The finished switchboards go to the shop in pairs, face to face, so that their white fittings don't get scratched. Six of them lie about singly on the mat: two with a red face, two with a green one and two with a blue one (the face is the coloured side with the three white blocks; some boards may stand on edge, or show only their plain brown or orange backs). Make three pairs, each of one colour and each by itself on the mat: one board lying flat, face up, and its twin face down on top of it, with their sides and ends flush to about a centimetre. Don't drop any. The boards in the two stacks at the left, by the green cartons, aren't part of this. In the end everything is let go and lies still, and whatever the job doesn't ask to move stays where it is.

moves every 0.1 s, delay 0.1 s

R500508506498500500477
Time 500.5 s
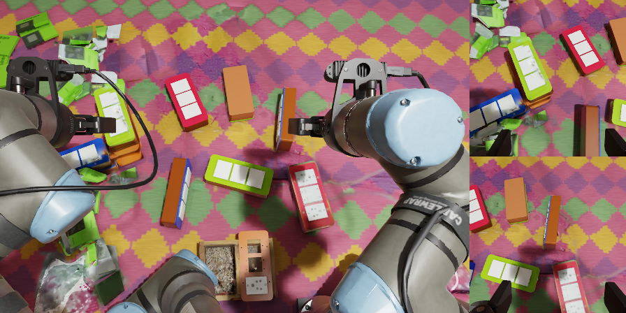C567 R544637325500588548600502497088 L431641329501589546600500497088

R500517512496501500476
R499537526492502500477
R499550536490502500494
R499562545487502500500
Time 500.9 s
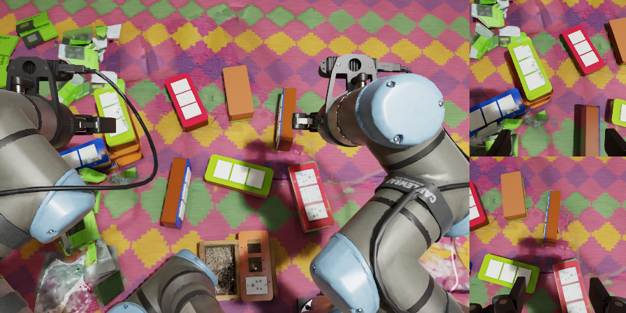C567 R543645331500591543600502495064 L431641329501589546600500497088

R499565547486502501500
R498568549486503501500
R498566549486503501500
R498566549486503500500
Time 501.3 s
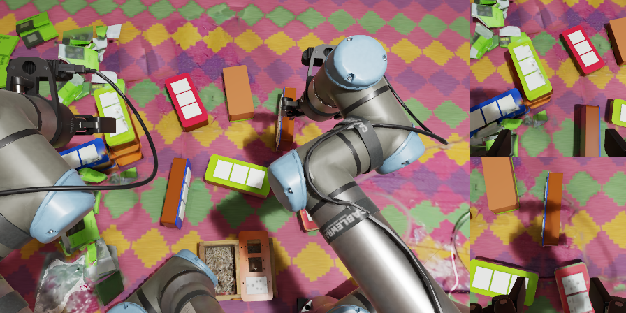C567 R543669348500597526600502492064 L431641329501589546600500497088

R499566549486502500500
R499568547487502500500
R499569545487502501500
R499567535490502501500
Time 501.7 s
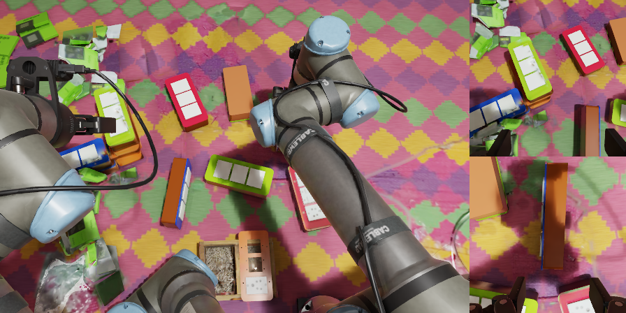C567 R543694366500600509599501489064 L431641329501589546600500497088

R499563526492502500500
R500547512496501500500
R500534506
R500516501
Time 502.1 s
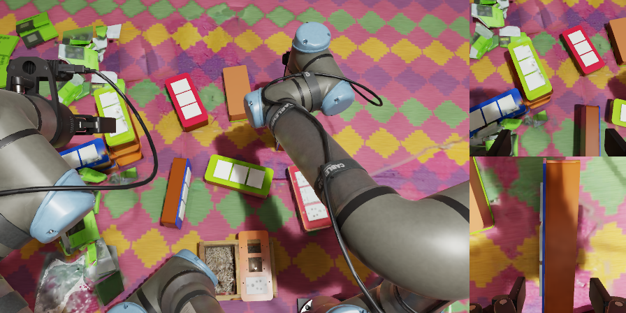C567 R542714375500600500599500487064 L431641329501589546600500497088

R500507500
hold
hold
R501510500
R501520500
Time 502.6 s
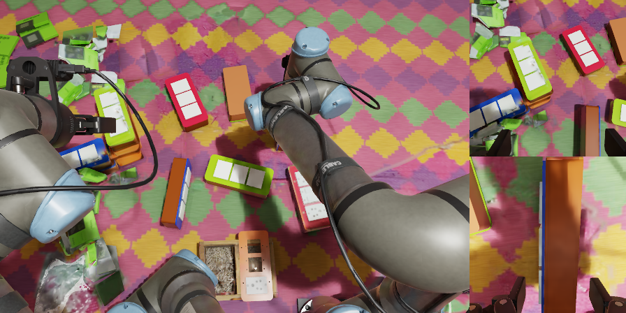C567 R542718375500600500599500487064 L431641329501589546600500497088

R501528500
R500528499
R500525500
R500522500
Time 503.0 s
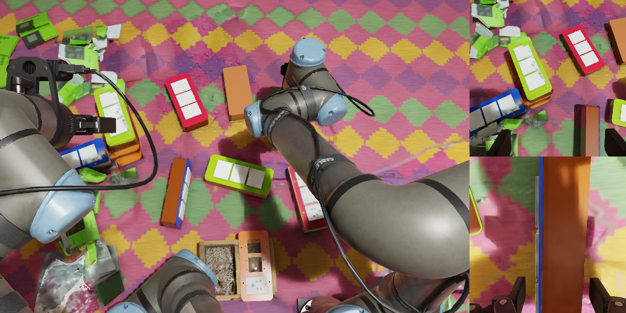C567 R543727375500600500599500487064 L431641329501589546600500497088

R500514500 L507504505498501498500
R500509499 L514509510497503495500
R500503500500500500460 L530519522493506490500
R500501500500500500460 L541525530491507486500
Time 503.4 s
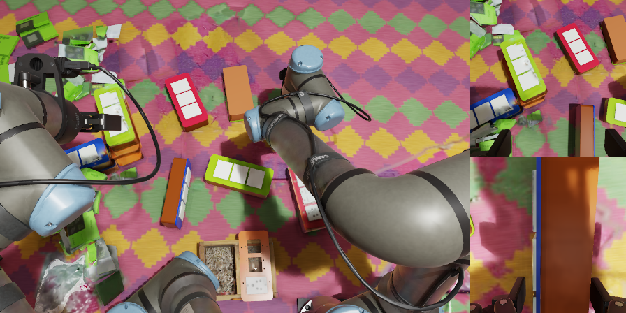C567 R543731375500600500599500487064 L433642330504590544600498496088

R500500500500500500460 L553532538488509483500
R500499500500500500460 L555534540487510482500
R500499500500500500460 L558536542486511481500
R500498500500500500460 L558535541486511480500
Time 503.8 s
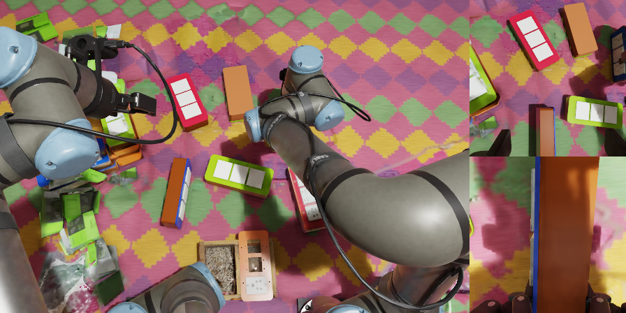C567 R543731375500600500599500487042 L450653342526592530597477487088

R500489500500500500460 L558535541486510480500
R500480500 L557535541487510481500
R494459498501501505490 L557535542487510481500
R489445494502502510490 L558535541487511481500
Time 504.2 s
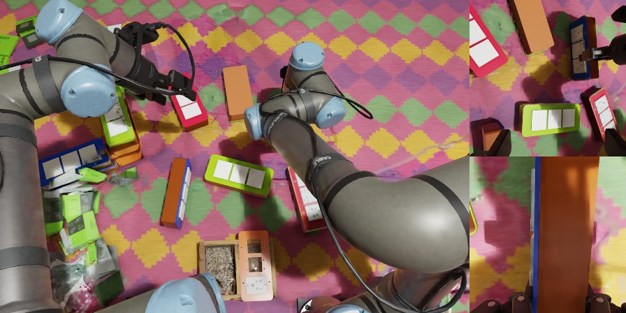C567 R543729374500600499599500487042 L472666357551586509585452481088

R476434486505504522490 L559536540487511481500
R467434479507506530490 L559538537487510482500
R458439473508507538490 L555537527490508486500
R455445472508508540490 L550535519492506489500
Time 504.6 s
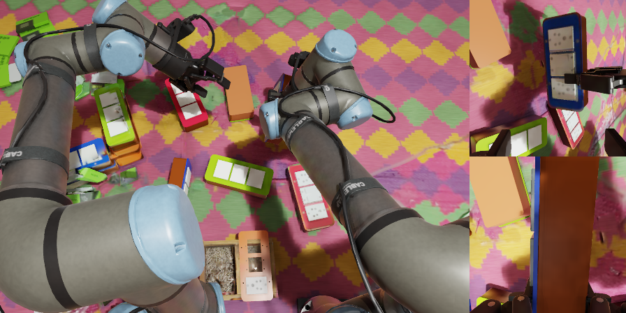C567 R533705369471595507594530483042 L496681373571569485567428481088

R452463477507507536490 L537527507496503494500
R449476482506506531490 L525520501498501497500
R461497493504503518490 L511510497
R473508499501501508490 L505504499
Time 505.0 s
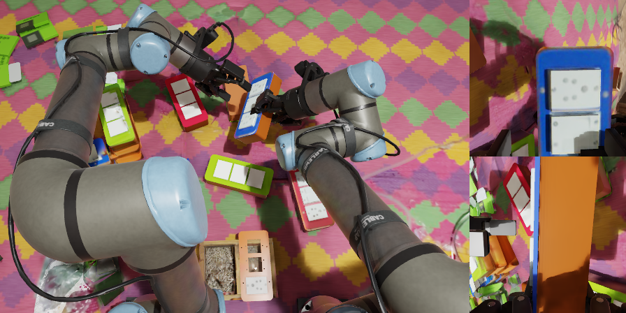C567 R515692361435573519571568480042 L509690375575563478560422482088

R489510503
R495505501
hold
hold
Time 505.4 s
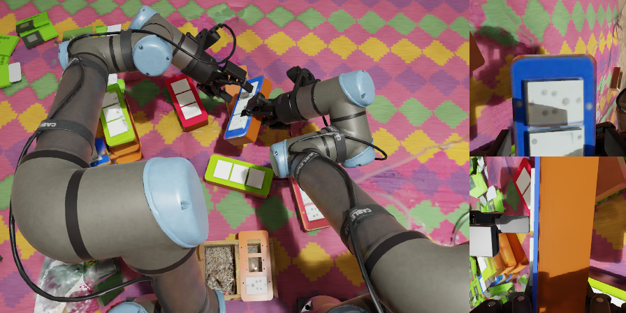C567 R511694361432571519568571480042 L509690375575563478560422483088

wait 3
L502504499
L505508498499499501500
L507509497
L507506497
L506503497
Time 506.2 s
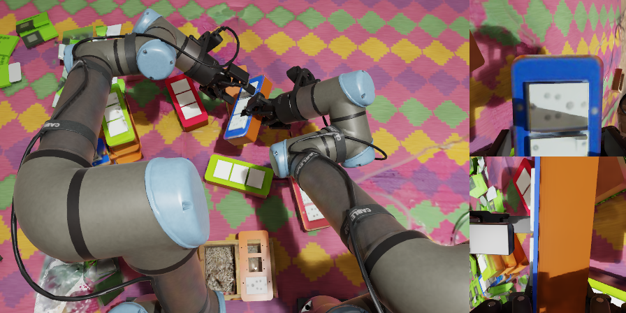C567 R511694361432571519568571480042 L511692375575563479561422484088

L506502498
L506503498500500503500
L506505498501500505500
L506509497501500507500
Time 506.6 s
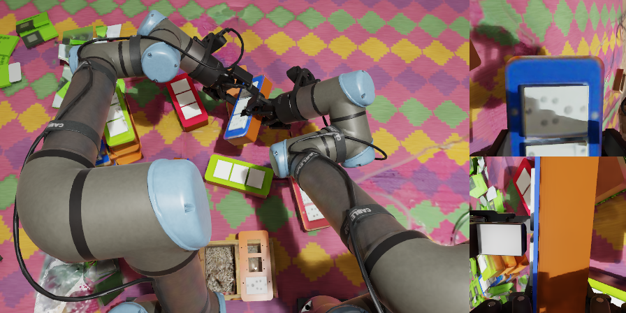C567 R511694361432571519568571480042 L513693374574564479562423484088

L507509497502500507500
L506508497501500505500
L505505497501501503500
L502502498500501501460
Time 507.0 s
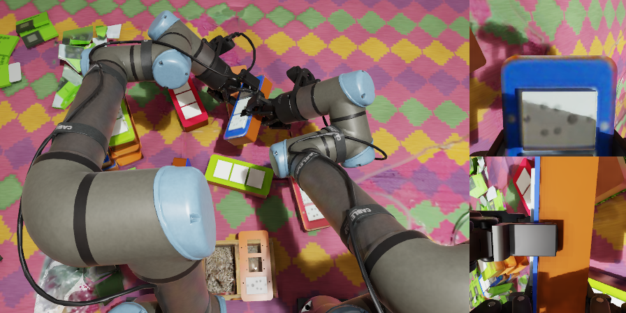C567 R511694361432571519568571480042 L516697374568570480568429482088

L500501499500500500460
L499500500500500500460
L499500500500500500460
L499500500500500500460
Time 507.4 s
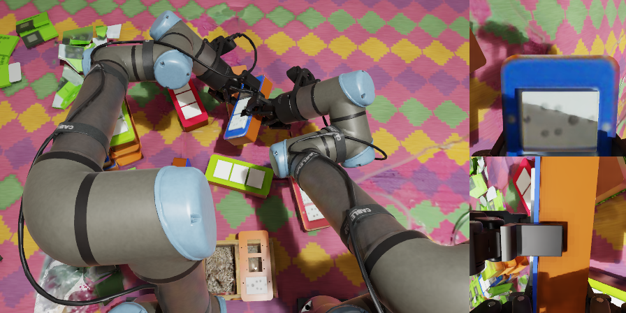C567 R511694361432571519568571480042 L516697373568571480568429482085

L499500500500500500460
R500499500500500500523
R500499500500500500523
R503497499500500500523
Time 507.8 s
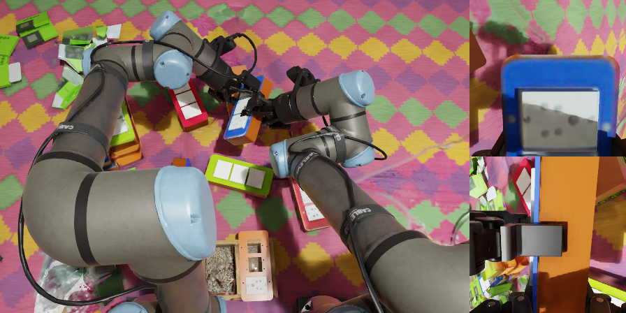C567 R511694362432571519568571480045 L516697373568571480568429482085

R506494498500500500515
R512488496
R516483496
R527482488500498497500 L505503502501498504490
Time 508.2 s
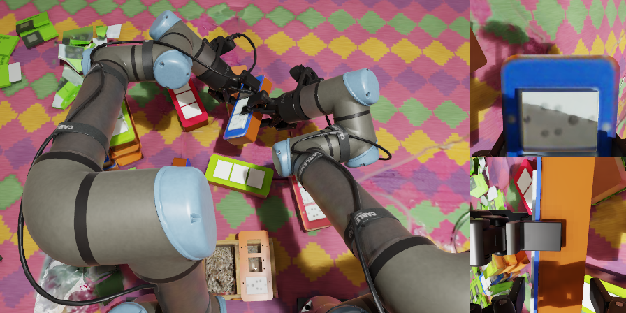C567 R512693361432571519568571480065 L516697373568571480568429482085

R534484482500496494500 L511506505501497508490
R546498466500490486500 L523514511503495517490
R553512455500486479500 L530518516504493524490
R557524445500482474524 L539526521505491531490
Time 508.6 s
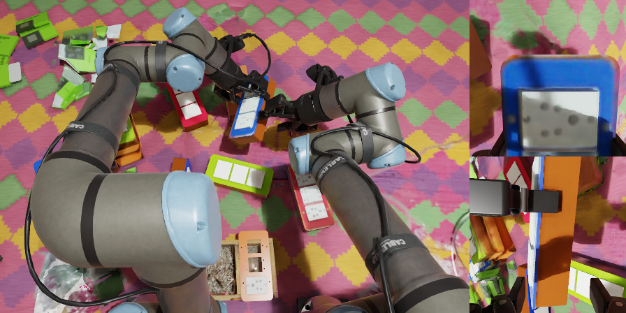C567 R526688352439578513577562486065 L521700376558580484578440483085

R556528444500482473524 L543529523505490534490
R554534445499481474523 L545537524505489535490
R552538447499482474509 L544543523505489534490
R543551455499485479500 L532547517504492525490
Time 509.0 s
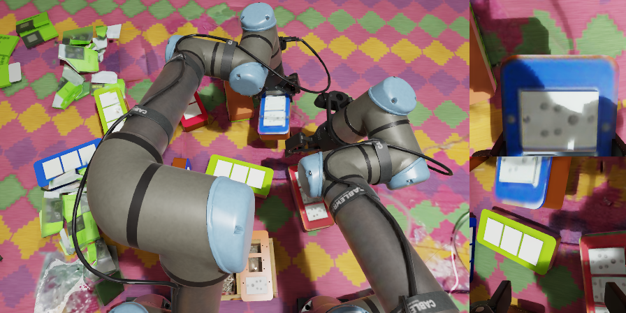C567 R546699331467594501594533506088 L536712384520598496598480492085

R535560463500488482500 L522548511503495517490
R520561480499493491500 L509538504501498507490
R509555491499497496500 L505527502501499503490
R502541499 L501513500
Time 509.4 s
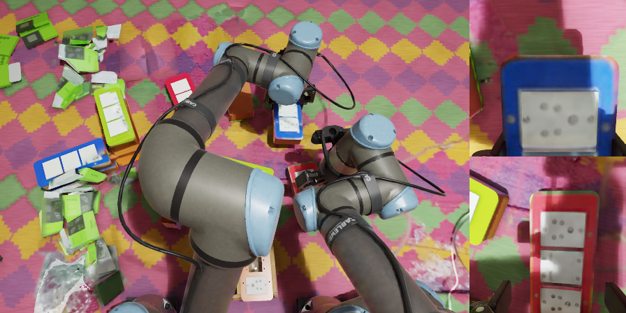C567 R557720320486599497597514519088 L544728388500600500600500498085

R501531498 L500507500
R501515499 L501501500
R501507498
hold
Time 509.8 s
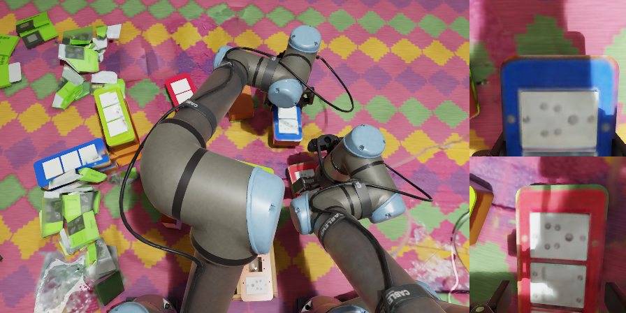C567 R557729320486599497597514519088 L544730388500600500600500498085

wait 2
R501506497 L500509500
R502510496 L500517500
R501513497 L500522499
R500512499 L500521499
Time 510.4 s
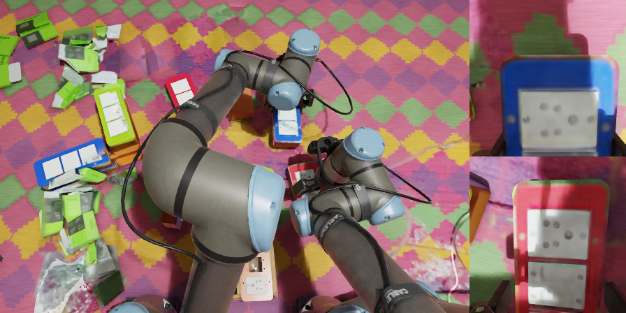C567 R558732319486599497597514519088 L544734388500600500600500498085

R497509499500500499500 L500517499
R495507499 L499514500
R496508499501500496500 L499507500
R499510500502500493500 L499504499
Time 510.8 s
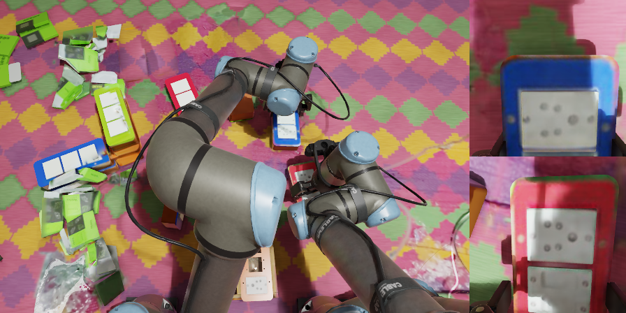C567 R557734318487599497597514519088 L544739388500600500600500498085

R501511500502500490500 L500500499499500500514
R502512500502500489500 L500500500
R502509500501500493500 L500496500
R501505500501500497500 L499493500
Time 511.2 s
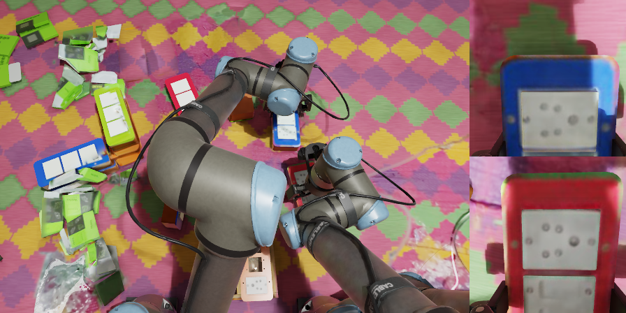C567 R557739319498600500598502519088 L544740388500600500600500498086

R501500500500500500460 L499487500
R500499499500500500460 L500482500
R500498500500500500460 L499468500500501499500
R500495500500500500460 L498457499500501498500
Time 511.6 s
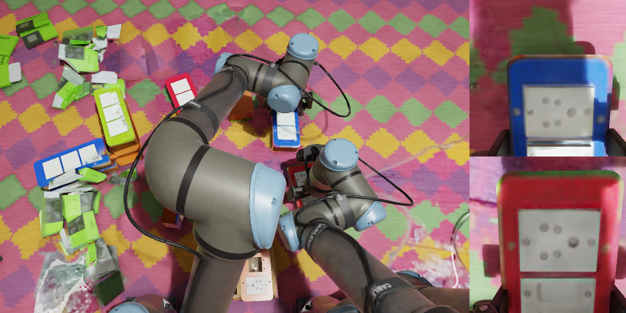C567 R557739318500600500598500519085 L544737388500600499600500498088

R499487501500500500460 L486440493498503489500
R500477500500500500460 L476433487495505480500
R493458505501502506490 L461432479492508469500
R487444508502504512490 L455438475491510464500
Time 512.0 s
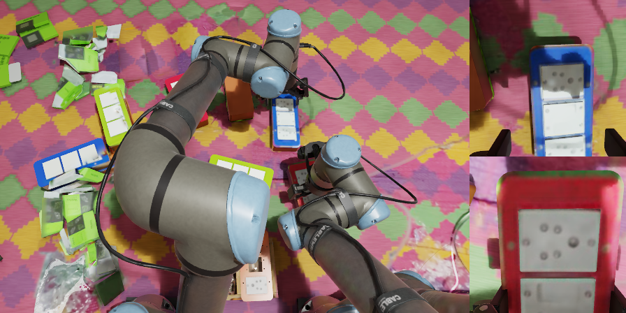C567 R557733318499600499598501519085 L538715385517598495598483494088

R475434516504509525490 L449444472490511460500
R467436520506512534490 L449447471490511459500
R461443525506514540490 L448448471490511459500
R460448525506514540490 L447448472490511459500
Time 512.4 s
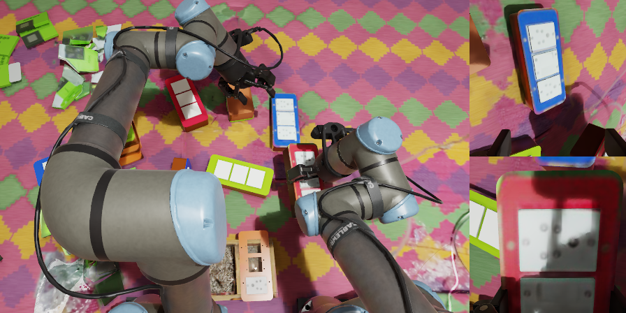C567 R549714323473596505596526510085 L522697376555581479581442487088

R461452526506514540490 L448447472490511460500
R461452525506514541490 L449449472490510460500
R464456522505513538490 L464455468491509463500
R467460520505512535490 L476460467492509466500
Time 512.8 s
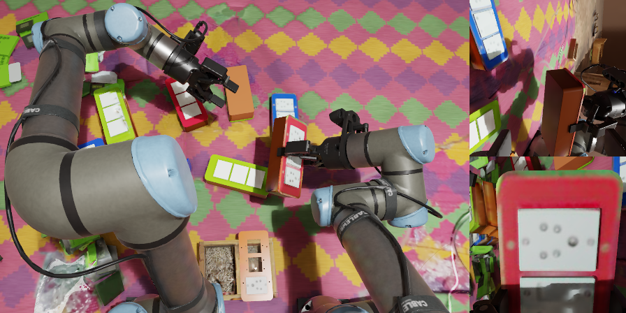C567 R534694333432570522571570499085 L502678365582540460539409489088

R472465518504510530490 L499477473495506480500
R474469517504509528490 L511491482498503491500
R472470517503509527490 L514501491
R469469518503509526490 L506499496
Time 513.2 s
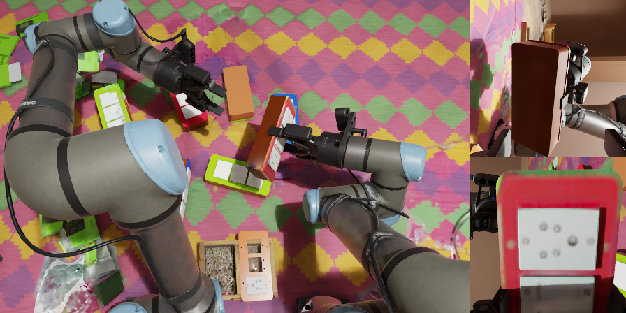C567 R522679341413531538533594497085 L499668355586511451510401495088

R463471522503509525490
R458474525503508523490
R464485522502505514490
R472493516500502506490
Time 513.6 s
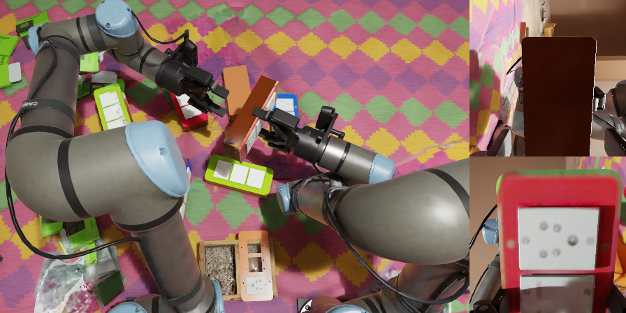C567 R509669349412502548503600500085 L500668354586511451509401495088

R487499507
R494500503
hold
hold
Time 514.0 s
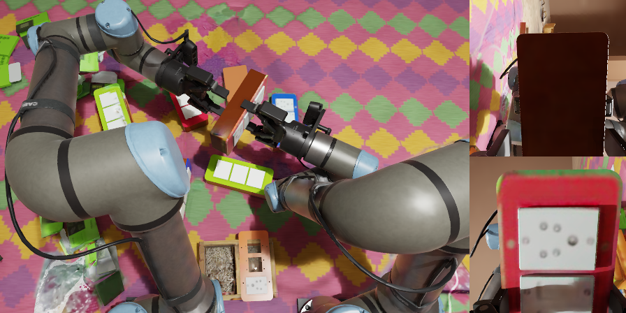C567 R504668352413500549500600500085 L500668354587511451509401495088

L503497496
L507494492499500500500
L509496492
L508500495
L506503497
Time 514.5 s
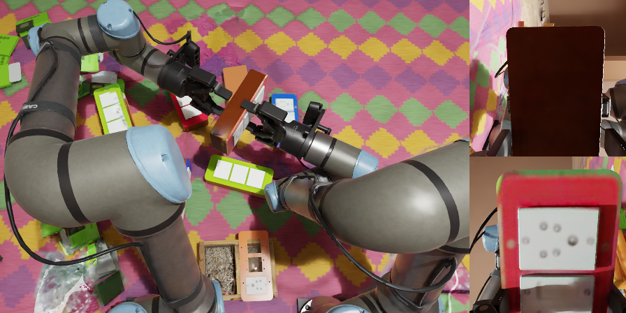C567 R504668352413500549500600500085 L502667352587510451509401496088

L505503497
L506502497498500497500
L508501496497500495500
L509500496496500494500
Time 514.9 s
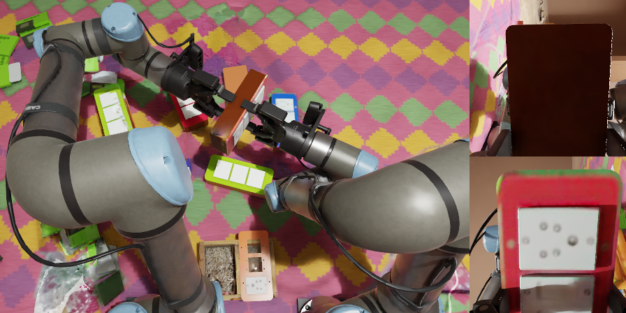C567 R504668352413500549500600500085 L504667351587508451507400497088

L511499494496500494500
L509499496497500496500
R499501500500499500460 L500500500500500500500
R497501500500499500460 L500500500
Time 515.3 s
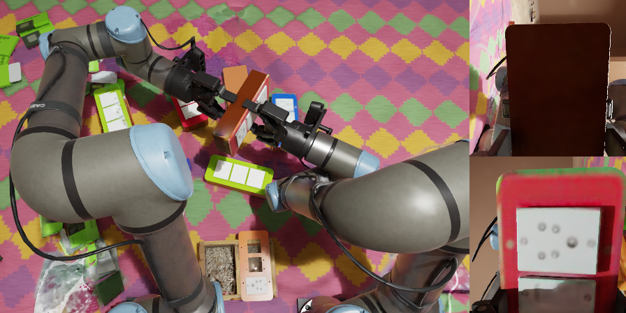C567 R504668352413500549500600500086 L505667350587504451504400499087

R496501500500499500460 L495502503
R495500499 L497501502
R499500499
hold
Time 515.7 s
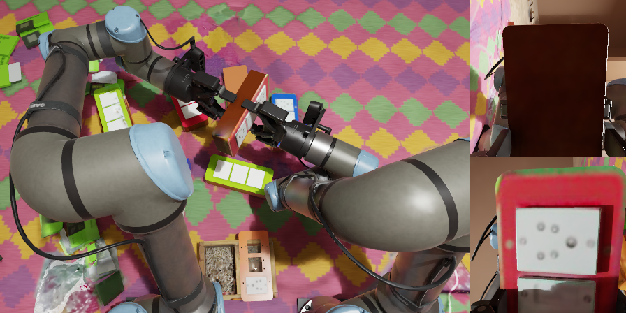C567 R504668352413500549500600500087 L505667351587503451503400499088

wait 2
L504502507
L507504513500500499500
L510505518499500498500
L510505517499499497500
L508504511
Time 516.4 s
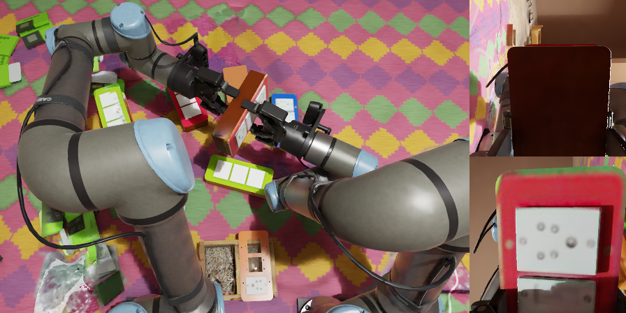C567 R504668352413500549500600500087 L507668354587502451502400499088

L505503504499500497500
L504501499498500496500
L505500498497500494500
L508498496496500493500
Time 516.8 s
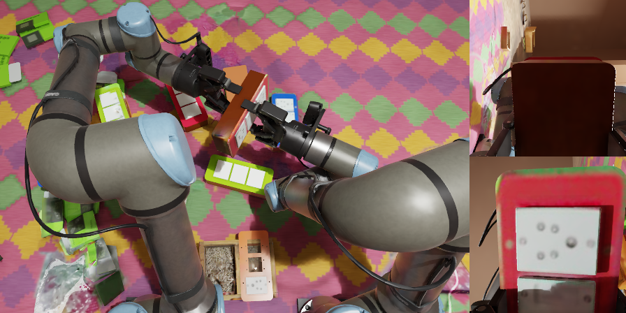C567 R504668352413500549500600500087 L509669357587498452498400501088

L510497495496500493500
L510498495497500495500
L508499496
L504500498499500499460
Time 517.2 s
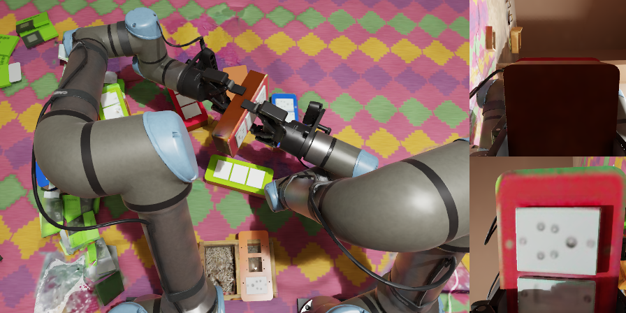C567 R504668352413500549500600500087 L512668355587489452490401505088

L501500500500500499460
L500500500500500500460
L500501500500500500460
L500501500500500500460
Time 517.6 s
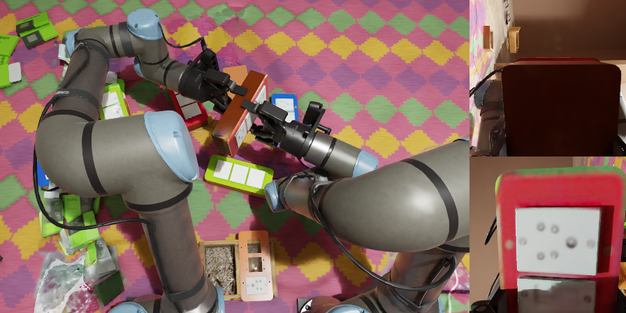C567 R504668352413500549500600500086 L513668355587487452489401506085

L500501500501500500460
hold
R501500500499500498514
R501501499499500497500
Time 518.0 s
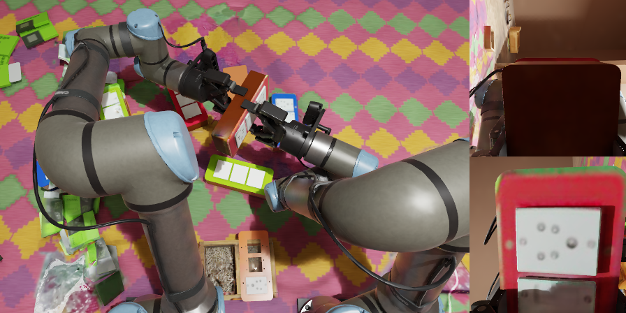C567 R504668352413500549500600500086 L513668355587488452489401506085

R504501498497500493500
R506502497495500490500
R512501494495499491500
R517500490497499495500
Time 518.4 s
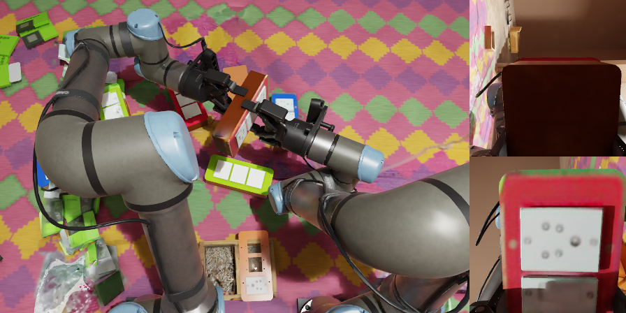C567 R505668351413510548509599495088 L513668355587488452489401506085

R529498487499499496500 L498504506500499504490
R538498485499500494500 L495507511500497508490
R546500490498499487500 L489515523500493518490
R547503495497497481500 L485520531501490525490
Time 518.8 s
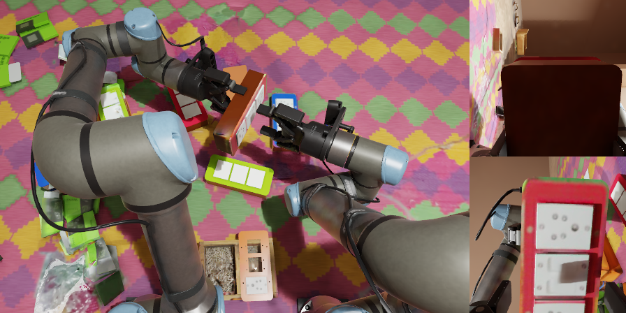C567 R516668347414518547517598494088 L512670358589494454496400505085

R546504500498496476500 L480527540501487533490
R544505502498496474500 L478529544501486536490
R545506505497496471500 L477530546501485537490
R547507507497496469500 L477530546501485537490
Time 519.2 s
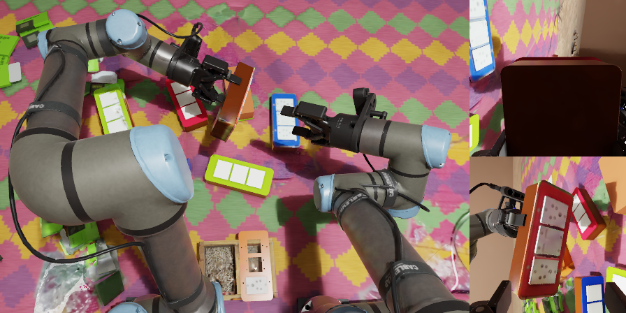C567 R530669346419541543541591492088 L506679370590527467530405505085

R554508509496495465500 L477530545501485537490
R560509510496494461500 L476530545501486538490
R564509510495494458500 L476530545501486537490
R564509510495494458500 L475530546502486537490
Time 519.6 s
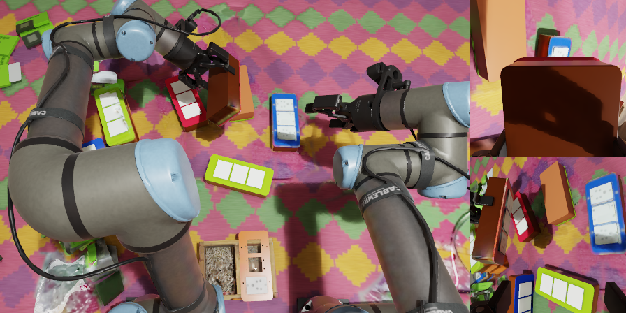C567 R550671349443574536577564491088 L497691387572568483570429513085

R559508510495494460500 L475531546501485537490
R556508509496494463500 L475531546501485537490
R541507507497496473500 L477529542501486534490
R529506504497497481500 L479526539501488532490
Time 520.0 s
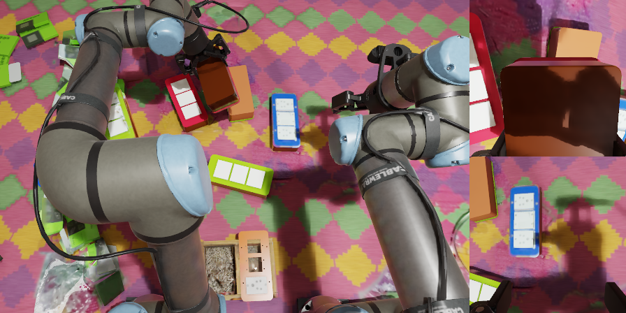C567 R573673353485595528599516496088 L488702404534594495591469527085

R512503502498499491500 L485519528501491524490
R505503500499499496500 L490513520501494517490
R500502499 L495506509500497507490
R500502499 L499502505
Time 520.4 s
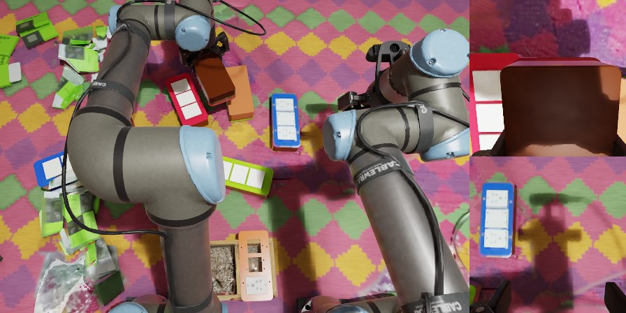C567 R580674354501597526600500498088 L481710416500600500592500539085

R500502499
R500502499
R500502499
R500502499
hold
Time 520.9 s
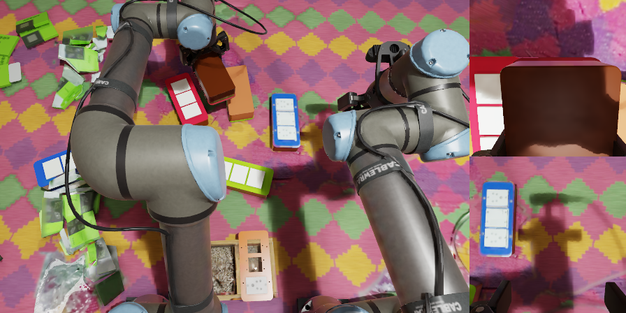C567 R580675354501597526600500498088 L481710417499600499592501539085

hold
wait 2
L492503496
L484505493
L465511485
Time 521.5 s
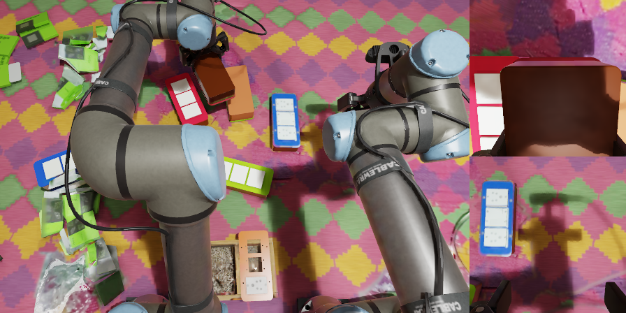C567 R580675354501597526600500498088 L480711416499600499592501539085

L453513480
L451523478
L458529482
L475528490
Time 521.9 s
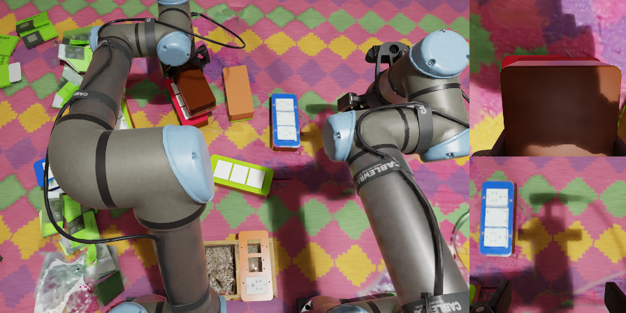C567 R580675354501597526600500498088 L465718409500600499592501539085

L486521495
L497514499
L498514499
L499508500
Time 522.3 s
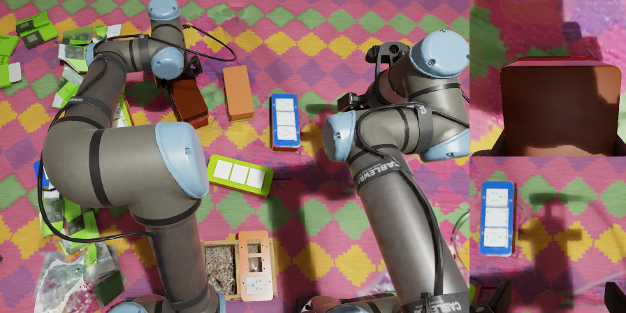C567 R580675354501597526600500498088 L460726408500600499592501539085

L499504500
R491502497499501500476 L499501499500500500514
R481505494499501500476
R459510486498501500478 L499497500
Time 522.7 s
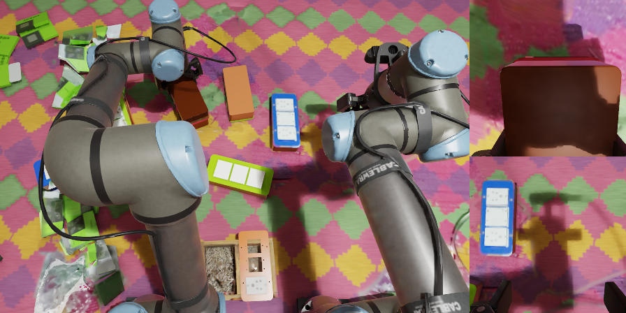C567 R579675354501597525600500498087 L460727408500600499592501539085

R444513481497501500494 L500492500
R430516476496501500500 L500486500
R426517475495501500500 L500482500
R423518473495501500500 L499469500
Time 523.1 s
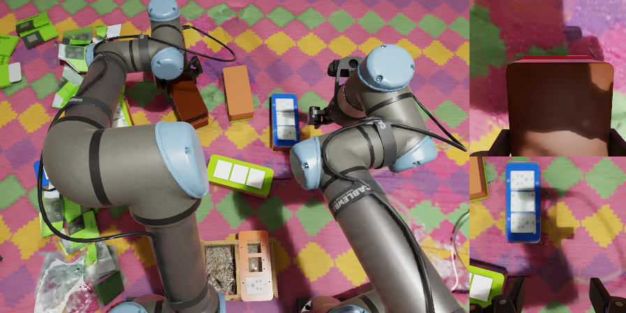C567 R557681346501598521600500496064 L460725407500600499592501539088

R423518474496502500500 L499458498501501500500
R424518474496502500500 L494442486503503501500
R424518474496502501500 L490434475505505501500
R424519474495502501500 L483434459508508502500
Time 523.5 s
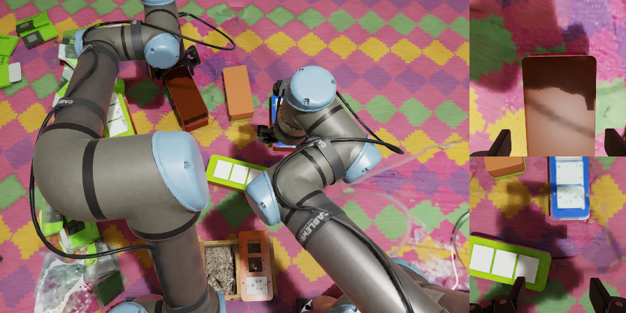C567 R529688337501599515600500493064 L459709405499600501593500537088

R424519473495502501500 L480439452509509502500
R423519473495501500500 L478445445510511502500
R422517474496501500500 L477447445510511502500
R422518474496501500500 L477449443511512502500
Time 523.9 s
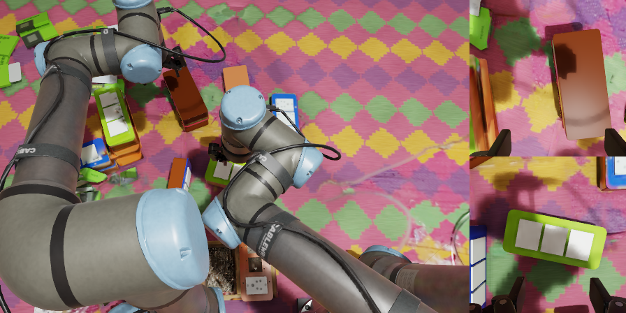C567 R501695328501600508600500491064 L451687387498599512597499526088

R422518474496502501500 L477449442511511502500
R424523474495502501500 L478449442511511502500
R426526475496502501500 L478449443510511502500
R443533480497501500500 L479452446510511502500
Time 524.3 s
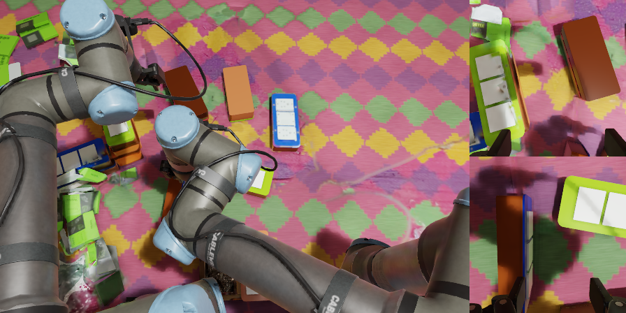C567 R476701320500600503599500489064 L443671369498597525599499513088

R458537486498501500500 L480455449509510502500
R480533493 L485468462507507501500
R491527497 L490477473504505501500
R499514499 L496490488502503500500
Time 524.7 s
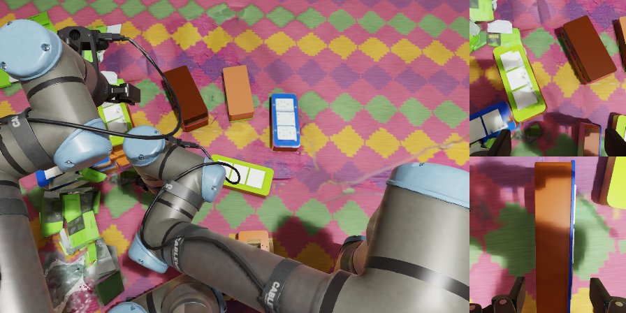C567 R459714314500600500599499487064 L436654350500593536600500501088

R498506500 L499496494
hold
hold
hold
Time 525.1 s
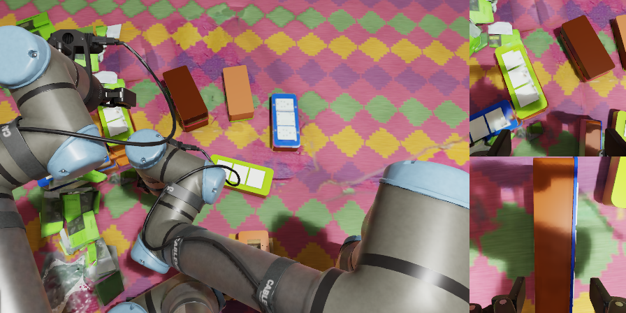C567 R459718314501600500599499487064 L434652347501593537600500498088

hold
R498510499
R498521500
R499529500
R500528500
R501525500
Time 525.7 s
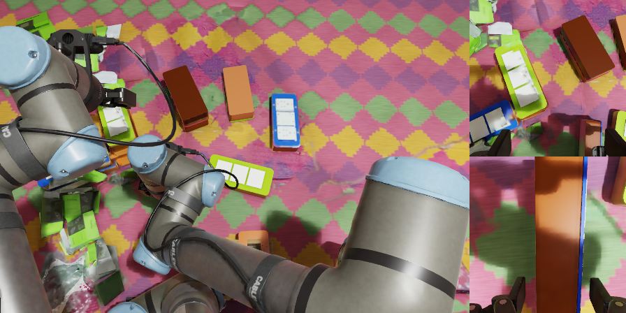C567 R458723314500600500599500487064 L434652347501593538600500498088

R501522500
R500514500
R500508500
R500502500500499500460
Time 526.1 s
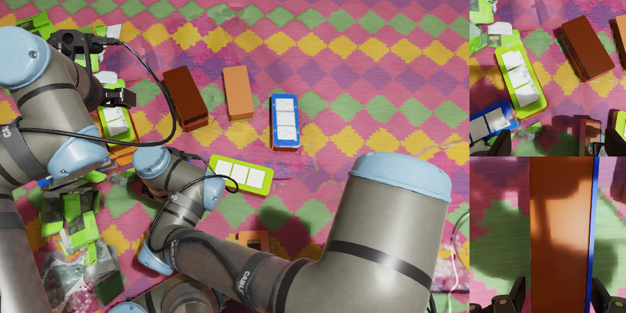C567 R458732314500600500599500487064 L434652347501593538600500498088

R501500500500499500460
R501499500500500500460
R501499500500500500460
R501498500500500500460
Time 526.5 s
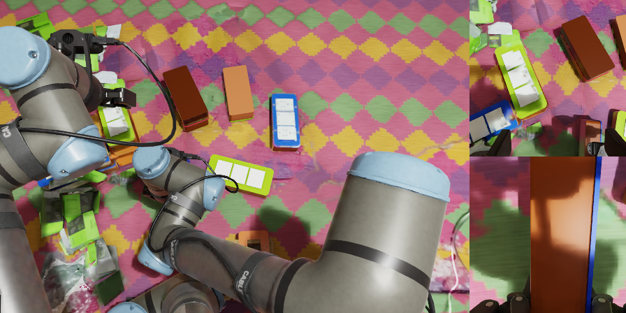C567 R458732314500600500599500488044 L434652347501593538600500498088

R500498500500500500460
R500488500500500500460 L508503504498501497500
R500479500 L516507508497502495500
R509459508501501504490 L534516517493506488500
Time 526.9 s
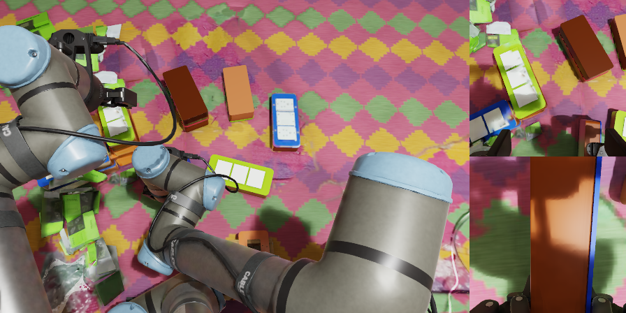C567 R459730314501600500599499488044 L436653348502593536600498497088

R518447515501501507490 L546522522491508484500
R536444529503503514490 L558528528488511479500
R547453537503503518490 L563530530487511478500
R558463545504505522490 L565531532486512477500
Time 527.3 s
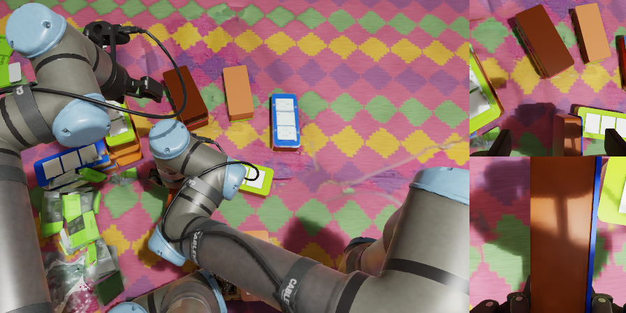C567 R467712321489599502598511486044 L453661356525594523597477488088

R559467546504504522490 L565531531486512477500
R561471547505504522490 L565531531486512476500
R561470548505504523490 L566531531486511476500
R561471548505505523490 L565532529487511478500
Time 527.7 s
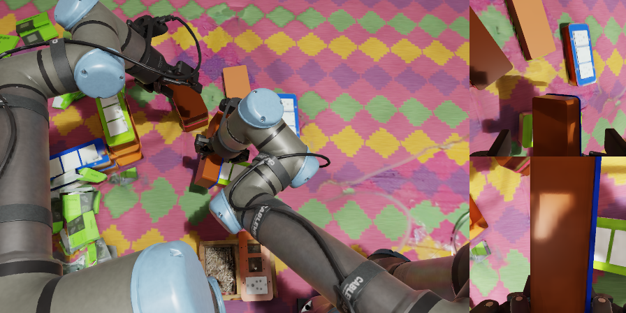C567 R489700337462592509590539482044 L477672367554584501582447481088

R561471548504505523490 L565533527488511479500
R551482548504504522490 L559533519490509483500
R541490550504504521490 L554532513492506487500
R515504534503502513490 L538525503496503494500
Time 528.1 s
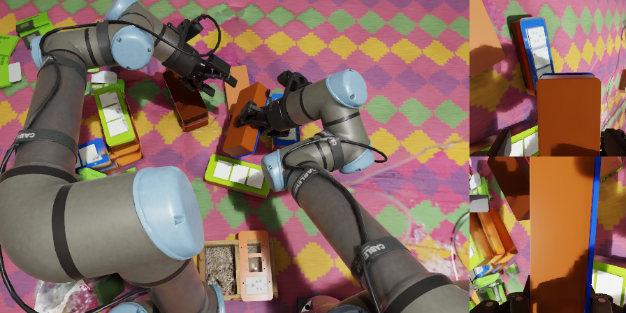C567 R510691355438577517574564480044 L500684376572567482564425482088

R497512519502501506490 L526519499498502497500
R489511504 L511510497
R496506501 L505505499
hold
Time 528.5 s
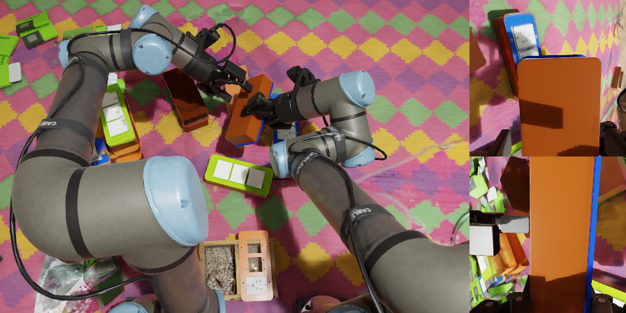C567 R511694362432571520568571480044 L509690376574563478561422482088

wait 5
L504503499500499501500
L508505498
L509506497
L507503497
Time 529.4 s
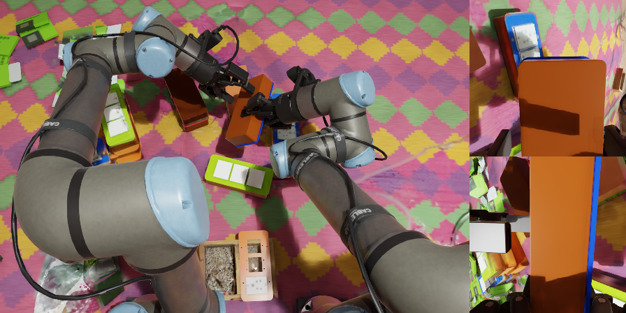C567 R511694361432571520568571481044 L511692375574564478561423483088

L506501498
L506500498500499501500
L506502498501499503500
L506505498501500505500
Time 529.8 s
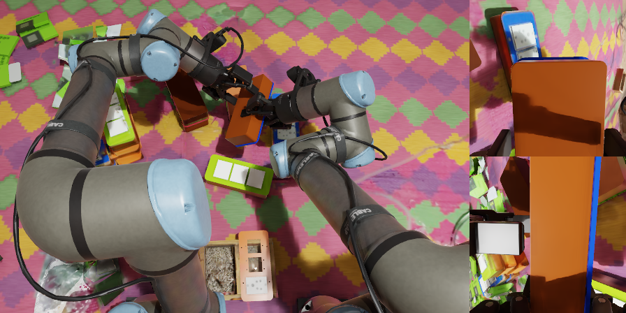C567 R511694361432571520568571481044 L513693375574564479562423484088

L506508498502500507500
L507509498502500507500
L506508497502500505500
L504505498
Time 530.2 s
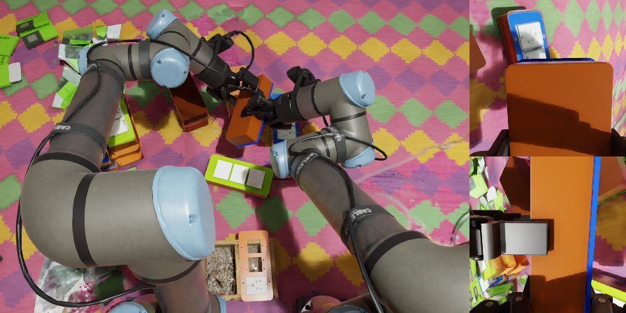C567 R511694361432571519568571480044 L516696374569570480568429482088

L501502499500500501460
L500500500500500501460
L500500499500500501460
L500500499500500500460
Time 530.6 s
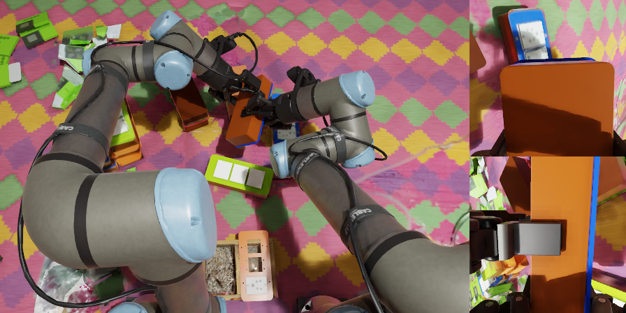C567 R511694361432571520568571480044 L516697374568571481569430482085

L500500499500500500460
L500500499500500500460
hold
hold
R500500501500500500520
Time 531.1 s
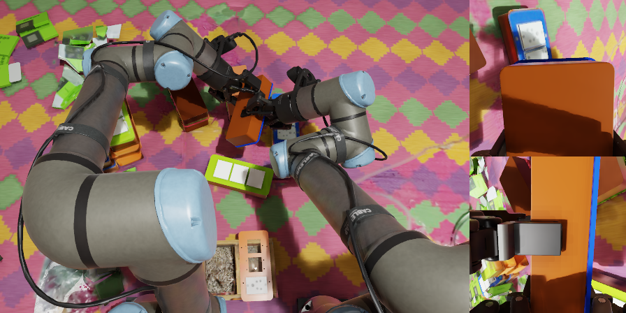C567 R511694361432571519568571480044 L516697374568571481569430482085

R500500501500500500520
R502497500500500500520
R505495499500500500514
R512488497
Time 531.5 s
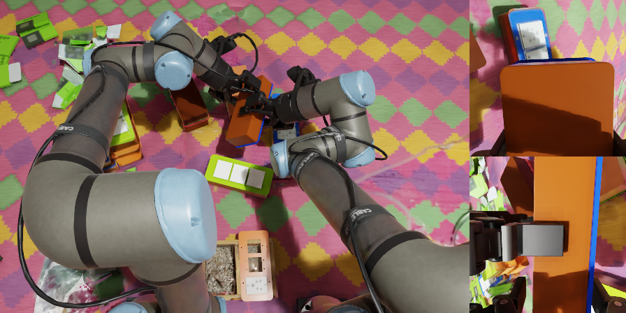C567 R511694362432571520568571481063 L516697373568571481569430482085

R516484496
R525477494500500499500 L500502503501499504490
R530474493500500498500 L501506506501498509490
R548472492501499490500 L503513513503495518490
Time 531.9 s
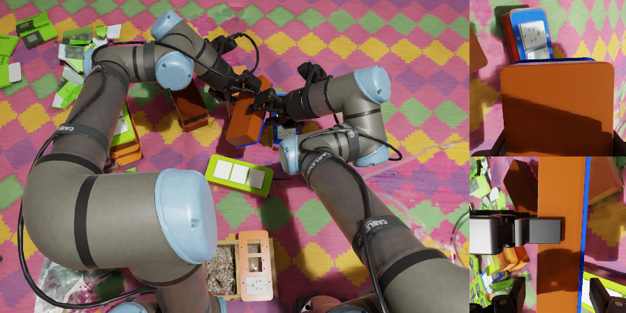C567 R516689360432571519568571481064 L516697374567572481570431482085

R560474492502497484500 L504517518504492525490
R573480493504496475524 L505523523505490532490
R576487494505495472524 L506524525505489536490
R579492495506495468523 L506524524505490535490
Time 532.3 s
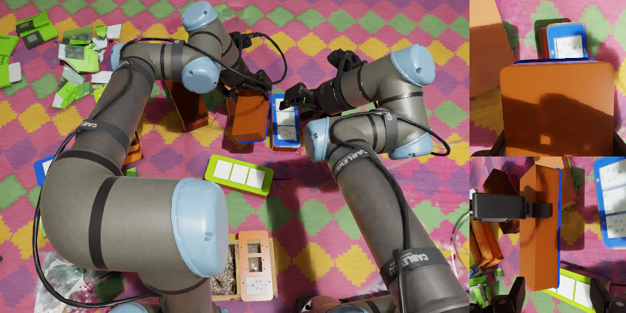C567 R540679356449584520583554486072 L518704380539592491591460487085

R579493496506494467509 L505522522505490532490
R574494496505495469500 L503516516503493523490
R568494497504495471500 L503511512502495516490
R550496497503496479500 L501506505501498507490
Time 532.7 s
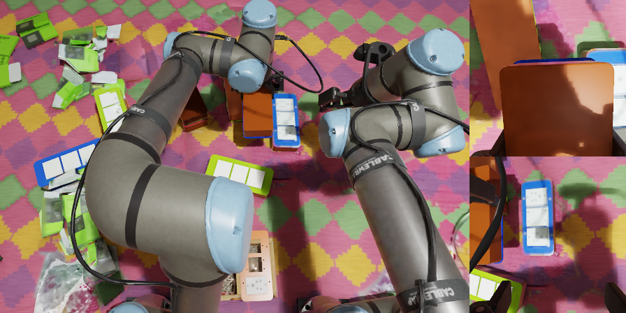C567 R568676355485596523598517494088 L520710387504600499600496497085

R535496498502497485500 L501504502
R516499499501499494500
R507501499
hold
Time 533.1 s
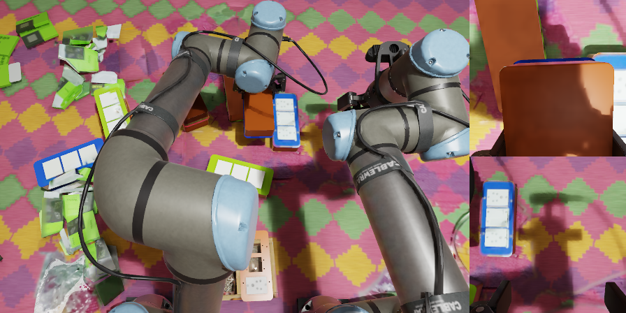C567 R580675354501597526600500498088 L520712388499600500600501498085

hold
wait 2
L508502501
L517504501
L538512500
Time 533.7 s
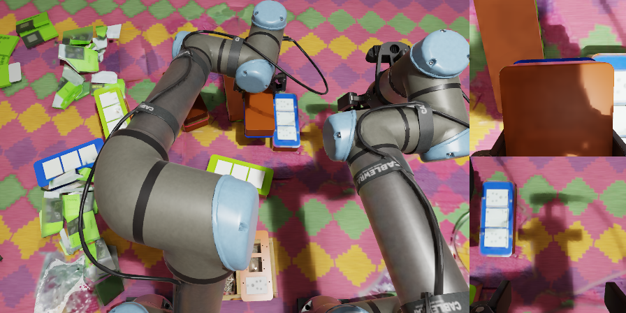C567 R580675354501597526600500498088 L521712388499600501600501498085

L552517499
L554527499499501500490
L546533500
L527532500
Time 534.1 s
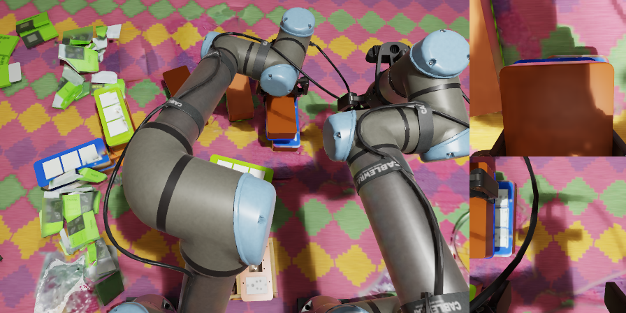C567 R580675354501597526600500498088 L537717388499600501600501498085

L514526500
L502518499
L501516498
L500509499
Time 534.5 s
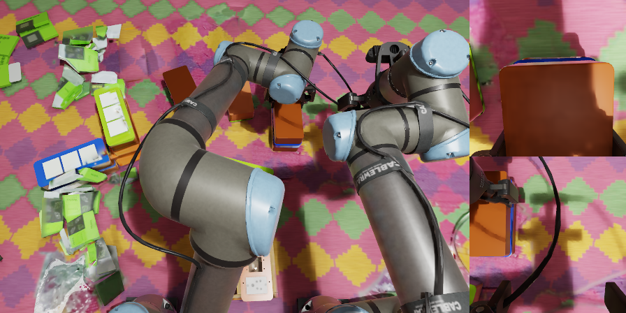C567 R580675354501597526600500498088 L544727388500600500600500497085

L500506499
L500503499500500500514
L500502499
L500498499
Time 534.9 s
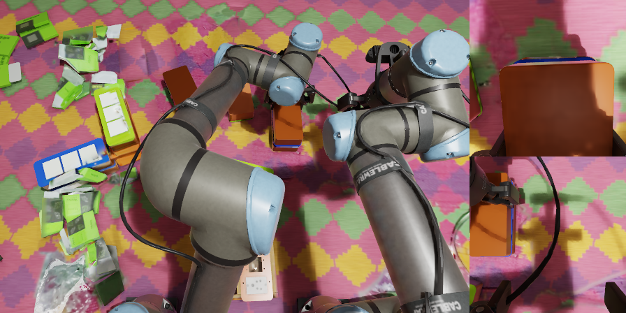C567 R580675354501597526600500498088 L544728388500600500600500497085

L500494499
L500488499
L501484500
L495475503
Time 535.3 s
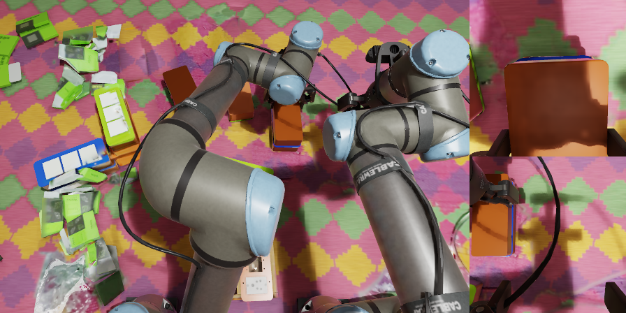C567 R580675354501597526600500498088 L544727388499600500600501497088

L490468506500499499500
L468472517500496497500
L452482527500494495500
L438495534500493494500
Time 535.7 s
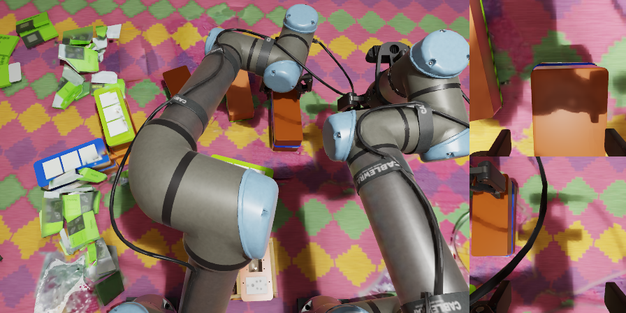C567 R580675354501597526600500498088 L537716392502600500600498500088

L437502534500493494500
L438512533501493494500
L441518532501493494500
L457528523500495495500
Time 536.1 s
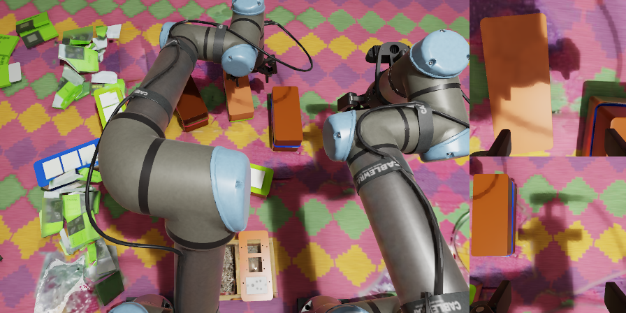C567 R580675354501597526600500498088 L514717405510600502599490509088

L471533515499496497500
L488531506
L495526502
L499514499
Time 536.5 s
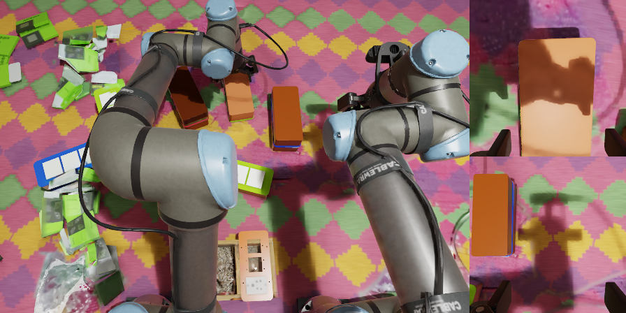C567 R580675354501597526600500498088 L505727411513599502598487513088

L500508499
L500502499
L500502499
L500502499
L500502499
L500502499
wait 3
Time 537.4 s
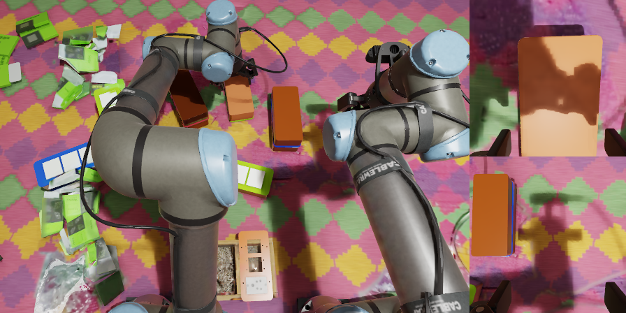C567 R580675354501597526600500498088 L505730411513599502598487513088

hold
L501505499
L502511498
L502513499
L502512500
L504508501
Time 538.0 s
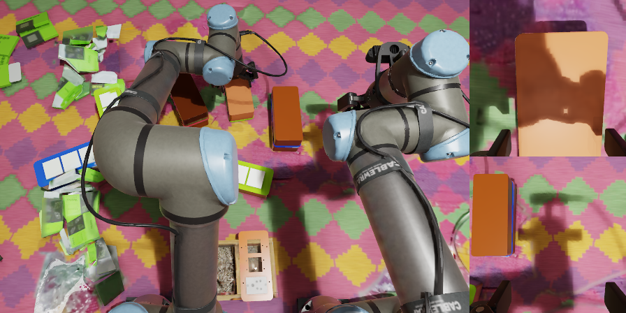C567 R580675354501597526600500498088 L505733410513599502598487513088

L507506500
L506506500500500503500
L503508501500500506500
L500510501499501510500
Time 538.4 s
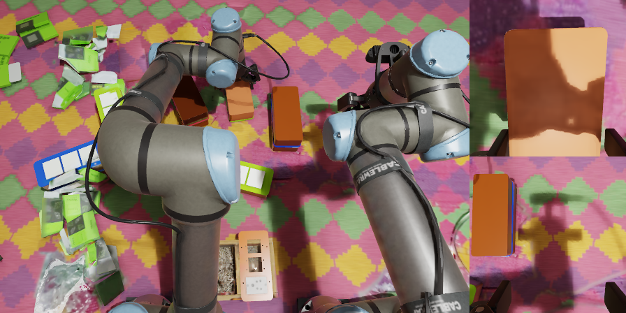C567 R580675354501597526600500498088 L507736410513599501598487513088

L498511501498501511500
L498507500499500508500
L499503500500500504500
L500500500
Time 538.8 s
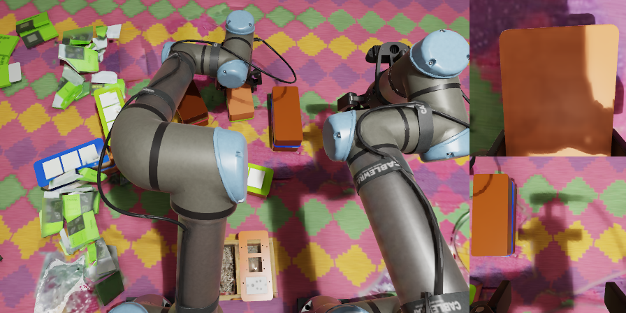C567 R580675354501597526600500498088 L506740410500600500599500513088

L500499501
L500499501500500500460
L500498501500500500460
L500497500500500500460
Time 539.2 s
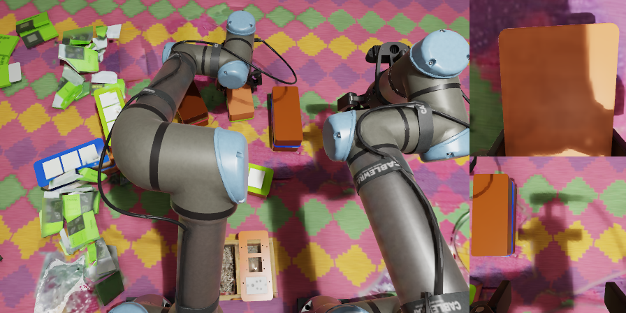C567 R580675354501597526600500498088 L506740410499600500599500513086

L500497500500500500460
L500488500500500500460
L500478500500500500460
L501457494500495500490
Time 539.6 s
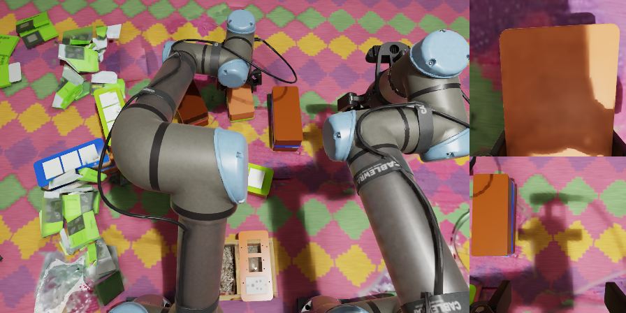C567 R580675354501597526600500498088 L506738410499600500599501513085

L502443487500491500490
L504434470501480500490
L506436457501472500490
L507448442501463500490
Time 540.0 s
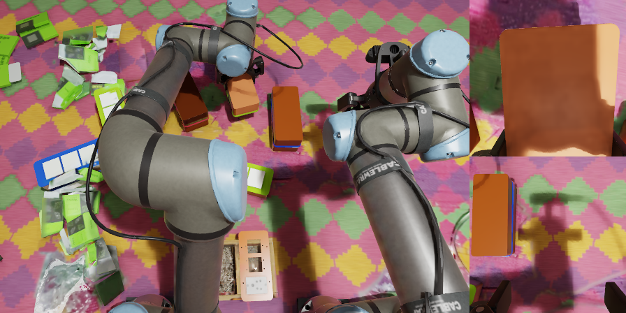C567 R580675354501597526600500498088 L507719403499600499596501529085

L508459437500460500490
L509478433500458500490
L509490433500457500490
L508504437501460500490
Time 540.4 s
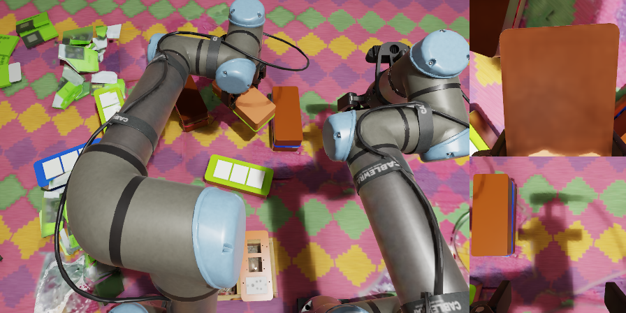C567 R580675354501597526600500498088 L509706380499600499569501572085

L507508441501463500490
L506509456501473500490
L505507469500480500490
L503503487500491499490
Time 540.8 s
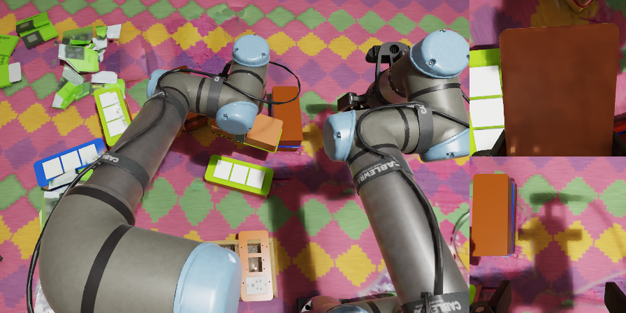C567 R580675354501597526600500498088 L511709360499600499532501595085

L501501494500496499490
hold
hold
hold
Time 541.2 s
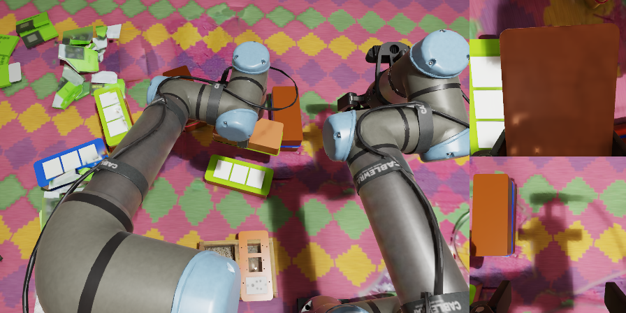C567 R580675354501597526600500498088 L512710358500600499527501596085

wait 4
L498502491
L495505482
L490512462
L487517449
L487527447
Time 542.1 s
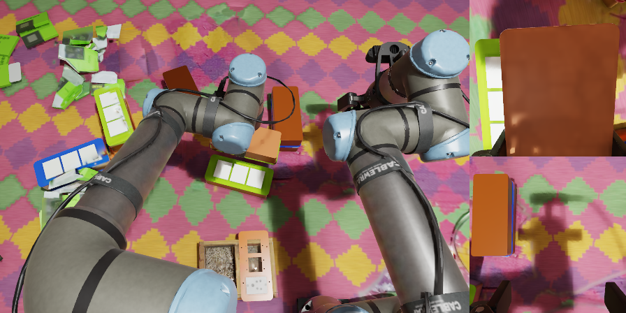C567 R580675354501597526600500498088 L509713349500600499527501596085

L489533457
L493531476
L497524488
L500516499
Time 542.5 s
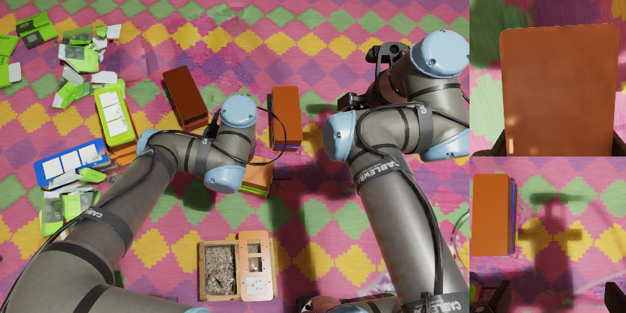C567 R580675354501597526600500498088 L505722335500600499527501596085

L500515499
L500508500
L500505499
L500501499500500500514
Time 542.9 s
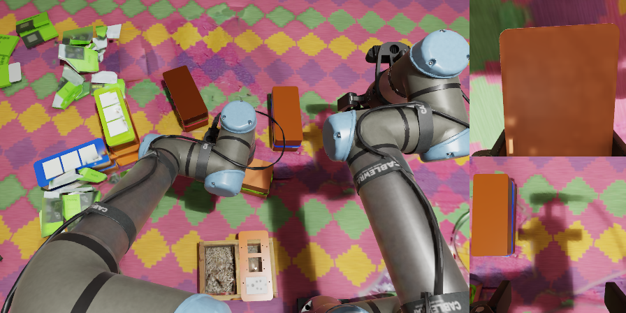C567 R580675354501597526600500498088 L505727335500600500527500596085

hold
L500497500
L500493500
L500487500
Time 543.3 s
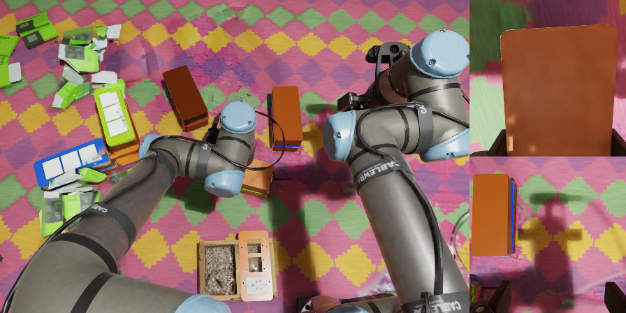C567 R580675354501597526600500498088 L505727335500600500527500596088

L500484500
L499470501
L497459501500502500500
L482442503502510502500
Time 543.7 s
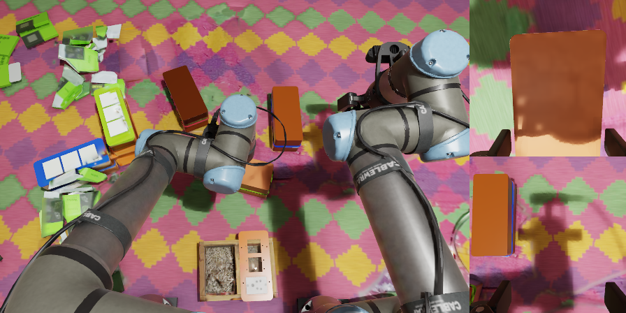C567 R580675354501597526600500498088 L505721335500600499527501596088

L469435505504517503500
L451435508507525505500
L443442510508529506500
L436448510508533507500
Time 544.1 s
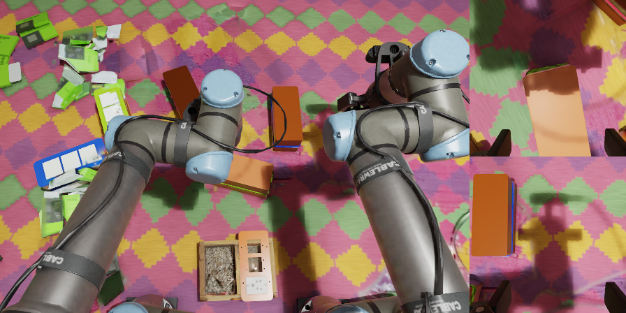C567 R580675354501597526600500498088 L493696337497600506549497587088

L434449511508534507500
L433450511509535507500
L434451511509535507500
L434450511509535507500
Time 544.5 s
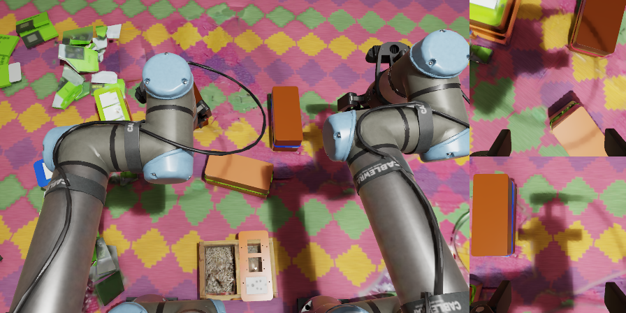C567 R580675354501597526600500498088 L471680341493598517578494562088

L435451511509534506500
L437453510508532506500
L441456509508531506500
L456467507506523505500
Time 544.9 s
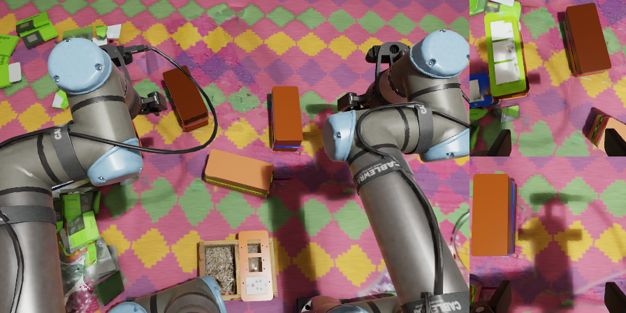C567 R580675354501597526600500498088 L445660346497594533598497517088

L470477505504517503500
L487490502501507501500
L494496501501503500500
hold
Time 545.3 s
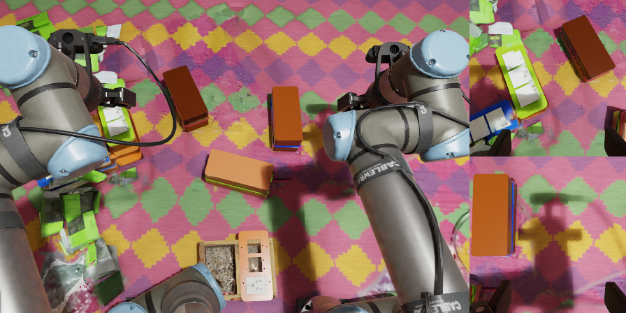C567 R580675354501597526600500498088 L434652347500593537600501498088

hold
hold
hold
hold
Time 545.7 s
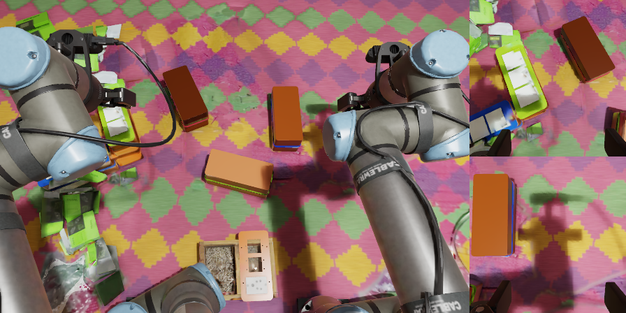C567 R580675354501597526600500498088 L434652347500593538600500498088

hold
hold
hold
hold
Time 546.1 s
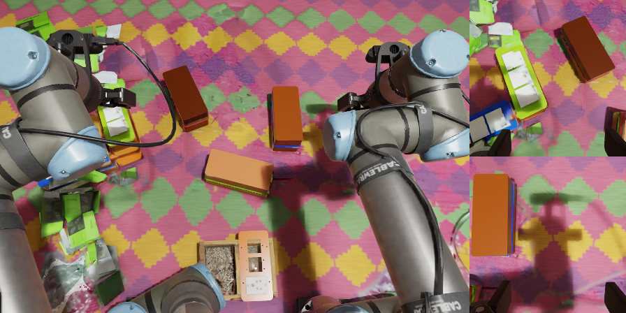C567 R580675354501597526600500498088 L434652347501593538600500498088

hold
hold
hold
hold
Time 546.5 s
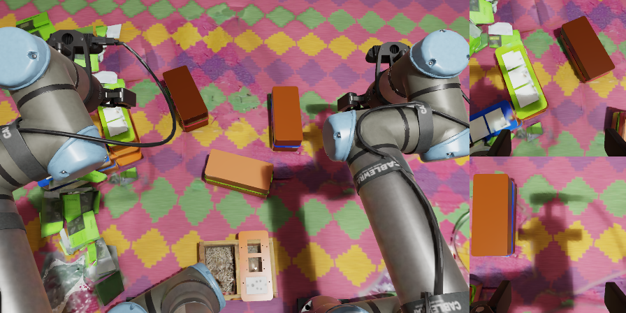C567 R580675354501597526600500498088 L434652347501593538600500498088

hold
hold
hold
hold
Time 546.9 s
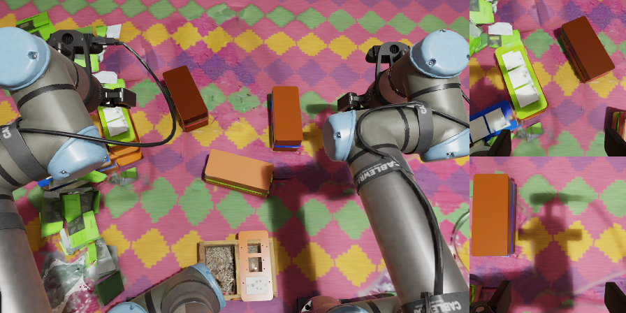C567 R580675354501597526600500498088 L434652347501593538600500498088

done
